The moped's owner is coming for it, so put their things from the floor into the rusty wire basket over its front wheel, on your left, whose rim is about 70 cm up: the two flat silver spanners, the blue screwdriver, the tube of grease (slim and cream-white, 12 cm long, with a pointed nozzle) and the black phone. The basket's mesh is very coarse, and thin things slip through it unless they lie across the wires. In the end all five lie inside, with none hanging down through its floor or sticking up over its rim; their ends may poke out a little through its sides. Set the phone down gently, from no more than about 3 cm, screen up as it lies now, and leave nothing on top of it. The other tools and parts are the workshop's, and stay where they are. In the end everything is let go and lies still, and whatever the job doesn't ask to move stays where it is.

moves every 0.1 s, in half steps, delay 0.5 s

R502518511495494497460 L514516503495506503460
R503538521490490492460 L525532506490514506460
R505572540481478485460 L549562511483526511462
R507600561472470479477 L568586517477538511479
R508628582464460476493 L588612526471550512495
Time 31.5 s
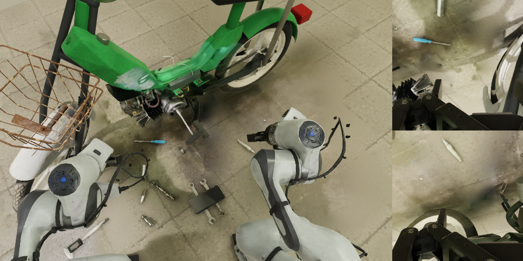C562 R567723358491588546402499482088e579677210 L421719331489587548402498481088e432678181

R509644596459456474500 L603626533468558513500
R511654607458452476500 L610636541467564511500
R512660613458450476500 L611640543467566511500
R514666612462450479500 L608638549468568507500
R517670608464452480500 L607632553470568506500
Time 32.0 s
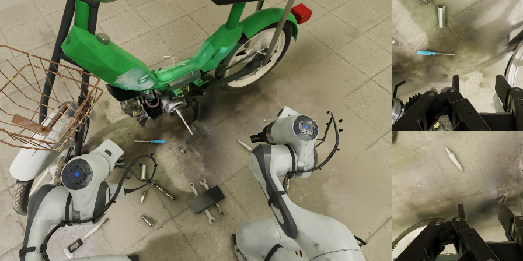C562 R568735362493593536405504470047e579669222 L429728332490591541401491496049e430673187

R515672598469458483500 L607630563474570505500
R511672589474462486500 L605632571477572503500
R507662571481470492500 L596638585485572505500
R504652556487476495500 L585642599490572506500
R503628542490484498500 L554636625500562508500
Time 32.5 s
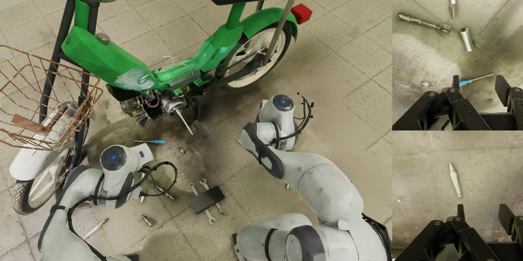C562 R570765377498599511419504442047e577653261 L448754337496597525408487537048e425658210

R502608529494490501500 L527628643506556510500
R497580522 L497612659510544512500
R492558517 L470600670513536515500
R493532515 L460588663513528513500
R493512513 L458578651513522513500
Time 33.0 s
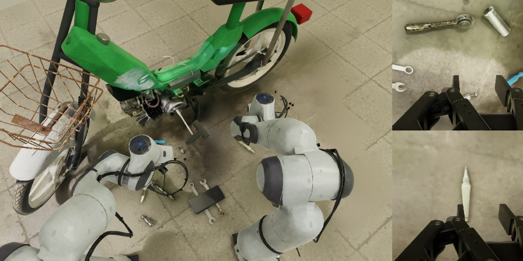C562 R573796387504600497431501427047e567656296 L464778350501598517433488573048e427652246

R493502511 L469572622510516508500
R493496511 L478568600508512508500
R494498509 L488556571507508504500
R494498509 L495546552505506503500
R494498507 L501526533
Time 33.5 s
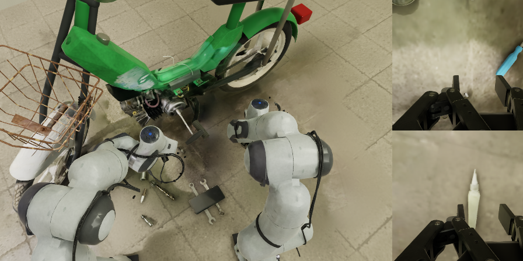C562 R573808388505600495433500426047e563661308 L460797377498597524452478585048e430660278

R497500505 L503510521
L503498515
L502492511
L499494506
hold
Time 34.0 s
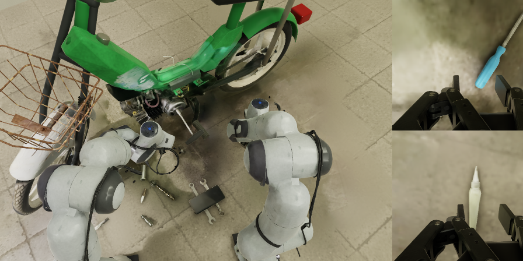C562 R573807389504600496433499426047e563661309 L456808389497596526457475587048e430669292

hold
hold
hold
hold
R502506500500502500500 L499506504500498500500
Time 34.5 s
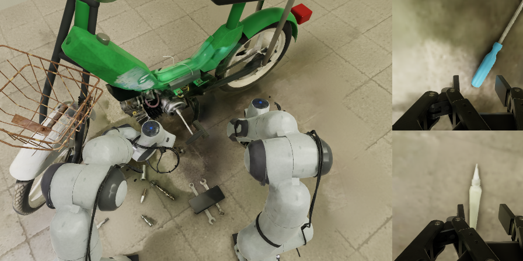C562 R573807390503600496433499426047e563661309 L457808391496596528458473587048e431671293

R502512502500504500500 L498512510500496500500
R502524502500506500500 L497522516
R502532502 L497530524500496500500
R502540502 L500538529
R502542502 L501542533
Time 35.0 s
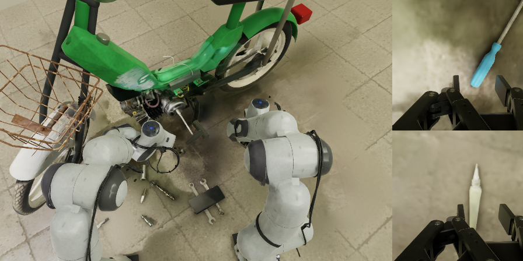C562 R573807390503600496433499426047e563661309 L457808391496596528458473586048e431671294

R503538503 L501540531
R503532503 L502538529
R503522503500500498488 L503530525500500500493
R502514502500500500488 L502522521500500500493
R500508502500500500488 L502516517500500500494
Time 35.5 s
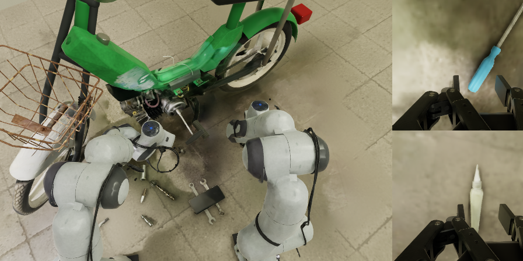C562 R573812389503600496431499428047e563663312 L456811393495596528456473585048e432673296

R500504502 L503512513
L502508511
L502508509
L500506508
L501506506
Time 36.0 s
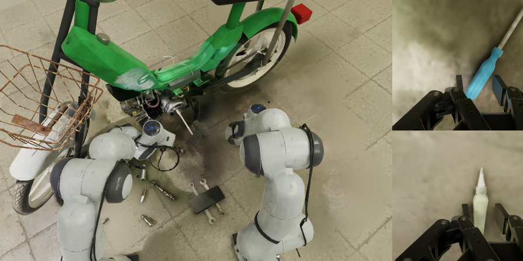C562 R573817389503600496431499428035e562666316 L456816396495596528455473585041e432677300

L501506506
L501506504
L502504502
hold
hold
hold
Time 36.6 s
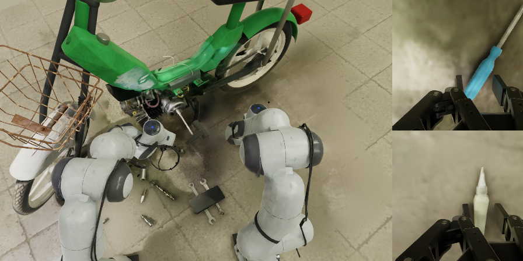C562 R573817390503600496431499428035e562666317 L456817397495596528455473585041e432678301

hold
hold
hold
hold
hold
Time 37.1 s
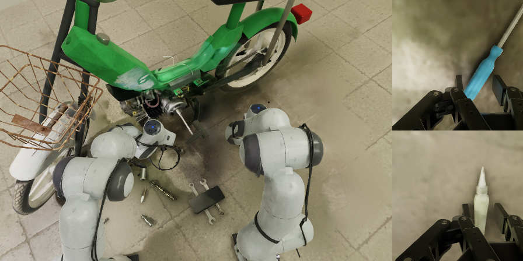C562 R573817390503600496431499428035e562666317 L456817398495596528455473585041e433678301

hold
R500500500500500500464 L498498498500500500460
R500498500500500500464 L498498498500500500460
R500498500500500500465 L498498498500500500461
R500498500500500500482 L499500496498500500478
R498500498500500500488 L500502492498500500485
R498500498500500500488 L499502494498500500485
R498500498500500500488 L499502494498500500485
L499502494
L499502494
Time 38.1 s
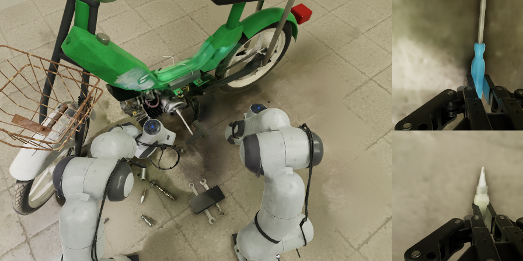C562 R573817390503600496431500428011e562666316 L456817398495596528455473585016e433678301

L499502494
L499502494
L499502494
L499502494
L499502494
L499502494
L499502494
L499502494
L499502494
L499502494
R501478496 L499486477
R499456496 L496470462
R496420483500510500490 L494450433496498499490
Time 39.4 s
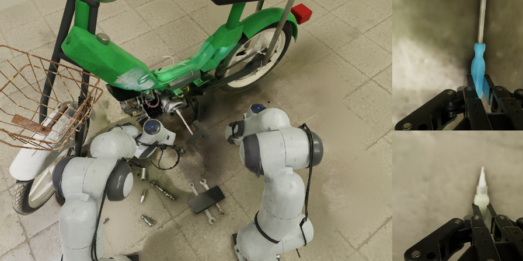C562 R573817390503600496431500428011e562666316 L456817398496596528455473585016e432678301

R493386468500520500490 L490428414497498497490
R491378441500534500490 L489408403495496493490
R485382419500542500490 L484396396496496491490
R483410402498548500490 L480392387494496490490
R482434396498550500490 L477392382492496490490
R484456396498552498490 L477392374492496488490
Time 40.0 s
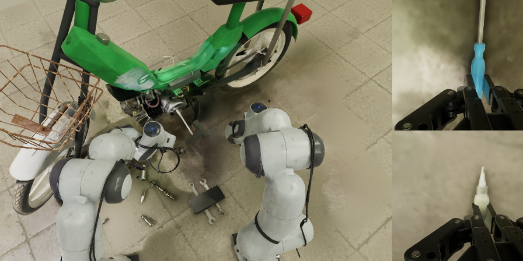C562 R573813390503600497429500430011e563663312 L456816389496597524456476586016e431673296

R485470400498552498490 L478388370492496488490
R485484402498552498490 L479382364492494490490
R484494406498552498490 L481374363492494490490
R485514413500550498490 L487362366493492492490
R484530416503548497490 L494354372496492491490
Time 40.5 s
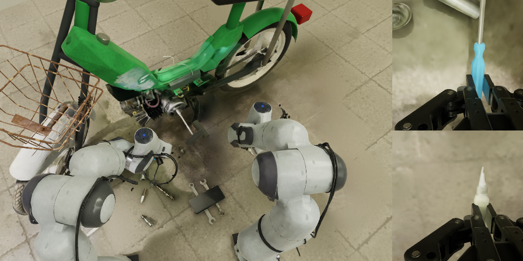C562 R569799377501600496411499454011e567655295 L455803365502599514452489587016e427660276

R486544433505538497490 L506340380500490492490
R489552448505530497490 L517332387502488492490
R492548470503518497490 L529316408507486495490
R495548487500512498490 L539306425511482496490
R494544499500508498490 L550294452516480500490
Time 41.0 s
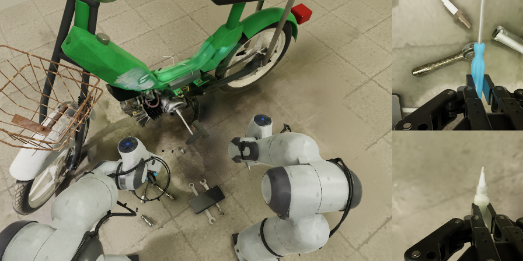C562 R566802360499600493401498485011e570652286 L452787335508600498449506586016e429653243

R494540507 L557286474518480502490
R496534507 L562276499523478505490
R496528509 L560272515525478508490
R497522512 L550270525526478510490
R495516513 L536268531528478510490
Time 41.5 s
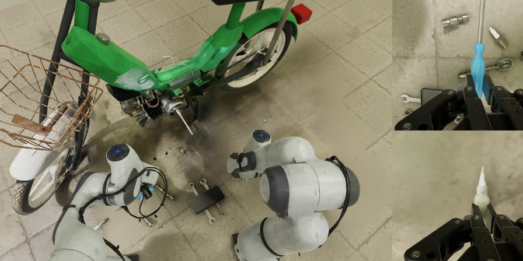C562 R565811352499600495400499498011e569653289 L455761312508599493443510581016e429659206

R497510516 L518264531531478509490
R497506516 L504262530533476507490
R497504516 L484260525534476505490
R497502516 L472260523534476503490
R497502514 L458260521534478503490
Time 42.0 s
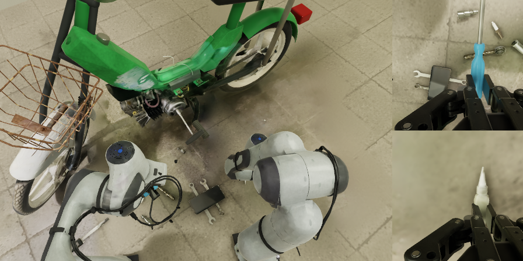C562 R565815351500600495400500499011e566655294 L464727308503600503434500575016e428668191

R497504512 L452260524534478503490
R496504507 L444262531532478505490
R497504503 L440264538527478506490
L437268554523480509490
L432270567520482511490
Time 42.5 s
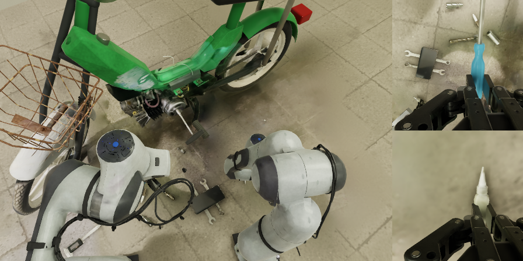C562 R565816352500600496400500499011e565655296 L464693308497598517427486567016e431668191

L422276583517484514490
L414282592517486516490
L396302608515492524490
L381318619516496530490
L362346631513502536490
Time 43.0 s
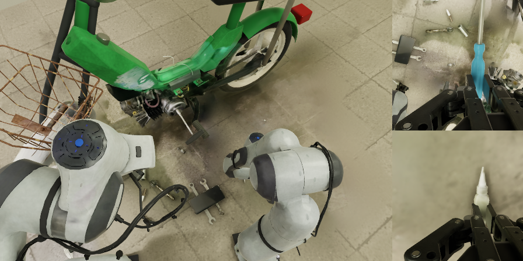C562 R565817353500600495400500498011e564656297 L456658308488594531423472557016e434664199

L350370639512506539490
L342396641509510543490
L335414642506510544490
L334426645506512544490
L336432646504512546490
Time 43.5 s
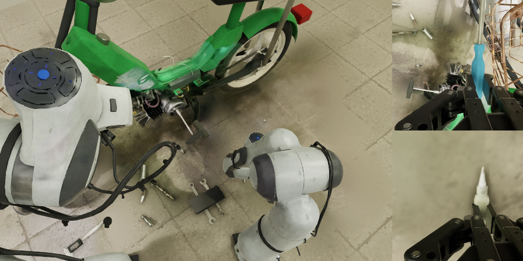C562 R565817353500600495400500498011e564656297 L439630322469589535429454553016e434655221

L338446648501510541490
L342458649500508537490
L358492632502500521490
L372520615503494507490
L396538581509488496490
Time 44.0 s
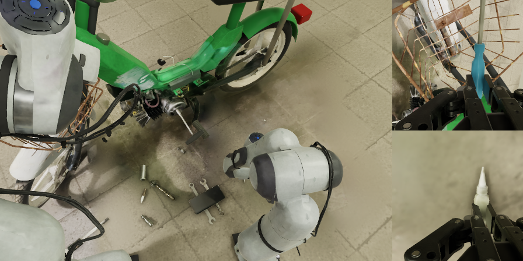C562 R565817353500600495400500498011e564656297 L413620345448578536449439560016e431651240

L413542552512484490490
L436534529517484489490
L452526514517484489490
L466506507518488494490
L473490502517490498490
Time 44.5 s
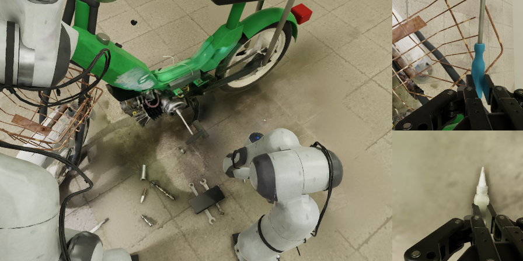C562 R565817353500600495400500498011e564656297 L392626365440574530457438566016e427652252

L477478501518492500490
L479474503518494502490
L478474505516494502490
L476474507516496502490
L478478507514496501490
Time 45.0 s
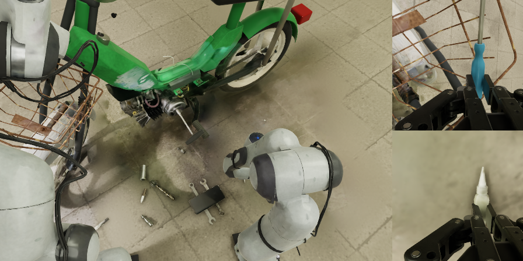C562 R565817353500600495400500498011e564656297 L386635368443578527450441564016e425652253

L486484507510498500490
L495492503
L502498502
L503500503
L503502503
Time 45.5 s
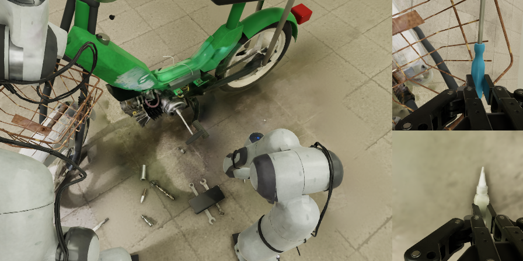C562 R565816353500600495400500498011e565656297 L384633368442576530449438559016e425652252

hold
hold
hold
hold
L498516502501496494490
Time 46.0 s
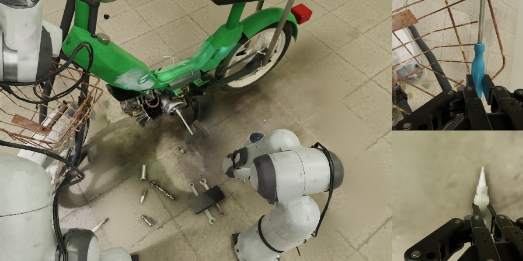C562 R565816353500600495400500498011e565656297 L383632369442575531449436557016e425651251

L491530502505490487490
L478554499509482477490
L464572494512476472490
L455582482510474472490
L453584471508474475490
L461586465504476480490
L469590464501478486490
L483588474498484489490
L494588482497490493490
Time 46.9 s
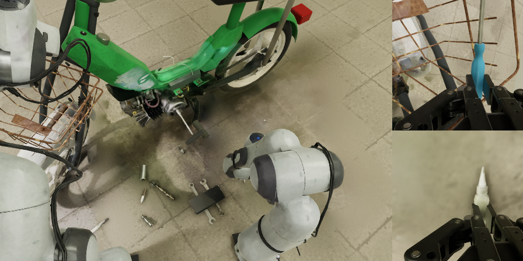C562 R565816353500600495400500498011e565656297 L380641370450581530435442548016e425651249

L498578491498494498490
L498568498
L497552497
L497538497
L495524497
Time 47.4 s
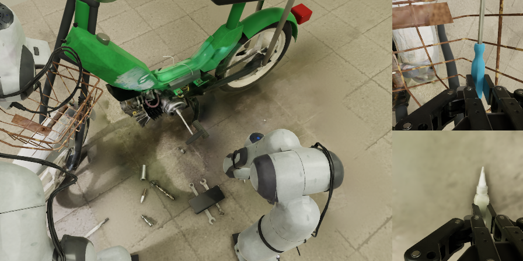C562 R565816353500600495400500498011e565656297 L374658366455586524423449539016e425651243

L497514497
L498504498
hold
L500494500
L500492500
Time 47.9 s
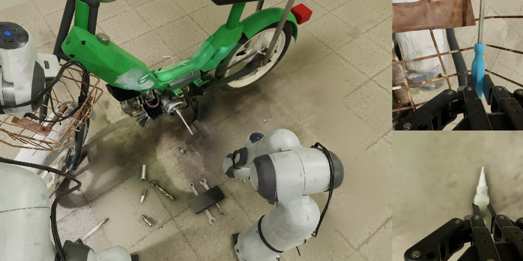C562 R565816353500600495400500498011e565656297 L373669366456587523422450537016e427651240

L500492500
L500494500
L498496502
hold
hold
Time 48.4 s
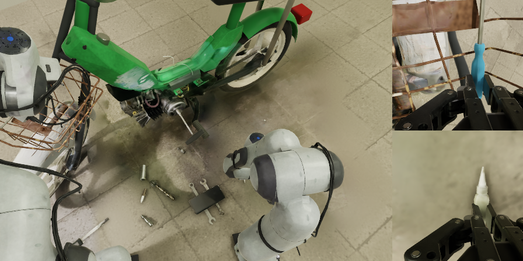C562 R565816353500600495400500498011e565656297 L373671366455586523422450537016e427651239

hold
R500500500500500500518 L500498502498502500515
R500500500500500500518 L500498502498502500515
R500500500500500500518 L500498502498502500515
R500500500500500500510 L500498502498502500505
hold
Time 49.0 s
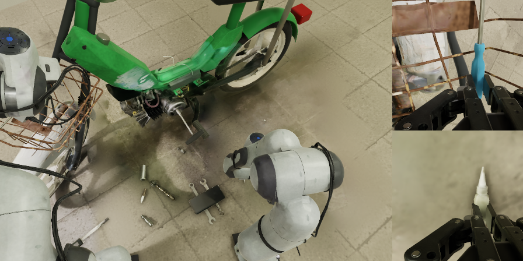C562 R565816353500600495400500498011e565656297 L373670366455586524422449537016e427651238

hold
hold
hold
hold
hold
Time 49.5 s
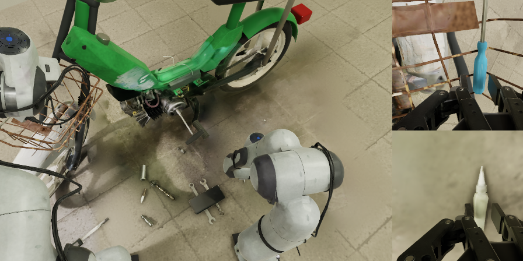C562 R565816353500600495400500498029e565656297 L373670366455586524422449538030e427651238

hold
hold
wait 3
R500478502 L507480497
R500456502 L513460495
R507414506498502500500 L529430488502500498500
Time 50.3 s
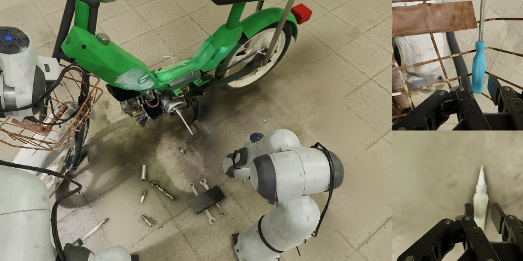C562 R565816353500600495400500498029e565655297 L373670366455586523423450538030e427651239

R510376508 L546408486503500497500
R544348514500512502500 L575386478504498491500
R577336515502520502500 L596372474505498489500
R619352510504528501500 L622376468508498483500
R647374504506534499500 L639384463511496480500
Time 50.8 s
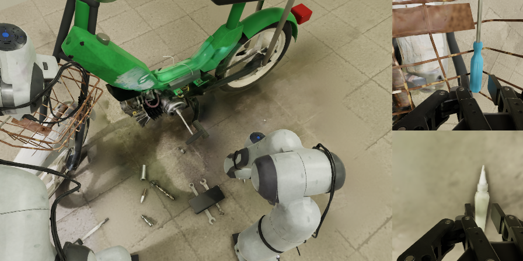C562 R566814353501600495400501498029e567654291 L374666365456587523422450538030e427651240

R662404499505536497500 L655404459513492476500
R669424497505538497500 L662418454513490476500
R673438497503538497500 L668434453514490474518
R677446498501538496500 L671444452514490474518
R679450499501536496500 L670462456512488474517
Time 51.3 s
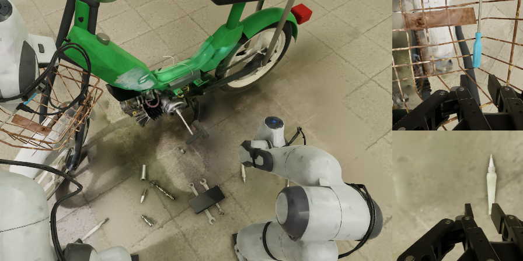C562 R580788357499600495400500510029e577651269 L391644357463589525419455537030e427651242

R682454500501534496500 L669478458508488473500
R674462500499532496500 L665516469502486474500
R664470500495530495500 L662548481498486473500
R640480505493524496500 L649590494494484474500
R619488510493520496500 L637622500489482477500
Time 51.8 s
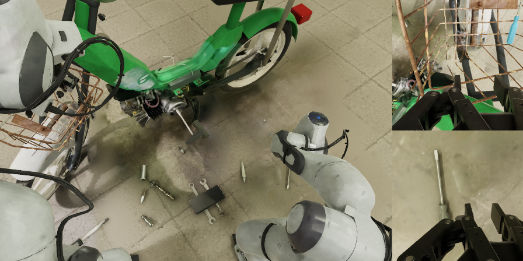C562 R612776356498600500407498537029e580652259 L423631346476592531412466532048e429651243

R589494514494516499500 L623648509488482481500
R571498514494512501500 L613664507487480483500
R544502512494506501500 L603672505490478488500
R526504510 L596676501492478490500
R514506511 L588674499493478492500
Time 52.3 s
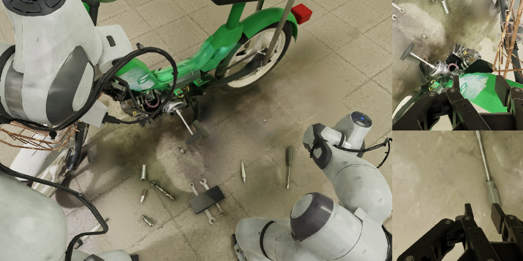C562 R641768353500600503416498555029e581652261 L455637341493596528406484530048e432651241

R508506510 L582672498495478495500
R506504510 L580668499497480497500
R506504510 L580664501497480497500
R506504510 L584664502497480497500
R507504508 L589666505496480499500
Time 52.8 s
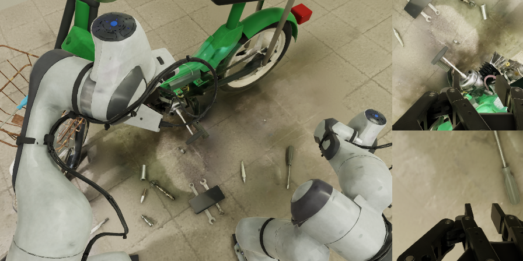C562 R649767354501600502419500559029e582652267 L478665345503599516403498526048e434652237

R503504507 L596670509496482499500
R499502504 L604672513496484499500
R495500503 L607672516496484501500
R494496501 L604672519497484503500
R494496501 L608670522497486505500
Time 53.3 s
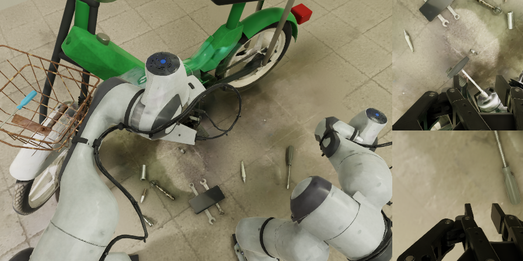C562 R649767354500600501419500559029e582652269 L495694346504599511402502519048e436652237

R496496499 L612670521497486503500
R496496499 L616672520497488503500
R496496499 L621672519496488501500
R496496499 L625670520496490501500
R496496499 L629666520496490499500
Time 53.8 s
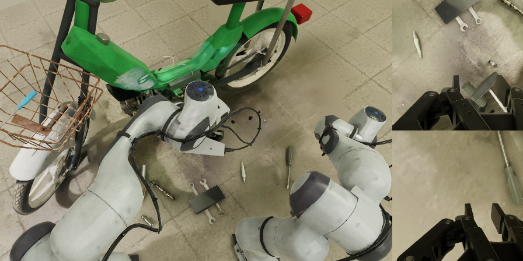C562 R650768355500600499419501559029e582652271 L515723347504600506401503511048e437653250

R496496499 L626666522498490500500
R496496499 L624666522500490502500
R496496499 L620664521502490502500
R496496499 L618660520502490502500
R496498499 L610650520504490501500
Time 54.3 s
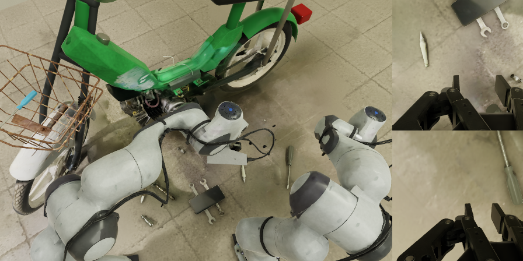C562 R650768355500600499419501559029e582652271 L534754349501600502400501505048e439663277

L600642522504492501500
R498502498 L582622520506492499500
R498504498 L564604518506494499500
R498504498 L546576516509496498500
R498504498 L529554515509496498500
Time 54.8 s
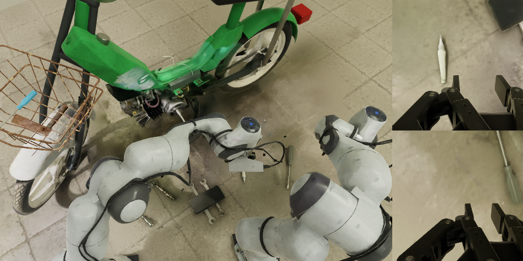C562 R650767355500600500419500559029e582652271 L553786351499600497400499500048e453682296

L522526513511498498500
L516506510511498498500
L515494505511498498500
L514492503511498498500
L514492503510498500500
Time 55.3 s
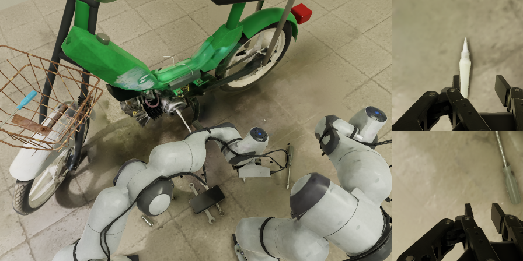C562 R649767355500600500419500559029e582652270 L562807352499600495400499498048e464698302

L512494501510498500500
L511494498508500500500
L506496499506500499500
hold
L493496503
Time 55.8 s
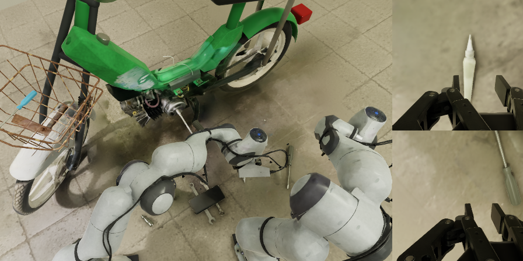C562 R649768355500600500419500559029e582652270 L563809354499600496400499497048e465701302

L491496502
L492496498
L493496496
L495498495
L495498495
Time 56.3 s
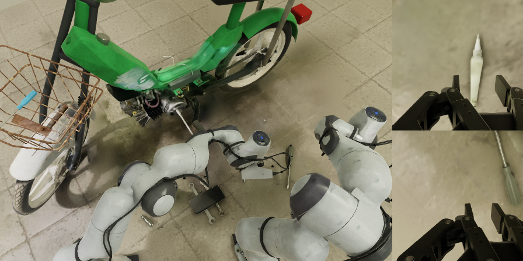C562 R649768355500600500419500559029e582652270 L565809353500600499400500497048e466701302

L495500495
L497500497
hold
hold
hold
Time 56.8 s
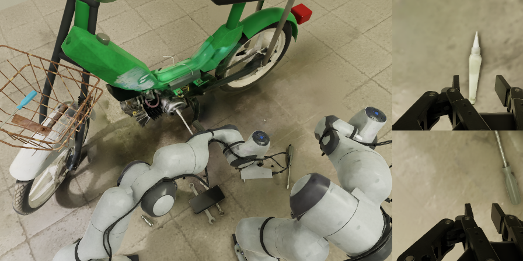C562 R649768355500600500419500559029e582652270 L565808354499600500400499497048e466700301

hold
hold
hold
hold
hold
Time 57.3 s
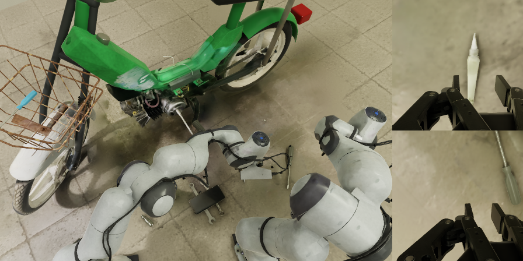C562 R649768355500600500419500559029e582652270 L564808354499600500400499497048e466700301

hold
L503506497
L503512495
L503524495498502500500
L503534495
L502544498
L503552503
L505550505
L509546506
L509536506502502500488
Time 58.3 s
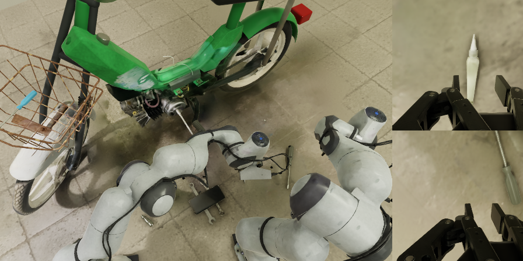C562 R649768355500600500419500559029e582652270 L564809353499600500400499497048e466700302

L511528507502502500488
L510522508504502501489
L510520508
L510518508
L510518508
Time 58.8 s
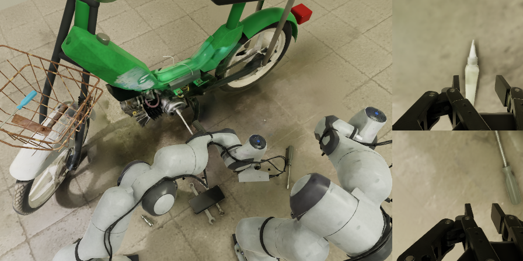C562 R649768355500600500419500559029e582652270 L563816352500600498400500497048e466702302

L510516508
L510516508
L510514508
L510510508
L510504508
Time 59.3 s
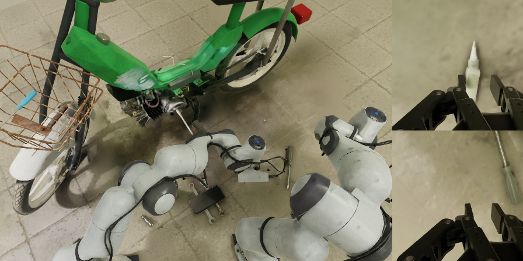C562 R649768355500600500419500559029e582652270 L563817352500600498400500497036e466703303

L507500508
L503498505
hold
L496498499
L495498497
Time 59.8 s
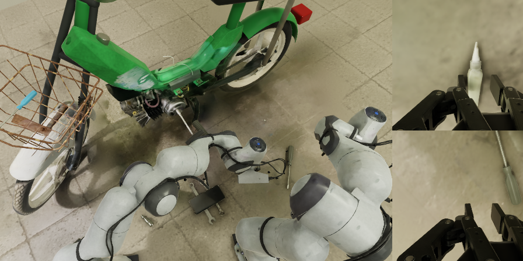C562 R649768355500600500419500559029e582652270 L564819352499600500400499498036e467704302

L495500497
L495500497
L495500497
L497498497
L497498497
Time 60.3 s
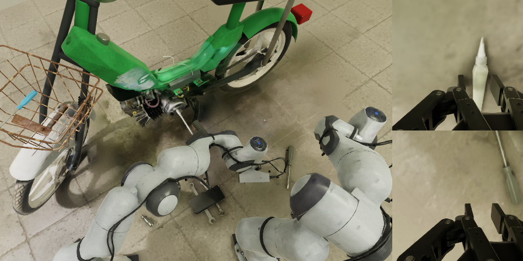C562 R649768355500600500419500559029e582652270 L565819353500600500400500498036e468705302

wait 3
L498498498498500500464
L498498498500500500464
L498496498500500500466
L500496498500500500483
L500496498500500500486
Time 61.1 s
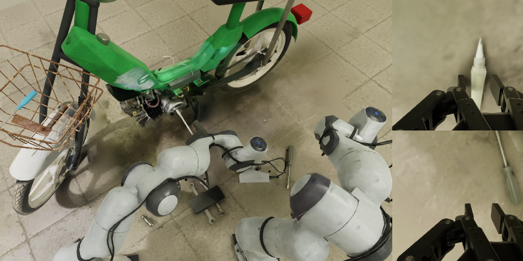C562 R649768355500600500419500559029e582652270 L564819353499600500400499498036e468705302

L500496498500500500486
L498474498500500500486
L498452500
L486412497
L472378496498502500490
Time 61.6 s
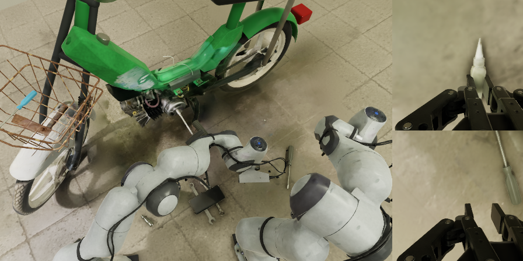C562 R649768355500600500419500559029e582652270 L565819353499600500400499498015e468704302

L447348490
L422332483498504500490
L398328477498508500490
L383330474498510502490
L375336470498512502490
L374340470500512502490
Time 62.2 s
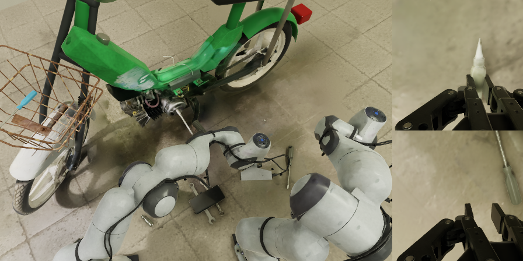C562 R649768355500600500419500559029e582652270 L565805354499600501400499497015e464697300

L375344470500512500490
L377346471502510500490
L377348473502510500490
L377348473504510499490
L377348475504512499490
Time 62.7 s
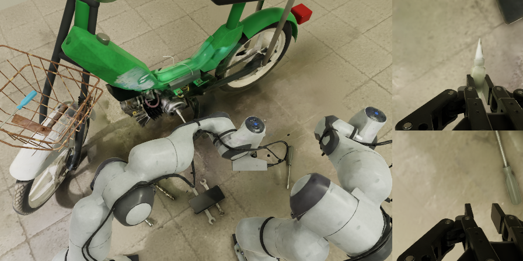C562 R649768355500600500419500559029e582652270 L548772352499600502400499500015e451675290

L379346475504512499490
L379346475506512499490
L382346478506512499490
L384346478506512499490
L385344481506512499490
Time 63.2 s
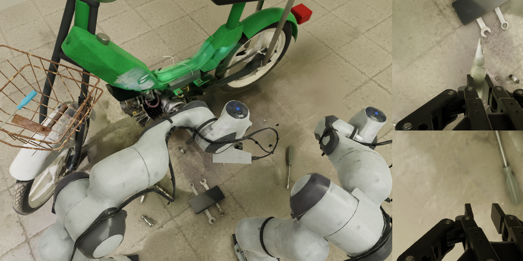C562 R649768355500600500419500559029e582652270 L528743349498600503400498504015e439659270

L392344480506512499490
L398342481507514497490
L405344483507514497490
L409346484507514497490
L411348486506514499490
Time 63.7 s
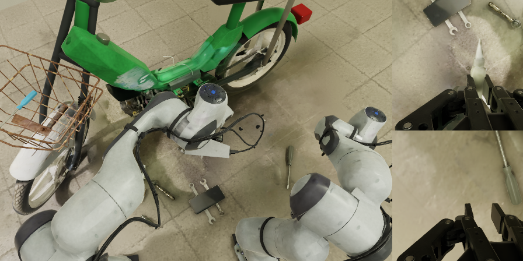C562 R649768355500600500419500559029e582652270 L505715345494600506401493508015e435652247

L413350487506514501490
L408348490507516504490
L401346492509516506490
L395342493512516511490
L391340494511516513490
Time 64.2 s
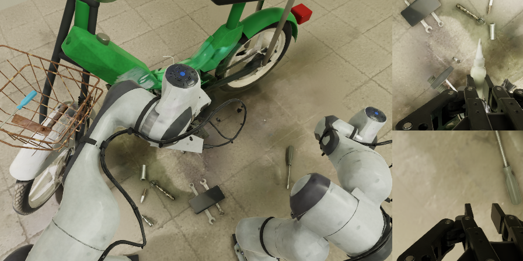C562 R649768355500600500419500559029e582652270 L485688340490599511401488511015e433652235

L387340493513516515490
L382342494513518515490
L377354501511518515490
L373364511509518516490
L361392526505516515490
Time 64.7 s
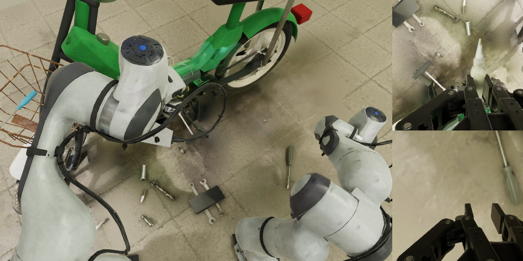C562 R649768355500600500419500559029e582652270 L466660335484597517403481515015e432652232

L352418537503516515490
L337460552497516516490
L325492559492514517490
L321520567490514516490
L320538573490514518490
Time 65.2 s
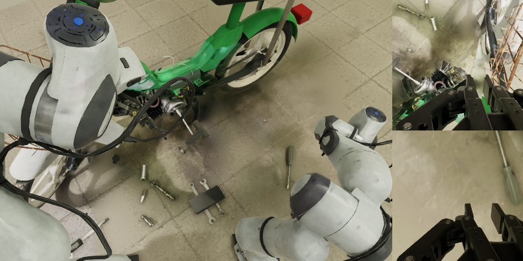C562 R649768355500600500419500559029e582652270 L442634330472593526407467518015e431651235

L322558571490514518490
L325570568489512520490
L338586564487512520490
L352596559487512520490
L385608556490514518490
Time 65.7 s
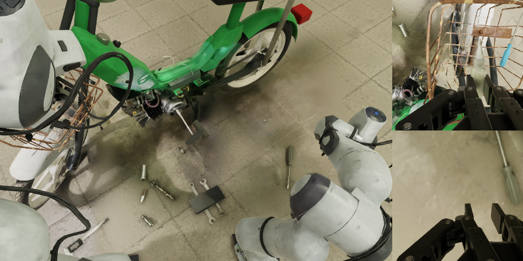C562 R649768355500600500419500559029e582652270 L411630337465591524411460523015e427651239

L412616556490514516490
L442608549493512513490
L463598539495512511490
L474580527498512510490
L477566520500510508490
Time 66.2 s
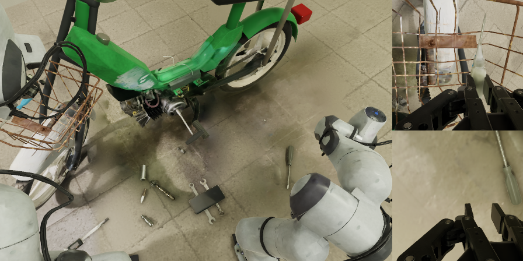C562 R649768355500600500419500559029e582652270 L381645348457589517416454528015e424651239

L481552512503508507490
L483542511505508505490
L488532510505506503490
L488524508505506503490
L490512506505504503490
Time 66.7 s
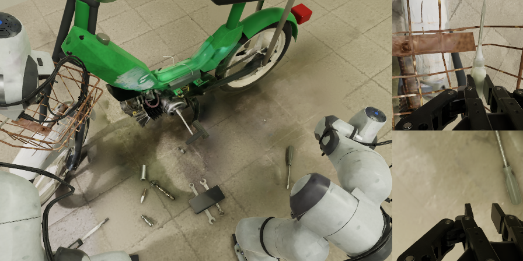C562 R649768355500600500419500559029e582652270 L374663356454588513419452533015e424651238

L490506506505504503490
L492500508505504503490
L492498508505506503490
L492498510505506503490
L492498510505506503490
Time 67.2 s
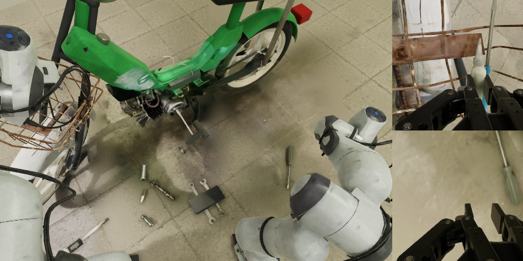C562 R649768355500600500419500559029e582652270 L373670356453587514419452534015e424651236

L492500507503504503490
L495500503
hold
hold
hold
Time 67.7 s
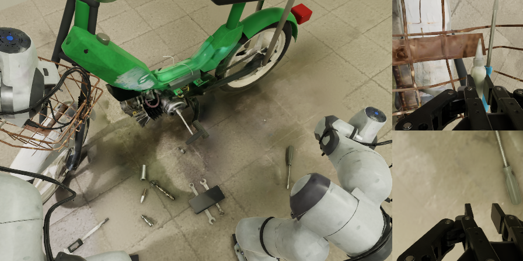C562 R649768355500600500419500559029e582652270 L372670357453587515420451534015e424651235

hold
hold
L500498500500500500516
L500498500500500500516
L500498500500500500516
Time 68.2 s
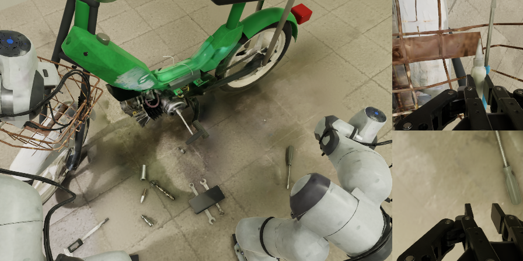C562 R649768355500600500419500559029e582652270 L372670357452586516421450534015e425651234

L500498500500500500506
hold
hold
hold
hold
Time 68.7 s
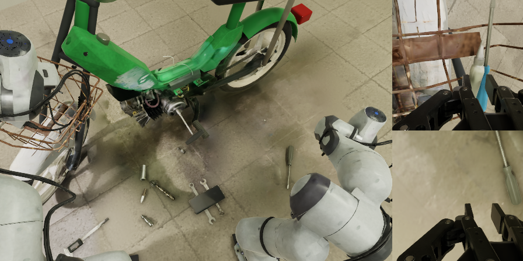C562 R649768355500600500419500559029e582652270 L372670357452586517421450535031e425651234

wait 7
L506478499
L511458496
L529428488498502498500
L545408481
L576386472498504491500
L599374469497506487500
L627380465498512481500
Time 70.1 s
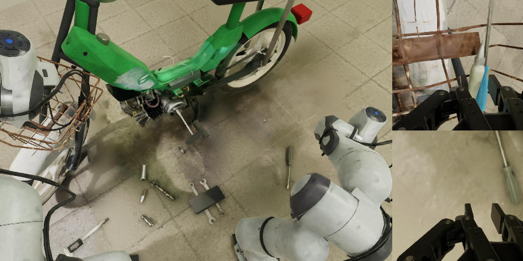C562 R649768355500600500419500559029e582652270 L372668357452586518421449534031e425651234

L647392465497514477500
L662414464497518475500
L670430462497520475500
L675446461497520475540
L679458458497518475540
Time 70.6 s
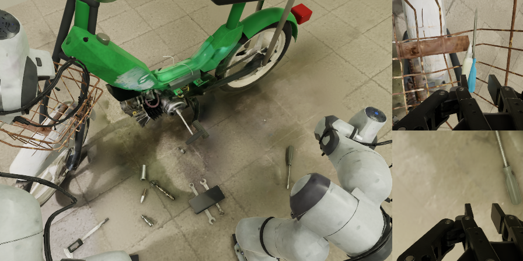C562 R649768355500600500419500559029e582652270 L383646349453586519422449536031e426651235

L682480456495518474540
L682500456495518474540
L670544462492516474530
L658578461489516475516
L638622461486514479500
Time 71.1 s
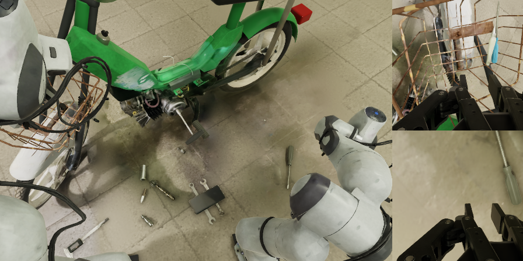C562 R649768355500600500419500559029e582652270 L412630337464590525422456545046e428651238

L622650458485512482500
L607676454487512485500
L595690451487510485500
L585698451489510485500
L576702453489508485500
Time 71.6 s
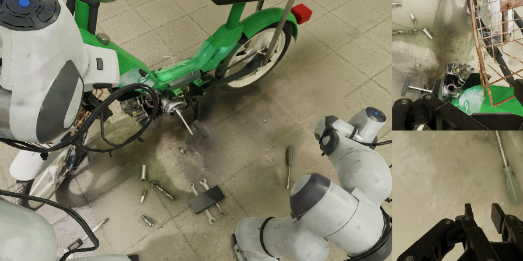C562 R649768355500600500419500559029e582652270 L443634331480594526424468557089e429652234

L573700457489508485500
L572696461489508485500
L571690465491508486500
L571686467491508486500
L571680467492508488500
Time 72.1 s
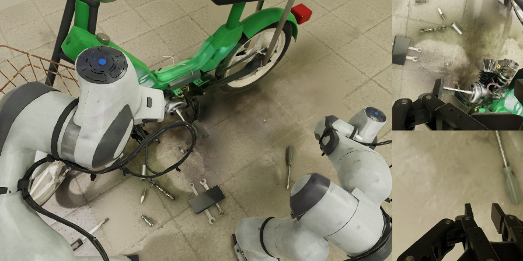C562 R649768355500600500419500559029e582652270 L463664326488597520429477567089e429654218

L572676469492506488500
L574672469492506490500
L576668472492506490500
L579670475490506490500
L585674478490508490500
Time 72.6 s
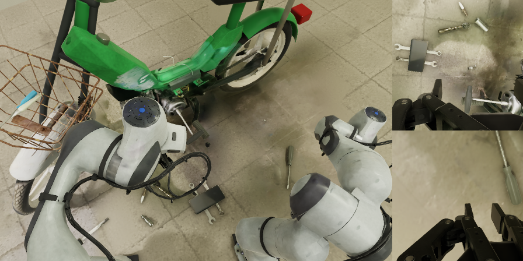C562 R649768355500600500419500559029e582652270 L475698323494599515435485574089e427658209

L590678483488508491500
L594682484485508493500
L598682485483506492500
L600684485481506492500
L599686487481504494500
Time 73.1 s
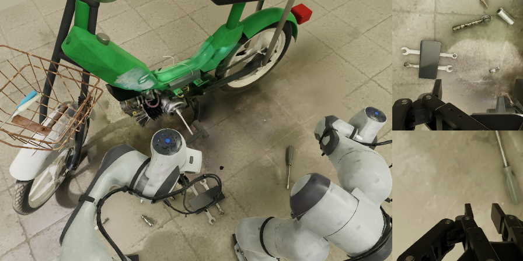C562 R649768355500600500419500559029e582652270 L486729321496599513440487579089e428657210

L592686490483504494500
L587688497484504497500
L582688498484504497500
L576680499484502497500
L576670499485500495500
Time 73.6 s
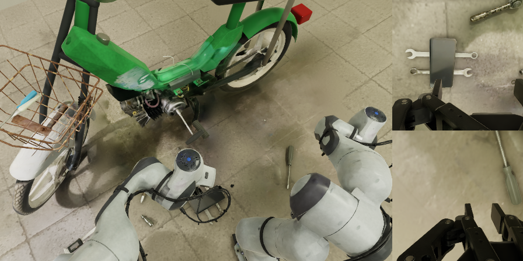C562 R649768355500600500419500559029e582652270 L500762319498600509447492584089e432654227

L566646500485496495500
L553628500487494495500
L539600498490494498500
L531576499496494499500
L523544499498494500500
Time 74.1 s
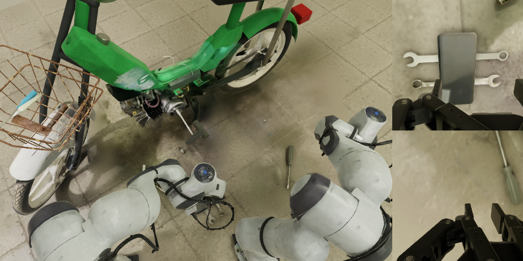C562 R649768355500600500419500559029e582652270 L510794319498600506453494588089e438655259

L519522498500494500500
L515510499500494500500
L513506499502492500500
L513506499502492500500
L511506498502492502500
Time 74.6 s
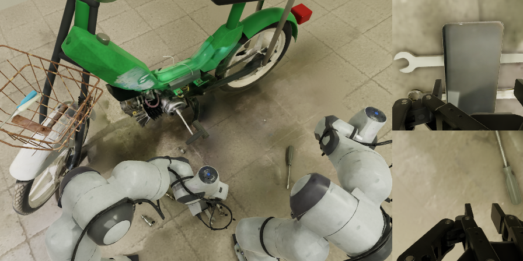C562 R649768355500600500419500559029e582652270 L515813319500600500454500589089e442664281

L511506498
L507506497
L502506498
L498506500
L498504502
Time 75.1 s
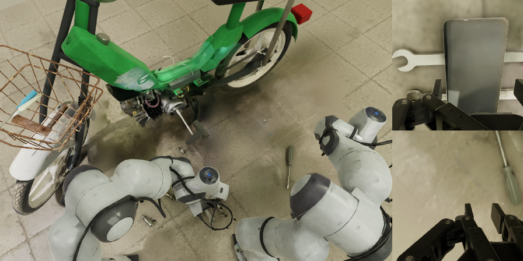C562 R649768355500600500419500559029e582652270 L516813319500600501452499588089e443666282

hold
hold
hold
hold
hold
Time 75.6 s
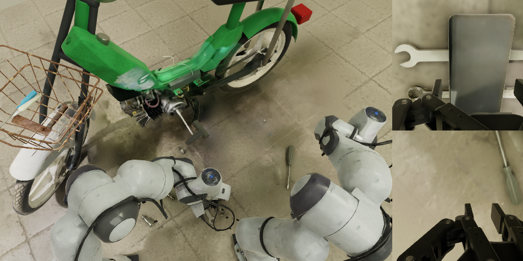C562 R649768355500600500419500559029e582652270 L517814319500600501451499587089e445666283

hold
L502500500500502500500
L503502503
L505506503500504500500
L505510503
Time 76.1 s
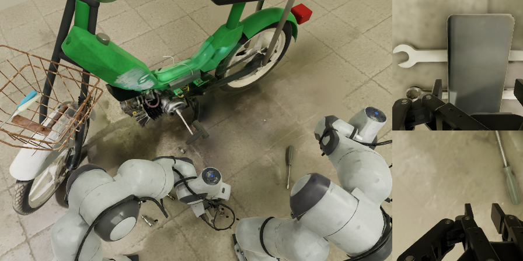C562 R649768355500600500419500559029e582652270 L517814319499600500451499587089e445666283

L503516503
L504520501
L504522501
L504524501
L506522501
L506520501
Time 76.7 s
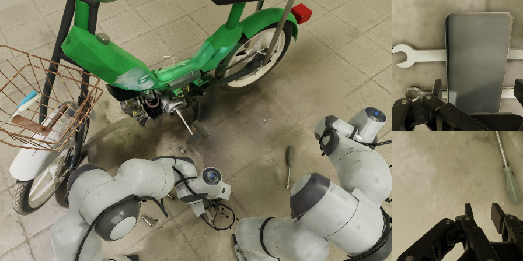C562 R649768355500600500419500559029e582652270 L517815320499600501452499588089e445667284

L508516502
L508512502
L508508502
L508506500
L508504500
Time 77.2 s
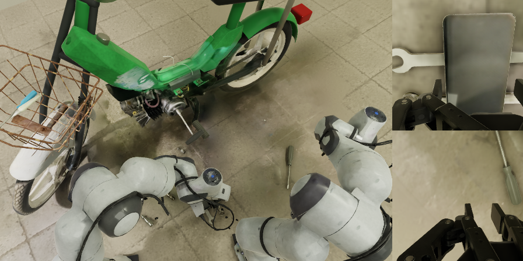C562 R649768355500600500419500559029e582652270 L517818320497600500453499588089e446669286

L506504499
L504502499
hold
hold
hold
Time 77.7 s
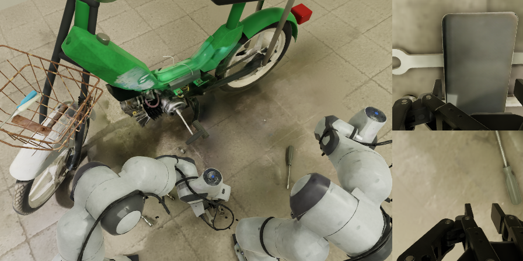C562 R649768355500600500419500559029e582652270 L517819320498600500452499588089e447669287

hold
L498500500500500500460
L498500500500500500460
L498500500500500500460
L498500500498500500460
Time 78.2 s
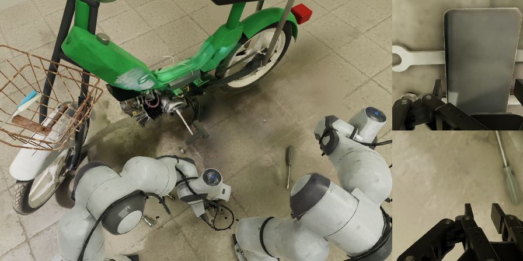C562 R649768355500600500419500559029e582652270 L518819320499600501452499588089e447670287

L498500500498500500460
L498500500498500500460
hold
hold
hold
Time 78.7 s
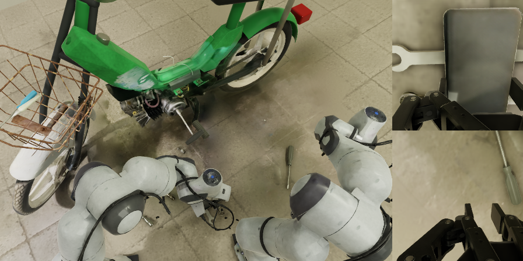C562 R649768355500600500419500559029e582652270 L518819320499600501452499588077e447670287

hold
hold
hold
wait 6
L500476498
L500454500
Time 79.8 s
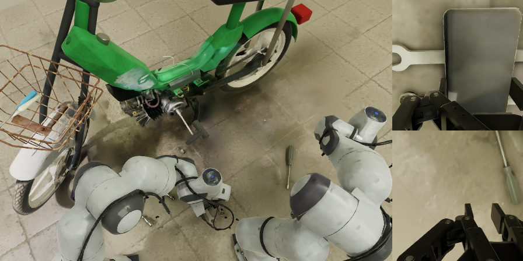C562 R649768355500600500419500559029e582652270 L518819320500600500452500588077e447670287

L523418509502512500490
L541386519504522501490
L576382537507536504490
L604392550509548504490
L625428556507554504490
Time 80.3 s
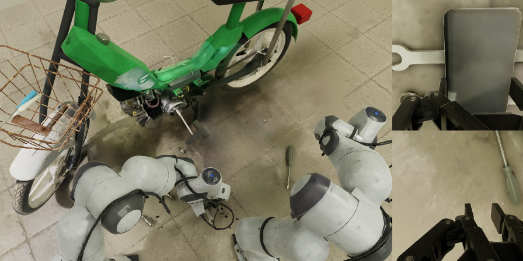C562 R649768355500600500419500559029e582652270 L518819320500600498452502588077e446669287

L639464558506558501490
L642510554502556502490
L642546554502554502490
L616570548502542502490
L595580544503532503490
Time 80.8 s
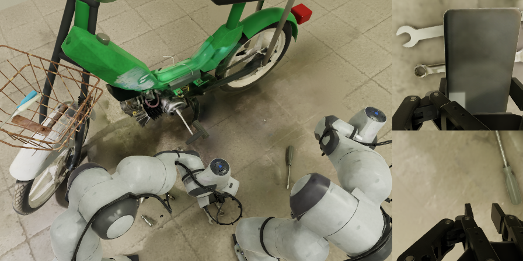C562 R649768355500600500419500559029e582652270 L530803325501600499473501596077e446669286

L564572535505520503490
L543558528507514506490
L530538523509508504490
L522522521511506505490
L518512518511504505490
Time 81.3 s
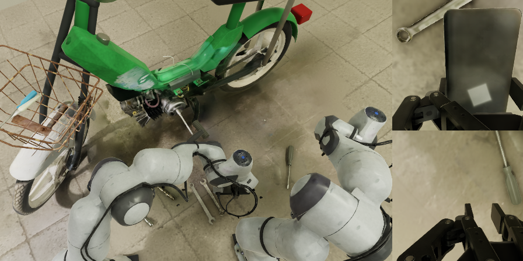C562 R649768355500600500419500559029e582652270 L550809332502600497504503600077e454680295

L517506516512504503490
L517504514510502502490
L517504514510502502490
L519500515510502502490
L519498515510502502490
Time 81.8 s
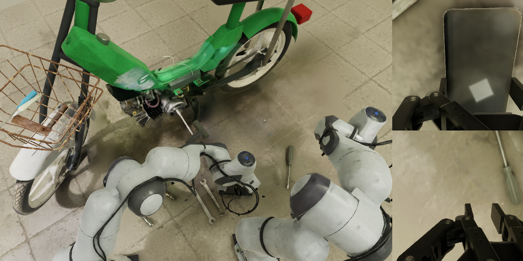C562 R649768355500600500419500559029e582652270 L554819334501600496509504599077e459690300

L519498515510502502490
L519498515510502502490
L519498515510502502490
L518498510510502502490
L511496505506500501490
L504496501
L496496501
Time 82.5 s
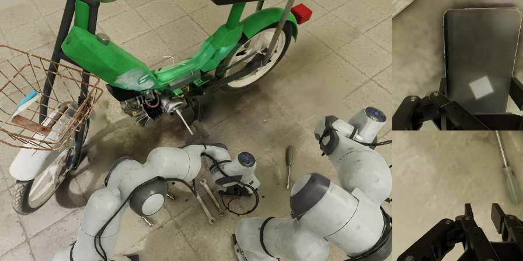C562 R649768355500600500419500559029e582652270 L554820334500600496510504599077e460691300

L491498502
L492498500
L492498498
L495496497
L495496497
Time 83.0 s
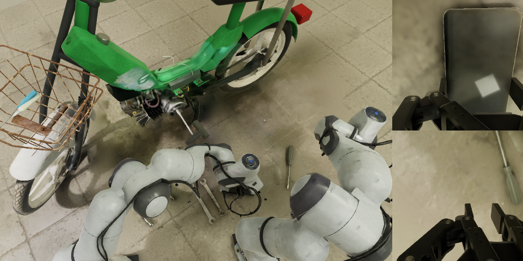C562 R649768355500600500419500559029e582652270 L557821335500600500512500599077e462692300

L497496497
L497496497
L497496497
L497496497500500500514
L497496497500500500512
L497496497500500500512
L497496497500500500507
L495500497
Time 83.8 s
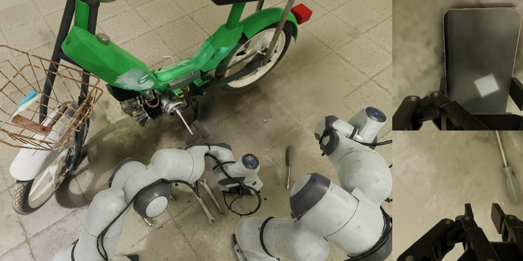C562 R649768355500600500419500559029e582652270 L556821336500600500511500599077e462692300

L495504497
L495506497
L497504497
hold
hold
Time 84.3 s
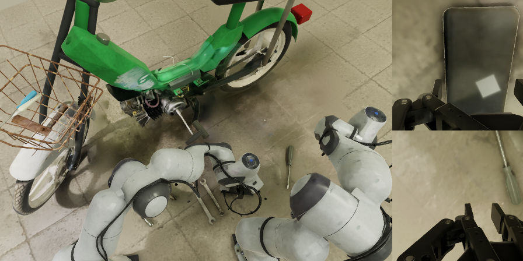C562 R649768355500600500419500559029e582652270 L557820336500600500511500599089e462692300

hold
hold
hold
hold
hold
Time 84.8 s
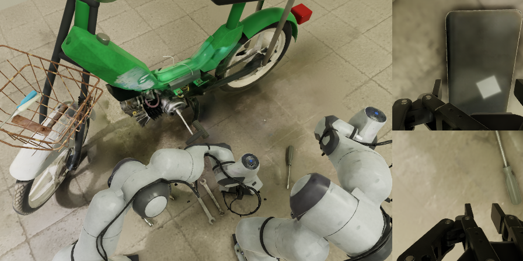C562 R649768355500600500419500559029e582652270 L556820335500600500511500599089e461691299

L500478502
L500456502
L488416497500508500500
L475384490500516500500
L447394480498538502460
L420414472495556503460
L399458465493568503461
L394492462493574503479
L398514461492576500495
L408524463493576496500
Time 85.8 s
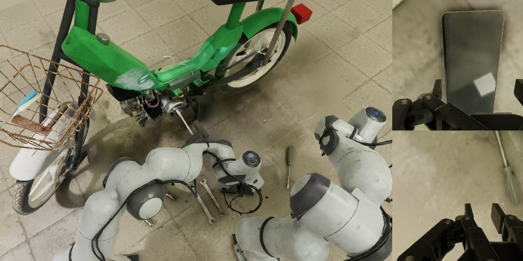C562 R649768355500600500419500559029e582652270 L555807336501600503517497599087e457685297

L419524470495572495500
L428522476499568496500
L442516483501558496500
L454510486501550494500
L471504492501540494500
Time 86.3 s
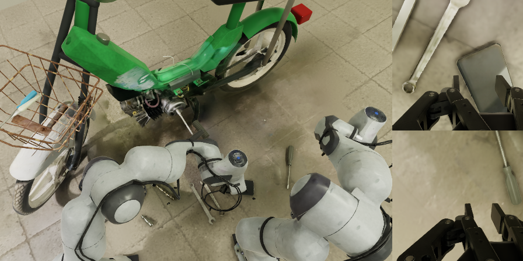C562 R649768355500600500419500559029e582652270 L536804331498600501557501582049e445675294

L482498496501532494500
L496494501501522494500
L507490506501514494500
L513486507503510495500
L514486509503508495500
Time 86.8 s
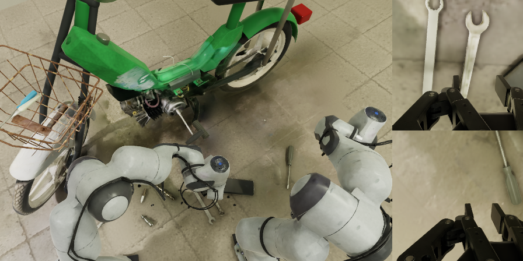C562 R649768355500600500419500559029e582652270 L522810327498600499582502558049e438672293

L514486509503506495500
L514486509501506494500
L512488509501504496500
L509492506
L505496503
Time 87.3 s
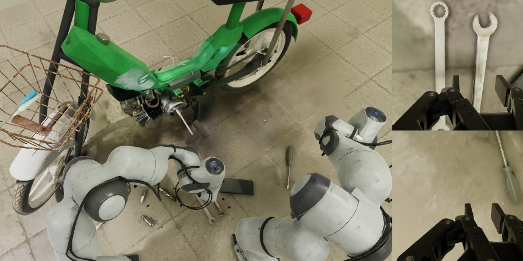C562 R649768355500600500419500559029e582652270 L520811326498600499585502552049e436671293

L504498501
L504500499
hold
hold
hold
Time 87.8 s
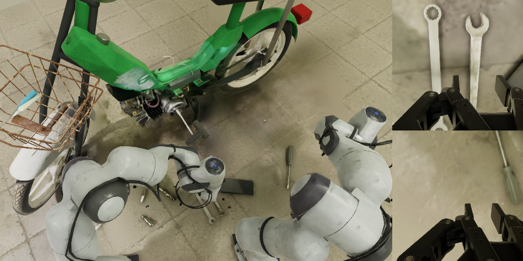C562 R649768355500600500419500559029e582652270 L521809327500600501587499549049e436671293

hold
hold
hold
hold
hold
L506508493
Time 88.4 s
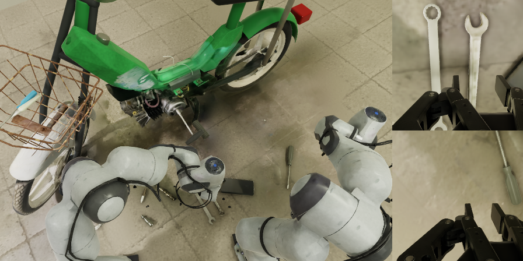C562 R649768355500600500419500559029e582652270 L521809327500600501587499550049e436671292

L509514486
L513524480
L513534476
L511544480
L509550488
L505548495
L506546499
L506538501502498498481
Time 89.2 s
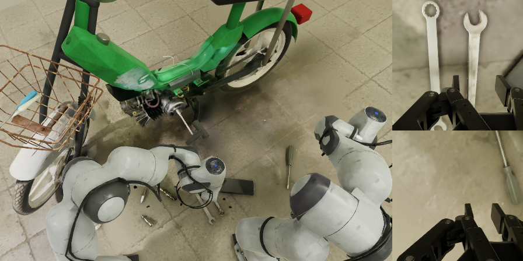C562 R649768355500600500419500559029e582652270 L522810325500600500587500549049e437671293

L507532504504498499481
L509526504504498499483
L509522504
L509520504
L509518504
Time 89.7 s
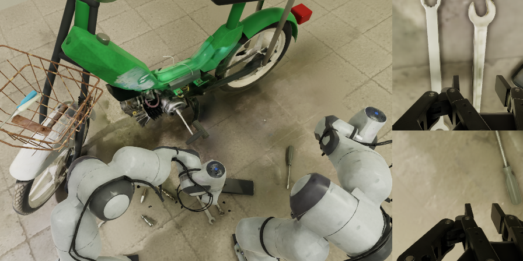C562 R649768355500600500419500559029e582652270 L522815323500600499587501549047e439673295

L509518504
L508516502
L506512499
L504506501
hold
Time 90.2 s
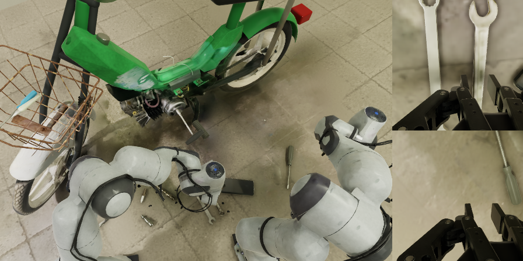C562 R649768355500600500419500559029e582652270 L522817324500600499587500549029e439674296

L497498503
L498496502
L496496499
L496496499
L496496499
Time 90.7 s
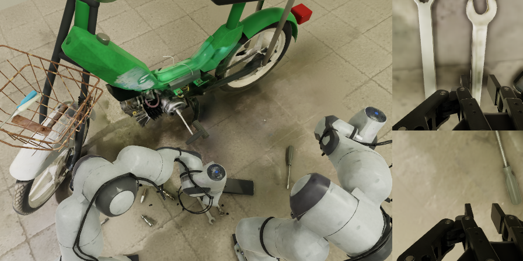C562 R649768355500600500419500559029e582652270 L524819324501600500587499550029e440676297

L496496499
L496496499
L496496499
L496496499
L496496499500500500471
L496496499500500500471
L496496499500500500473
L496496499500500500487
L496496499500500500487
L496496499500500500487
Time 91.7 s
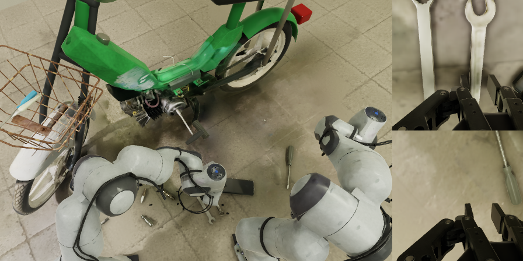C562 R649768355500600500419500559029e582652270 L524819324501600500587499550028e440676297

L496472499502500502490
L497450497
L485412493507498506490
L468382487510496510490
L447366480510494510490
L431362477510492508490
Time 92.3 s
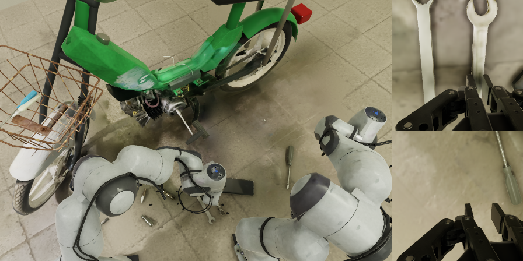C562 R649768355500600500419500559029e582652270 L524819324501600500587499550014e440675295

L423378477511492507490
L420398480509492506490
L427418486509492506490
L439426490509494504490
L442418493512492503490
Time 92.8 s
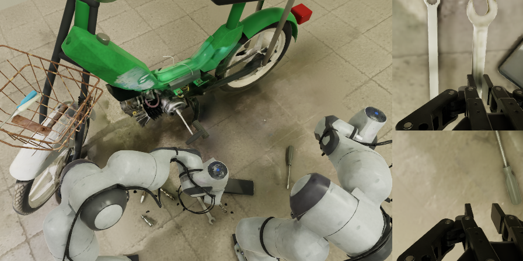C562 R649768355500600500419500559029e582652270 L523800322501600504585497553014e437665282

L446406492512492503490
L442376485512490501490
L443352473511488498490
L438332464508486493490
L434324457506484491490
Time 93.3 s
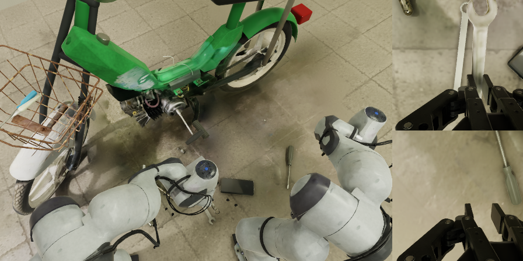C562 R649768355500600500419500559029e582652270 L511786318501600504580497560014e437654250

L429320451504482491490
L426322447502480490490
L426324445498480489490
L431324444498478489490
L432320446498478491490
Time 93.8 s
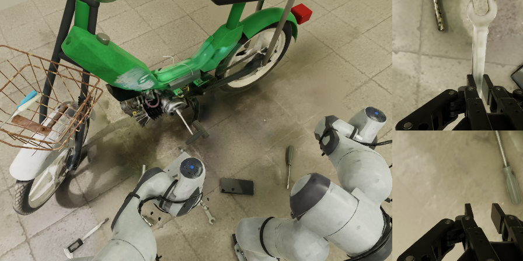C562 R649768355500600500419500559029e582652270 L495764316497600509572496569014e439657216

L431318452497476495490
L430316454498474498490
L427316459500472500490
L426316463502472502490
L424316465503472505490
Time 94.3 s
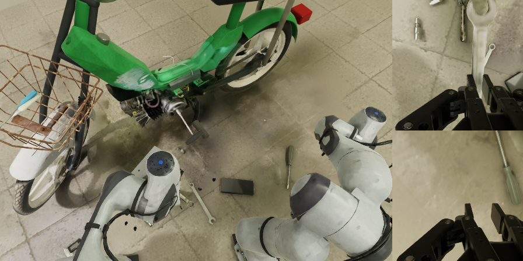C562 R649768355500600500419500559029e582652270 L478734309498599511558493581014e432667193

L425318467505472505490
L425320469507472506490
L424320473509470506490
L421318476509470506490
L420316484511470505490
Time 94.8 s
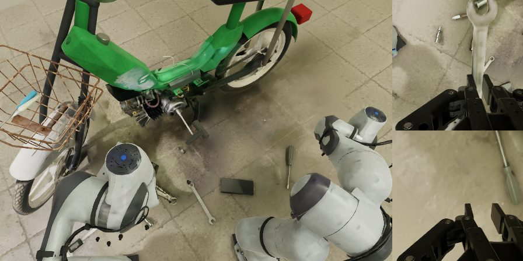C562 R649768355500600500419500559029e582652270 L462703302494599513541491591014e430673186

L418316492510470502490
L416320508511472498490
L413326522509472496490
L407334541508474493490
L403342556508474492490
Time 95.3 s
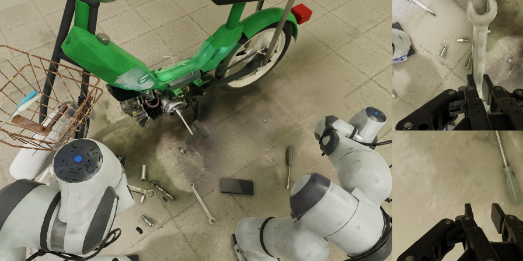C562 R649768355500600500419500559029e582652270 L447673295485597521522483596014e433672188

L396358579505474489490
L392372599503476484490
L388402627500476482490
L383424648498478481490
L388466662492480482490
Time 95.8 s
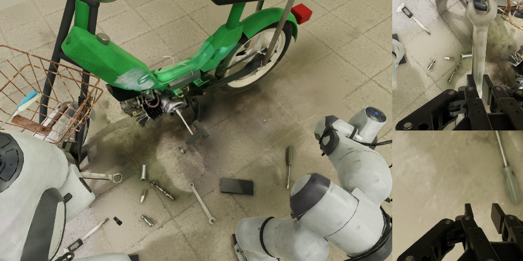C562 R649768355500600500419500559029e582652270 L431643295480593530504470595014e434665198

L397496668487482483490
L415536661481484484490
L431560653479486485490
L450584632476488488490
L464596617475490490490
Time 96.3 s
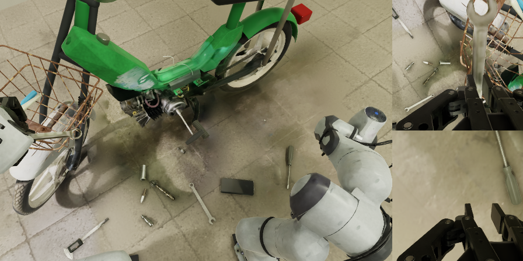C562 R649768355500600500419500559029e582652270 L411626313483593532486465593014e430655220

L473614603475492492490
L477630595475494494490
L482638580476494497490
L488640565478496497490
L492622545482498498490
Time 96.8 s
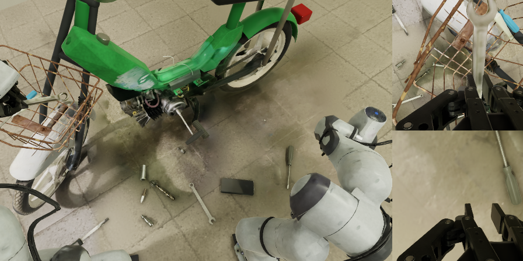C562 R649768355500600500419500559029e582652270 L398637337488597519474478594014e423651242

L495604532488500499490
L498580520492500500490
L500562510
L502546502
L500536500
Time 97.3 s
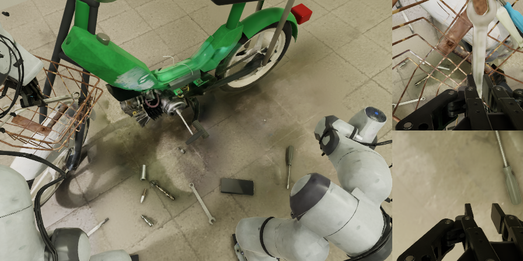C562 R649768355500600500419500559029e582652270 L395659351491599506469492595014e421651248

L500526500
L500520502
L499516504
L498514508
L498512508
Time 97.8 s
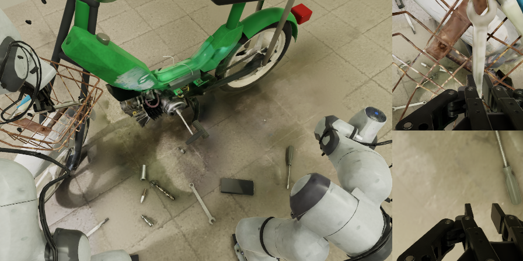C562 R649768355500600500419500559029e582652270 L394669353491600503468495595014e422651247

L499508506
L501504504
hold
hold
hold
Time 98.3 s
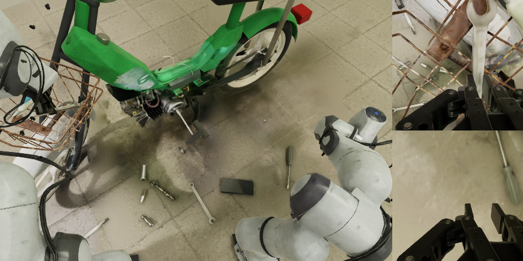C562 R649768355500600500419500559029e582652270 L394671353491600502468495595014e422651245

hold
hold
hold
hold
hold
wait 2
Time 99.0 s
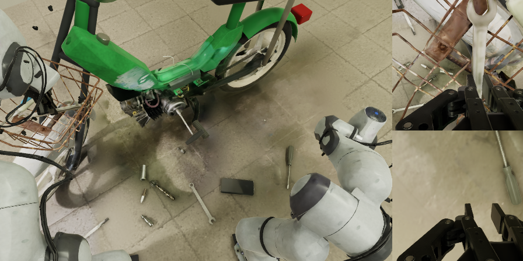C562 R649768355500600500419500559029e582652270 L395671353490600502468495595014e422651245

hold
L500498502500500500515
L500498502500500500515
L500498502500500500515
L500498502500500500505
hold
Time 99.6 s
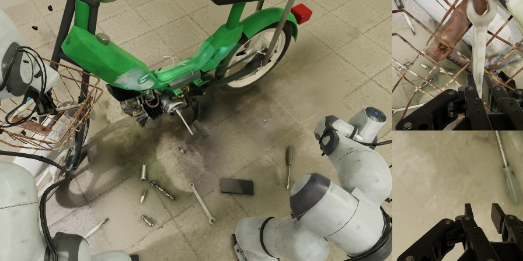C562 R649768355500600500419500559029e582652270 L394671353490600502468495595014e422651245

hold
hold
hold
hold
hold
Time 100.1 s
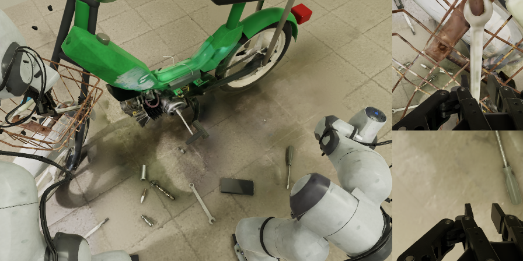C562 R649768355500600500419500559029e582652270 L394671353490600503468495595029e422651246

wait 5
L503478497
L505454495
L520416484502504500500
L532386476506508499500
L558364460513516499500
L578354446516520500500
L603360433521526498500
L619372424523530499500
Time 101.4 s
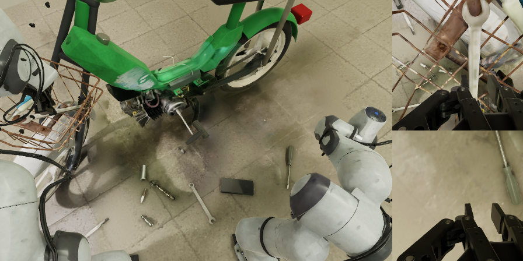C562 R649768355500600500419500559029e582652270 L395666353490599503468494595029e422651247

L638396416521534498500
L649414410519538498500
L656464414511542498520
L659506421504544501520
L650570435494544501518
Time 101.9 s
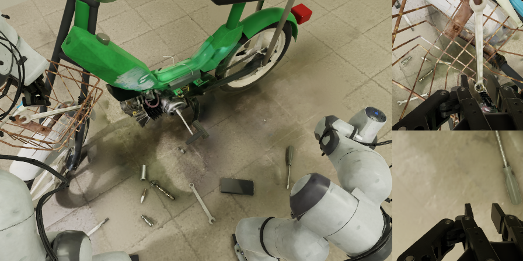C562 R649768355500600500419500559029e582652270 L408641344490598515480483596029e423651247

L637620446489542504505
L622660459487540503500
L609686461485538503500
L597700460487534501500
L589704460487534501500
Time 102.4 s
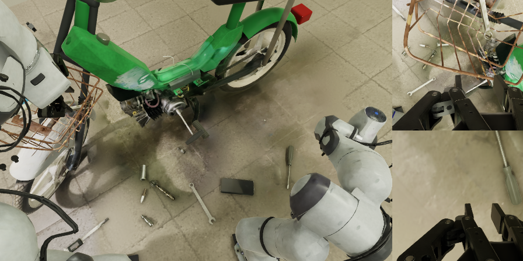C562 R649768355500600500419500559029e582652270 L435630330494596526504474597049e426651238

L580704461490532500500
L576700462492530498500
L573698465492530498500
L571696467493530496500
L569694468493530496500
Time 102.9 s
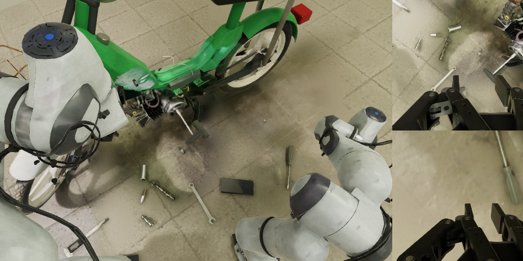C562 R649768355500600500419500559029e582652270 L457657327496598518529484594049e427653223

L566692470493528494500
L564686471495526495500
L561682473495526495500
L561680475495526495500
L562682477495526495500
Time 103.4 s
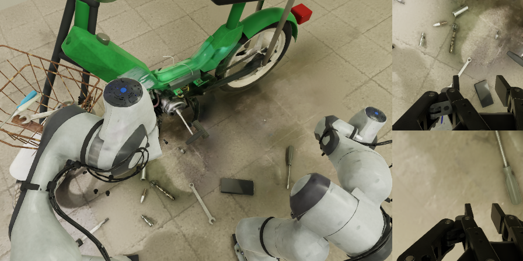C562 R649768355500600500419500559029e582652270 L472690325496599511548492587049e425655214

L564686481493526496500
L567692484491526496500
L567694486491526496500
L566694488489524493500
L564694488489522493500
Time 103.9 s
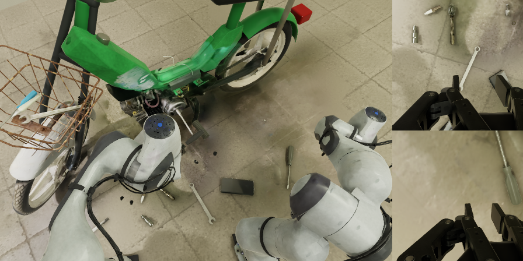C562 R649768355500600500419500559029e582652270 L484722322497600509564495577049e424655215

L560694489489522495500
L556694490491520496500
L549694492492520498500
L540684495494516499500
L536674496494510499500
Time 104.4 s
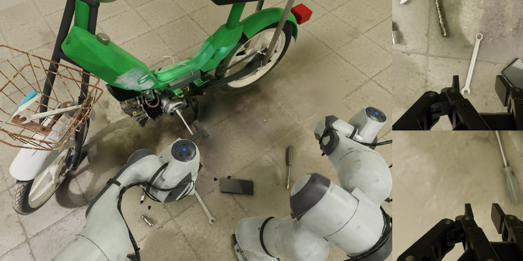C562 R649768355500600500419500559029e582652270 L497756320499600506577497564049e428653228

L525650497494504499500
L519626498
L511592505497496497500
L505566507498494498500
L501536504500494498500
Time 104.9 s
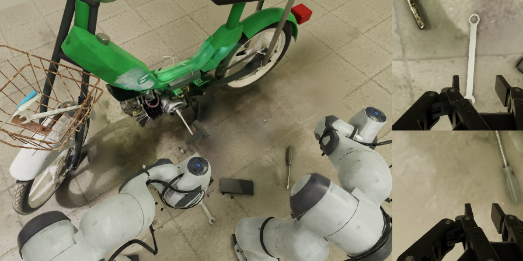C562 R649768355500600500419500559029e582652270 L507790319499600503587499550049e437654254

L499516504500492498500
L500502502502492498500
L497496503502492498500
L495496503502492498500
L494496501502492498500
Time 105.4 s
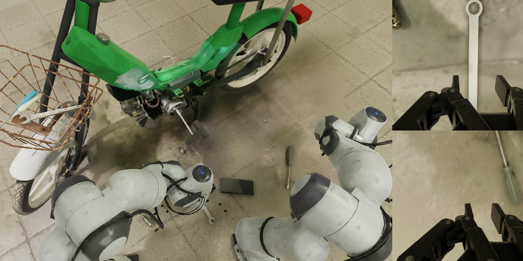C562 R649768355500600500419500559029e582652270 L509809318500600499588501547049e442660273

L494496501502492498500
L492496498
L492498498
L491498496
L493498496
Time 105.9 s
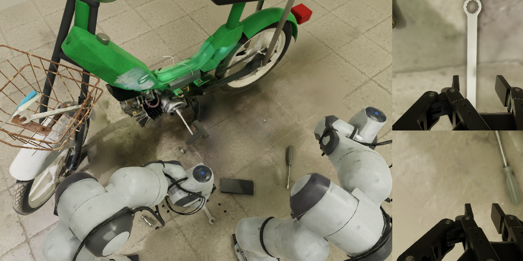C562 R649768355500600500419500559029e582652270 L510810318500600499588500548049e443661275

L493496496
L494494499
L496494501
L498494502
L500496502
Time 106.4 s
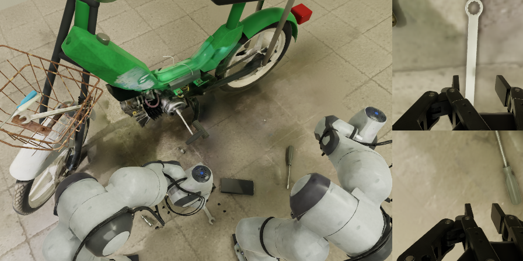C562 R649768355500600500419500559029e582652270 L510810318501600500586499551049e442661275

hold
hold
hold
hold
L504508491
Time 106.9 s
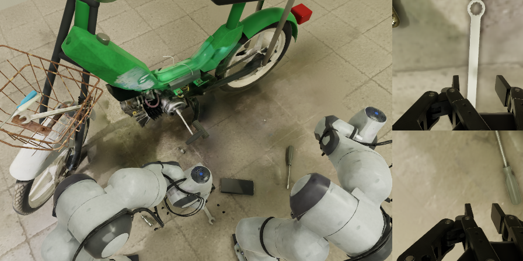C562 R649768355500600500419500559029e582652270 L509809318501600501586499550049e442661274

L508514481
L513524478
L518532475
L516538483
L514546491
L511548496
L511548498
L512542501496502499481
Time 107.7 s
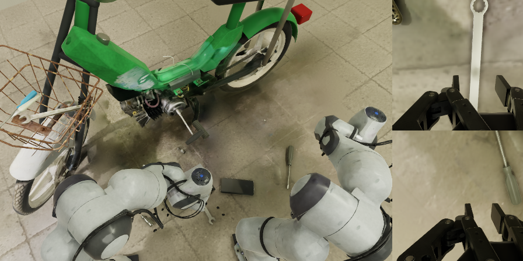C562 R649768355500600500419500559029e582652270 L509810316500600501586499550049e443661274

L514534501496502499481
L516526503496500499482
L520522504
L519520506
L519518506
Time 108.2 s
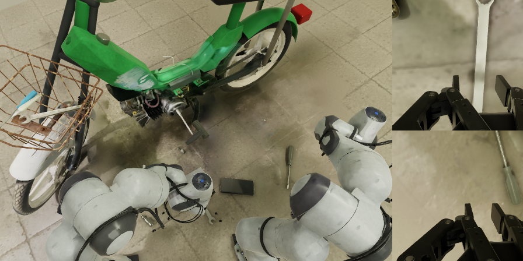C562 R649768355500600500419500559029e582652270 L509815315500600502587499550047e445662276

L519518506
L519518506
L517518506
L514514503
L508510502
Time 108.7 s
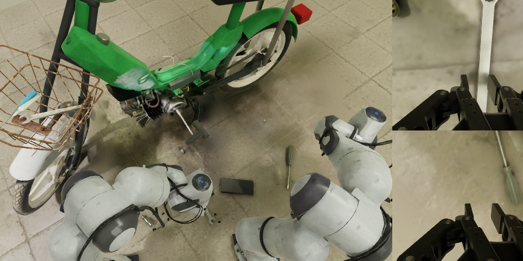C562 R649768355500600500419500559029e582652270 L509816314499600501587500550029e445663278

hold
L498496502
L496492501
L494494499
L494494499
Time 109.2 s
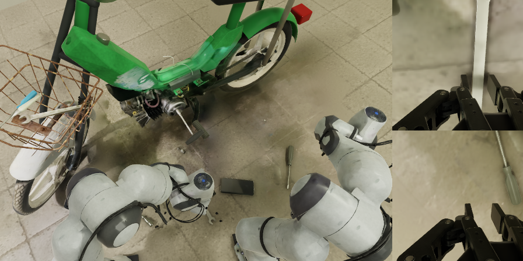C562 R649768355500600500419500559029e582652270 L511819315500600499587500550029e447665280

L494494499
L494494499
L494494499
L494494499
L494494499
L494492499502500500471
L495494497502500500471
L495496497502500500473
L497498497500500500487
L500498500500500500487
L503496503500500498487
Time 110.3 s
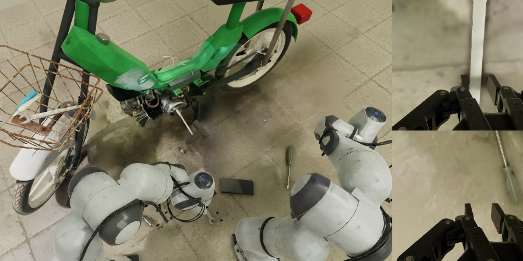C562 R649768355500600500419500559029e582652270 L512819315500600500587500550028e447666281

L503474503
L503452503
L498410500
L489374495500498500490
L473338494502496502490
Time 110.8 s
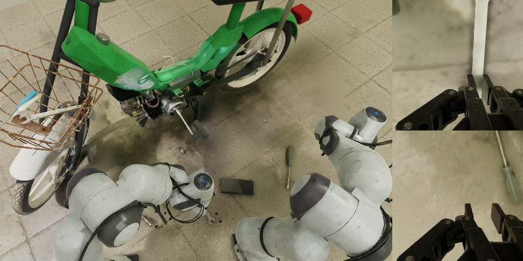C562 R649768355500600500419500559029e582652270 L511819315500600500587500550014e446664279

L461314491505494503490
L449302489507492504490
L446298484509490504490
L447300482510488502490
L453302481508488500490
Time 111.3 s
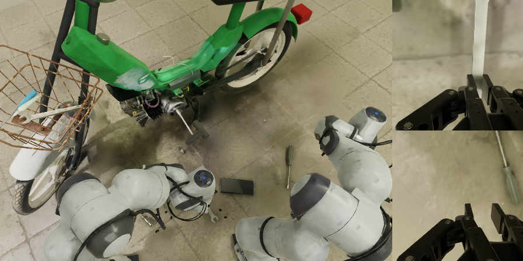C562 R649768355500600500419500559029e582652270 L513805315502600500585498553014e442659267

L460306479507486497490
L466308478505488495490
L472306479504488493490
L476304478504486493490
L480306481502486492490
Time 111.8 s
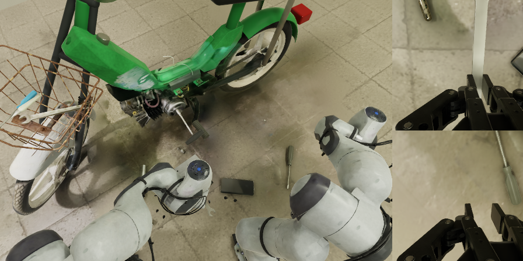C562 R649768355500600500419500559029e582652270 L504769315499600508579496561014e432653233

L482310482502484492490
L481314485504484493490
L477318491503484495490
L471320500504482499490
L468320505504482499490
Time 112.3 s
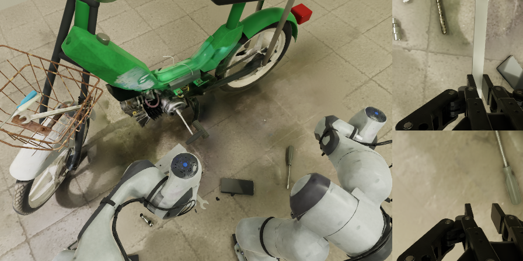C562 R649768355500600500419500559029e582652270 L495734313499599516572490569014e423658209

L467318511504480501490
L464318515504480501490
L461316520506480501490
L460316524504480501490
L456316533504480499490
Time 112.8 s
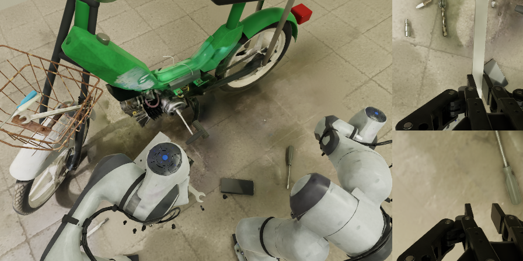C562 R649768355500600500419500559029e582652270 L489701310500598522562483576014e420661201

L454316541502478498490
L441322552501476496490
L431328560501476494490
L416344572502474490490
L405358577501474488490
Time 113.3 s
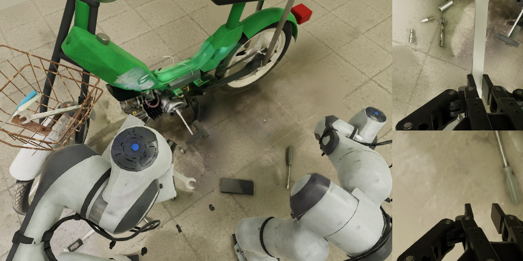C562 R649768355500600500419500559029e582652270 L478668309497595530550475583014e422660203

L387380583501474486490
L371396590502474484490
L355424597500474482490
L344444601498474481490
L339474606496476483490
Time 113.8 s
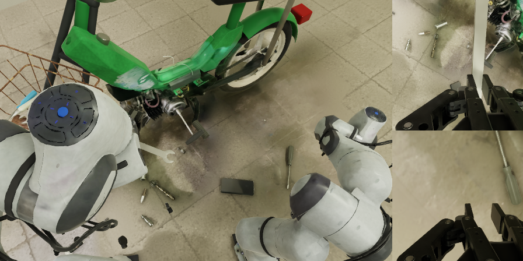C562 R649768355500600500419500559029e582652270 L463637313495593537533466588014e425656214

L341494608494478482490
L350524612489480483490
L357544618485482482490
L377570620480484487490
L393586624477484491490
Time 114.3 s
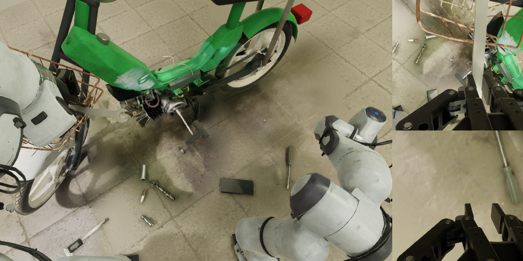C562 R649768355500600500419500559029e582652270 L433622325498591541508460591014e423652227

L419604615472484498490
L438616603469484501490
L449626564466482505490
L450634530465480509490
L453628490471482510490
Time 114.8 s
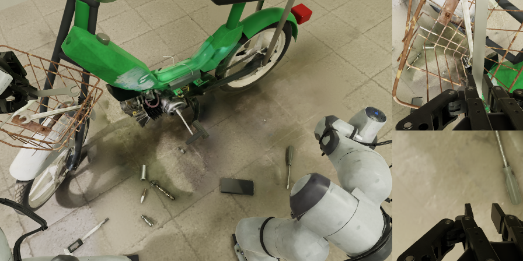C562 R649768355500600500419500559029e582652270 L404630339498595532486468594014e420651239

L459620464475484511490
L471606457484488509490
L483594457489492506490
L494578472493498505490
L499568487
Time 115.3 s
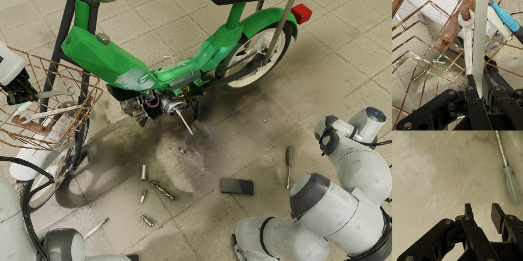C562 R649768355500600500419500559029e582652270 L392651348493599512473486595014e419651246

L502554500
L502544509
L501530513
L501520513
L501514513
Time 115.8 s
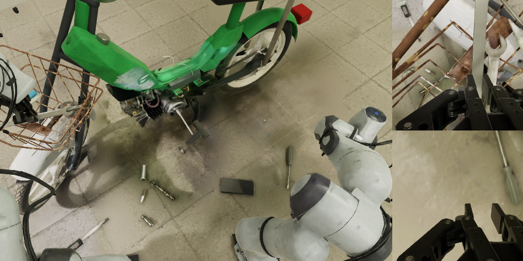C562 R649768355500600500419500559029e582652270 L387665340489599504466493594014e420651237

L501510515
L501510515
L501510515
L499510512
L498506510
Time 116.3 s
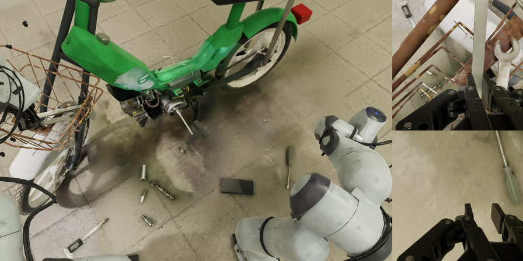C562 R649768355500600500419500559029e582652270 L387669340489599503466493594014e420651234

L496504507
L496500507
L497500505
L497500505
L497498505
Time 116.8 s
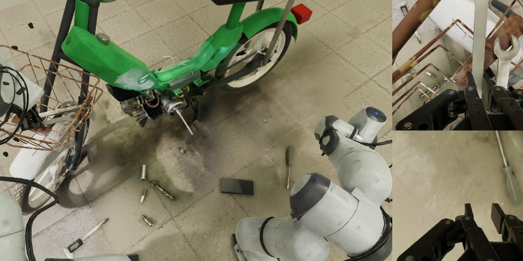C562 R649768355500600500419500559029e582652270 L388670341488599503467493594014e421651234

L497498503
L497496503
L500494502
L500494502
L500494502
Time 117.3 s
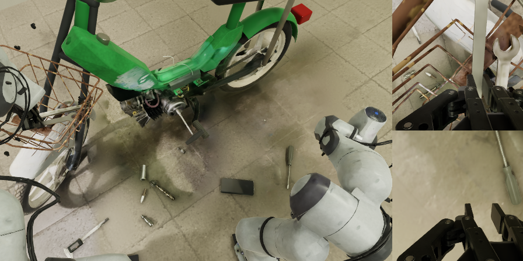C562 R649768355500600500419500559029e582652270 L388671341488599503467493594014e421651234

hold
hold
hold
hold
L501502496
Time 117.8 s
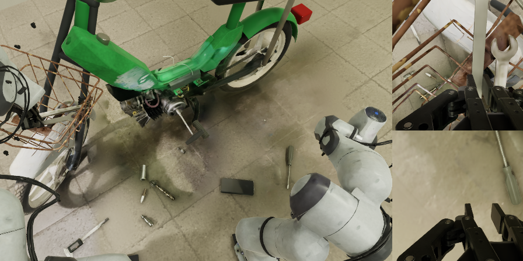C562 R649768355500600500419500559029e582652270 L387670342488599503468493594014e421651234

L501500494
L501500494
L501500494500500498515
L501500496500500498515
L503500497500500498515
L505502497500500498505
L505504497
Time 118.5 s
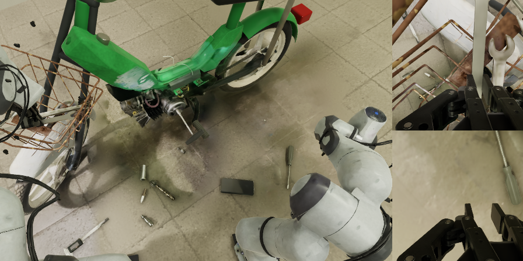C562 R649768355500600500419500559029e582652270 L387670342488599503468493594014e421651235

L505504497
L505504497
L504504499
L504504499
L504504499
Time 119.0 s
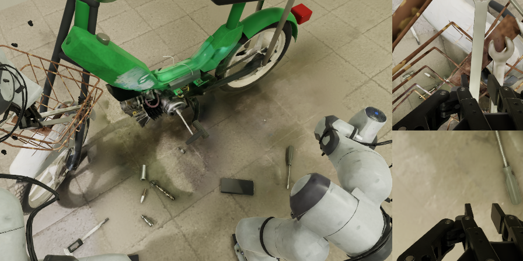C562 R649768355500600500419500559029e582652270 L387670342488599504467493594029e421651235

L504504499
L504504499
L504504499
L504504499
L502502498
L504478499
L508456502
L528416510504500501500
L546384525506500501500
L579360534512502501500
L602352541516502502500
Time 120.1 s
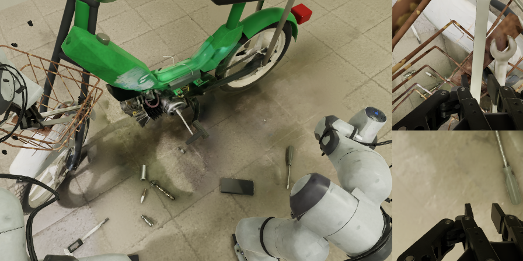C562 R649768355500600500419500559029e582652270 L387670341489599503468493594029e421651235

L623358527522502501500
L636368508527504500500
L647388486525506497500
L652406470526508495500
L659446466517508496540
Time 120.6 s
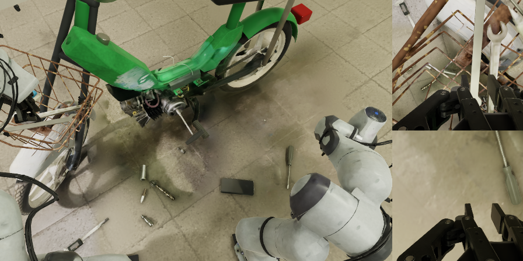C562 R649768355500600500419500559029e582652270 L397652341489599510470488595029e421651239

L661482466511508494540
L655534475501506496540
L647576486493506496540
L635614499488506497532
L630638506488504497518
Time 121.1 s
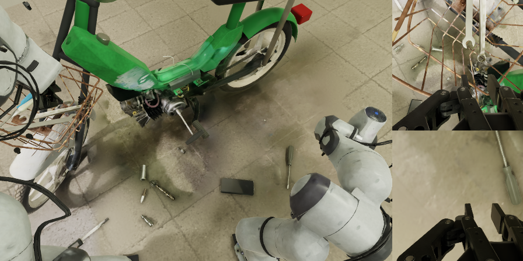C562 R649768355500600500419500559029e582652270 L425632338491596526477472593030e424651241

L621654507488504497505
L614660503488504497500
L606664501490504498500
L602662502492502498500
L600664504492502498500
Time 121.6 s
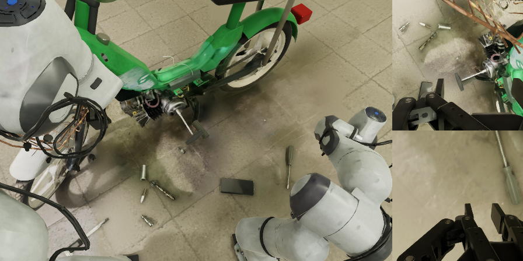C562 R649768355500600500419500559029e582652270 L454642334496597523485477596089e426651235

L600662504492502498500
L595658505494504499500
L595654507494504499500
L594650509497504497500
L598648512495504497500
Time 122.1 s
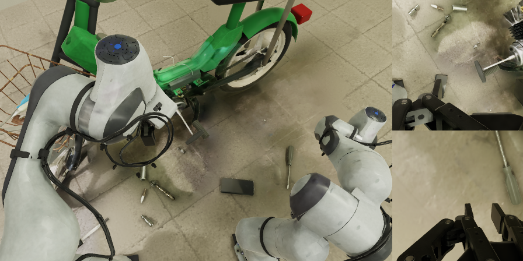C562 R649768355500600500419500559029e582652270 L477671335499599514490486599089e427652230

L601650514495504497500
L605650515495504497500
L608652514495504497500
L610652514495504497500
L611654515496506499500
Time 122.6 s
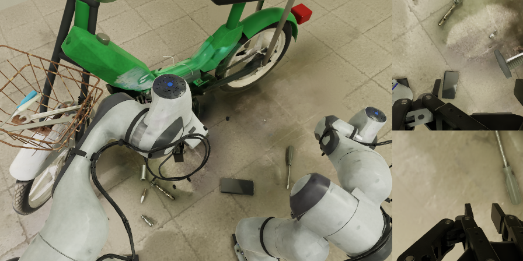C562 R649768355500600500419500559029e582652270 L494701335499600509495491600089e429652231

L611656517498506500500
L611660518498506502500
L613662519498506502500
L613664519498508500500
L615664519498508500500
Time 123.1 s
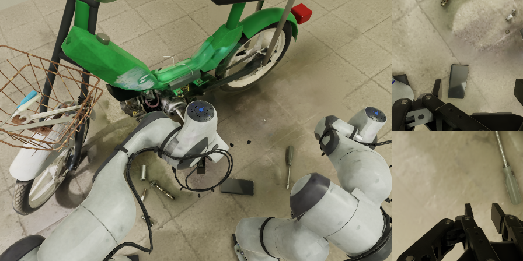C562 R649768355500600500419500559029e582652270 L512730334501600504499496600089e433652242

L615664517498506498500
L618662520498506498500
L618664522498506498500
L616666524
L607660526501504496500
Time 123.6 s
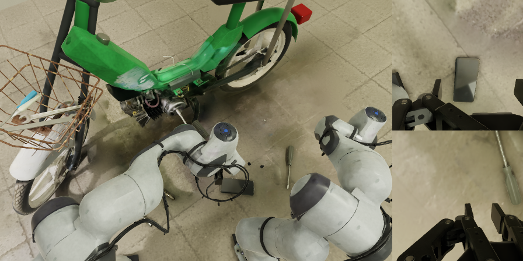C562 R649768355500600500419500559029e582652270 L528761333499600502505498600089e440656262

L599652526
L580632528
L565612529503500497500
L549584529
L537562529
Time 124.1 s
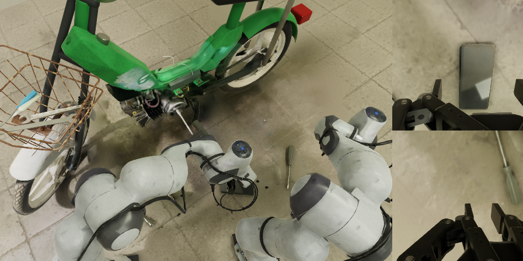C562 R649768355500600500419500559029e582652270 L544792332498600499510501600089e452669282

L529536527507498497500
L525516526507498497500
L523504524507498497500
L522500521507498497500
L520500521507498497500
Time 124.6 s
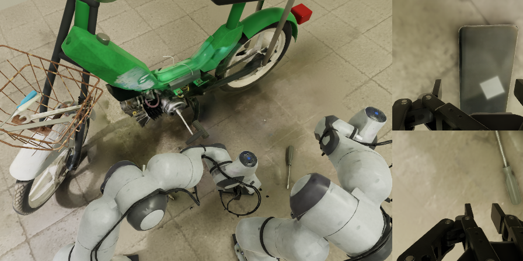C562 R649768355500600500419500559029e582652270 L552813332499600498512503599089e461682292

L518502518506498499500
L517504516
L514506511
L509506506
L503504503
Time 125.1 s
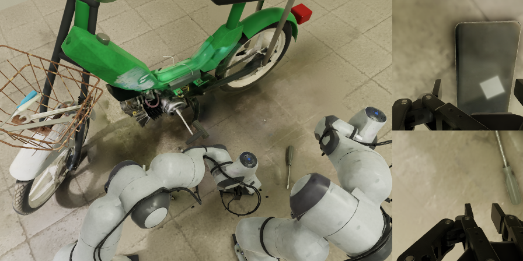C562 R649768355500600500419500559029e582652270 L553815333499600499512502599089e463685293

hold
L496498499
L496496499
L494496499
L494496499
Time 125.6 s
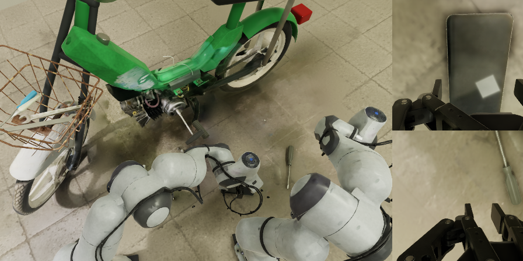C562 R649768355500600500419500559029e582652270 L555816335500600501511499599089e464686294

L494496499
L494496499
L494496499
L494496499
L494498499
L492500500
L492504500
L492508500
L492512498
L495516497
L497520495
L499526494
L501528494
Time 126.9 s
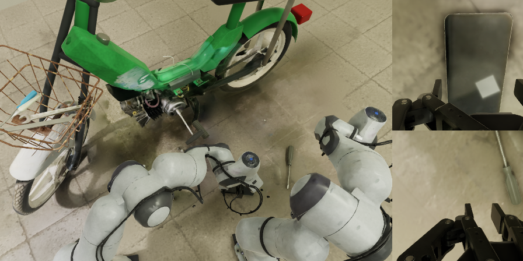C562 R649768355500600500419500559029e582652270 L555816336499600501511499599089e464687294

L503528495
L505526495
L509522496
L511518496
L511514496
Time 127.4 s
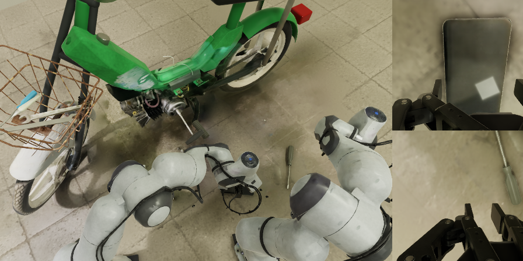C562 R649768355500600500419500559029e582652270 L554818336498600501511499599089e464687294

L513514499
L511514498
L511512498
L506510499
L504506499
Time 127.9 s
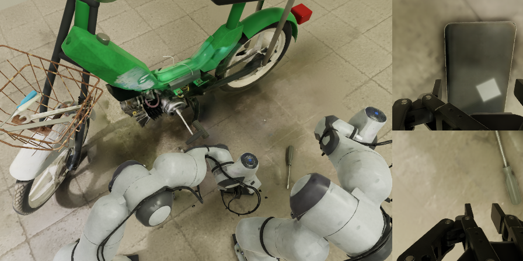C562 R649768355500600500419500559029e582652270 L553819336497600500511500599089e465688295

hold
hold
L502496502
L502496502
L502496502
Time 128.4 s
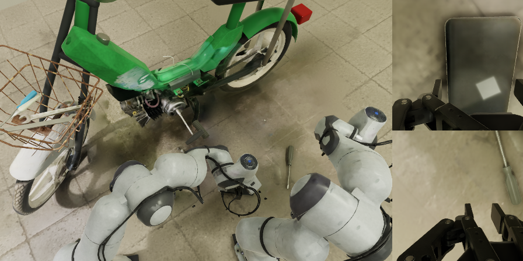C562 R649768355500600500419500559029e582652270 L554821335499600500511500599089e465689295

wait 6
L498498500500500500460
L498498500500500500460
L498498500500500500460
L497498497498500500460
L497498497498500500460
L497498497498500500460
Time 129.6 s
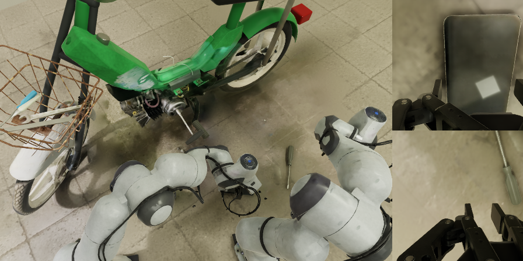C562 R649768355500600500419500559029e582652270 L555821336500600501511499599087e465689295

L497498497
L497498497
L497498497
L497498497
L497474497
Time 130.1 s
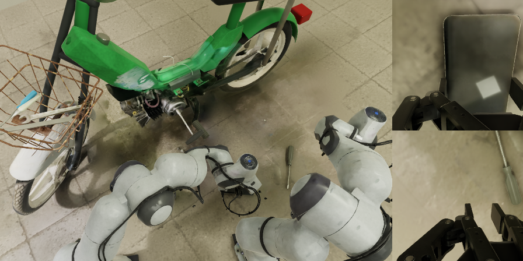C562 R649768355500600500419500559029e582652270 L555821336500600501511499599077e464688295

L497452497
L488408497
L478368499
L455330498500500500490
L433310497
L413302493500500498490
L404304491
L397310491502500498490
L397316491
L400320490502500498490
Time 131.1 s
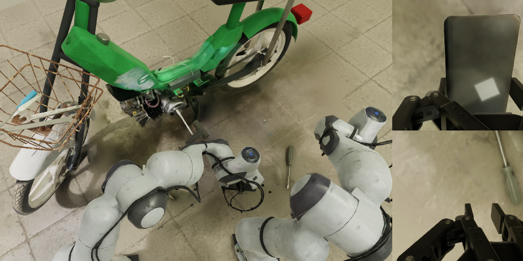C562 R649768355500600500419500559029e582652270 L553801337501600500509500600077e458679290

L402320490503500497490
L403320493505498497490
L403318493505498497490
L405318493505498497490
L407316494505500495490
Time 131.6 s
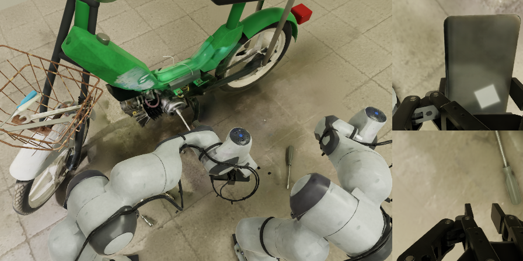C562 R649768355500600500419500559029e582652270 L537767337501600500507500600077e444661272

L413316497505500495490
L416316498506500493490
L422318499506500493490
L425322498506500493490
L427324496507500495490
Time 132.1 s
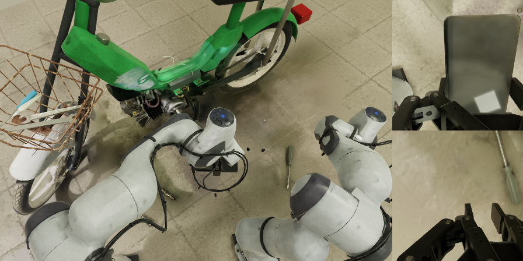C562 R649768355500600500419500559029e582652270 L520735336501600501504499600077e436653251

L429324496507502495490
L429324495507502495490
L427322496509502498490
L419320496511500498490
L412318499514500501490
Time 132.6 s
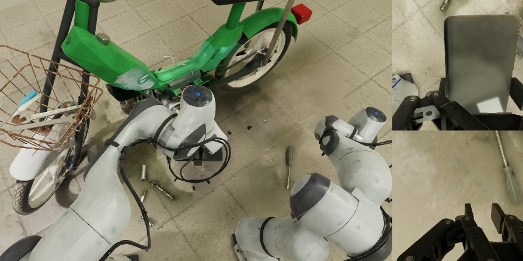C562 R649768355500600500419500559029e582652270 L503705335500600505501495600077e431651237

L402318501516500503490
L395318501518500504490
L385326503520500504490
L378332506522500503490
L368350512520500502490
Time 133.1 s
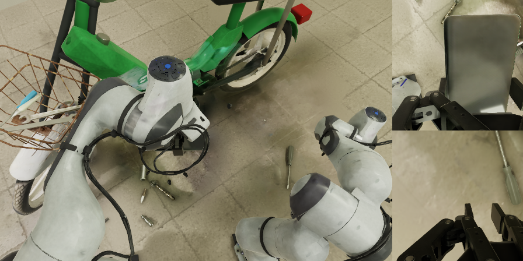C562 R649768355500600500419500559029e582652270 L489675332500600510499490600077e429651233

L361364516520498502490
L352384522518498500490
L344400529518498500490
L330420536516500500490
L319436542514498501490
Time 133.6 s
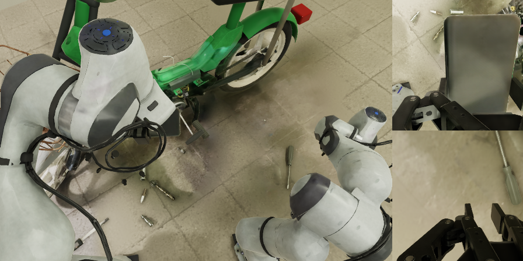C562 R649768355500600500419500559029e582652270 L468645328496598521497479598077e428651234

L313462549510498500490
L311482556506498501490
L321512569498498502490
L332534583493498503490
L360566596485496505490
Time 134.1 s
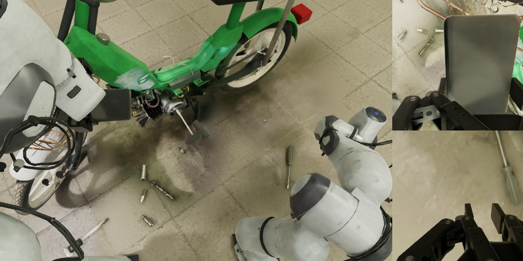C562 R649768355500600500419500559029e582652270 L439627329496595531494468595077e425651236

L381592603476496507490
L412618591471494510490
L430636575468492513490
L447638546475494513490
L455632517481496510490
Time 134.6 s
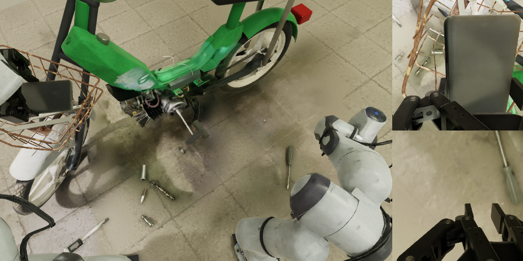C562 R649768355500600500419500559029e582652270 L405631336494596527489473596077e421651241

L468608497490498508490
L475590484496498507490
L484566482501500506490
L487548485505500507490
L490534492505500505490
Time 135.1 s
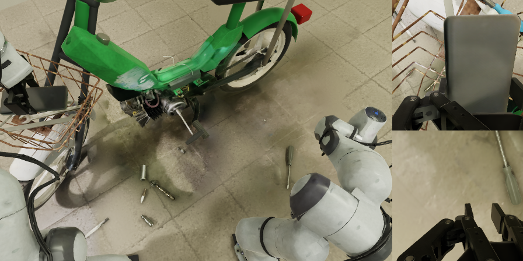C562 R649768355500600500419500559029e582652270 L392655348489599506485493599077e419651248

L490524498507500506490
L491514502507498506490
L490506506507498506490
L490500506507498506490
L490496506507500506490
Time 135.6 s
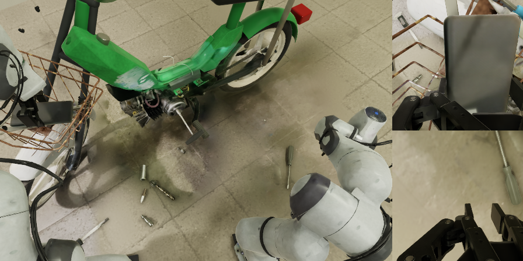C562 R649768355500600500419500559029e582652270 L390669346488599501485497599077e420651242

L490494508507500506490
L490494508507500506490
L493496505505500505490
L498498502
hold
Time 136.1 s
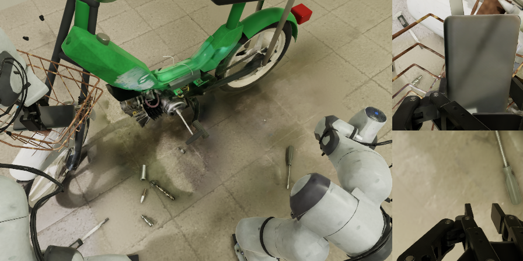C562 R649768355500600500419500559029e582652270 L390671346488599501484497599077e420651239

hold
hold
hold
hold
hold
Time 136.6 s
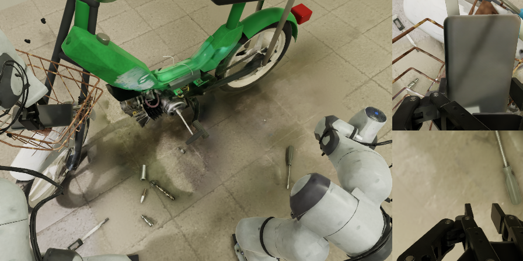C562 R649768355500600500419500559029e582652270 L389670346486599504484494599077e420651238

L500500502500500500514
L500500502500500500512
L500500502500500500512
L500500502498500500507
hold
hold
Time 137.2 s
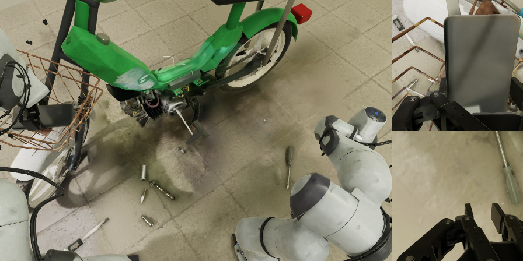C562 R649768355500600500419500559029e582652270 L389670346485599504484494599077e420651238

L502482500
L504464501
L511430505500500498500
L519404515502500498500
L533380520513500499500
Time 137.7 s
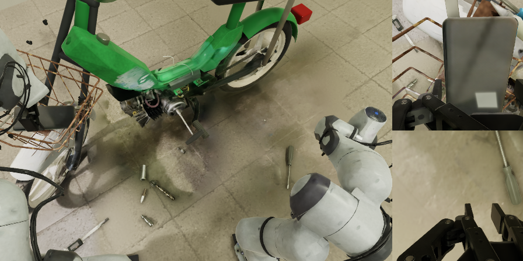C562 R649768355500600500419500559029e582652270 L389670347485599504485493599089e420651238

L546368525523502497500
L554376516531502497500
L557388502536504494500
L555412494534506493500
L549430490534506493500
L541452489528506492500
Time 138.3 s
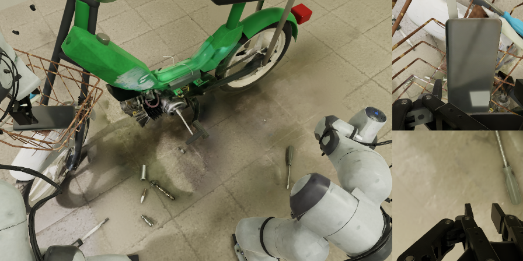C562 R649768355500600500419500559029e582652270 L392653347484598512484485598089e421651240

L537470490522506493500
L530492494512504492500
L524506501506504491500
L521514505502504492500
L519516508500504492500
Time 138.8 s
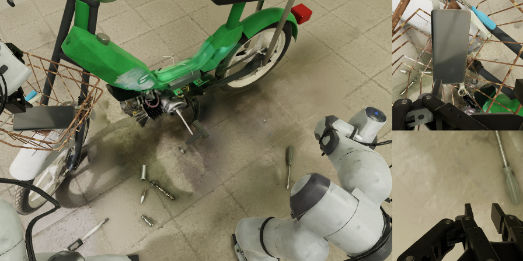C562 R649768355500600500419500559029e582652270 L398634346482592534486464592089e422651238

L519514506500504492500
L519512506502504492500
L513510505501504494500
L508508502
L501504496
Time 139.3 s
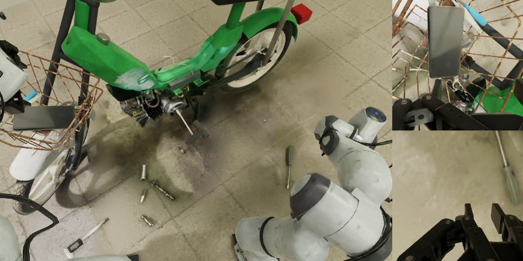C562 R649768355500600500419500559029e582652270 L400631344483591538486459590089e422651233

L499500496
L499498496
hold
hold
hold
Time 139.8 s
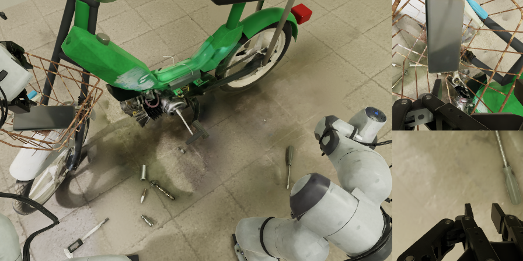C562 R649768355500600500419500559029e582652270 L402633346486591539487460591089e422651233

hold
hold
hold
hold
hold
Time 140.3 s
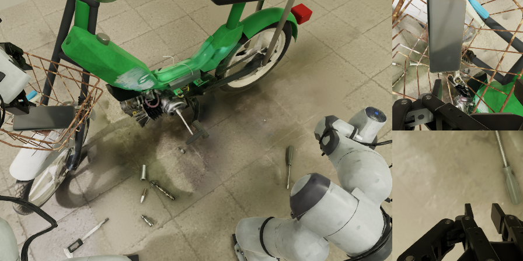C562 R649768355500600500419500559029e582652270 L402633345487591539487459590089e422651232

hold
hold
hold
hold
hold
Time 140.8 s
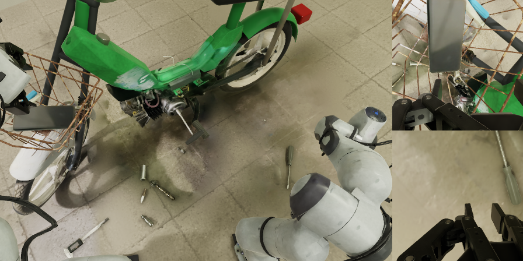C562 R649768355500600500419500559029e582652270 L402633345487591539487459590089e422651232

hold
hold
hold
hold
hold
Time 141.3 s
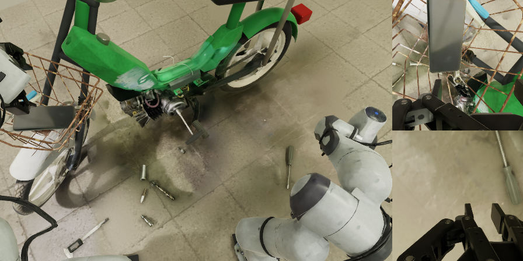C562 R649768355500600500419500559029e582652270 L402633345487591539487459590089e422651232

done
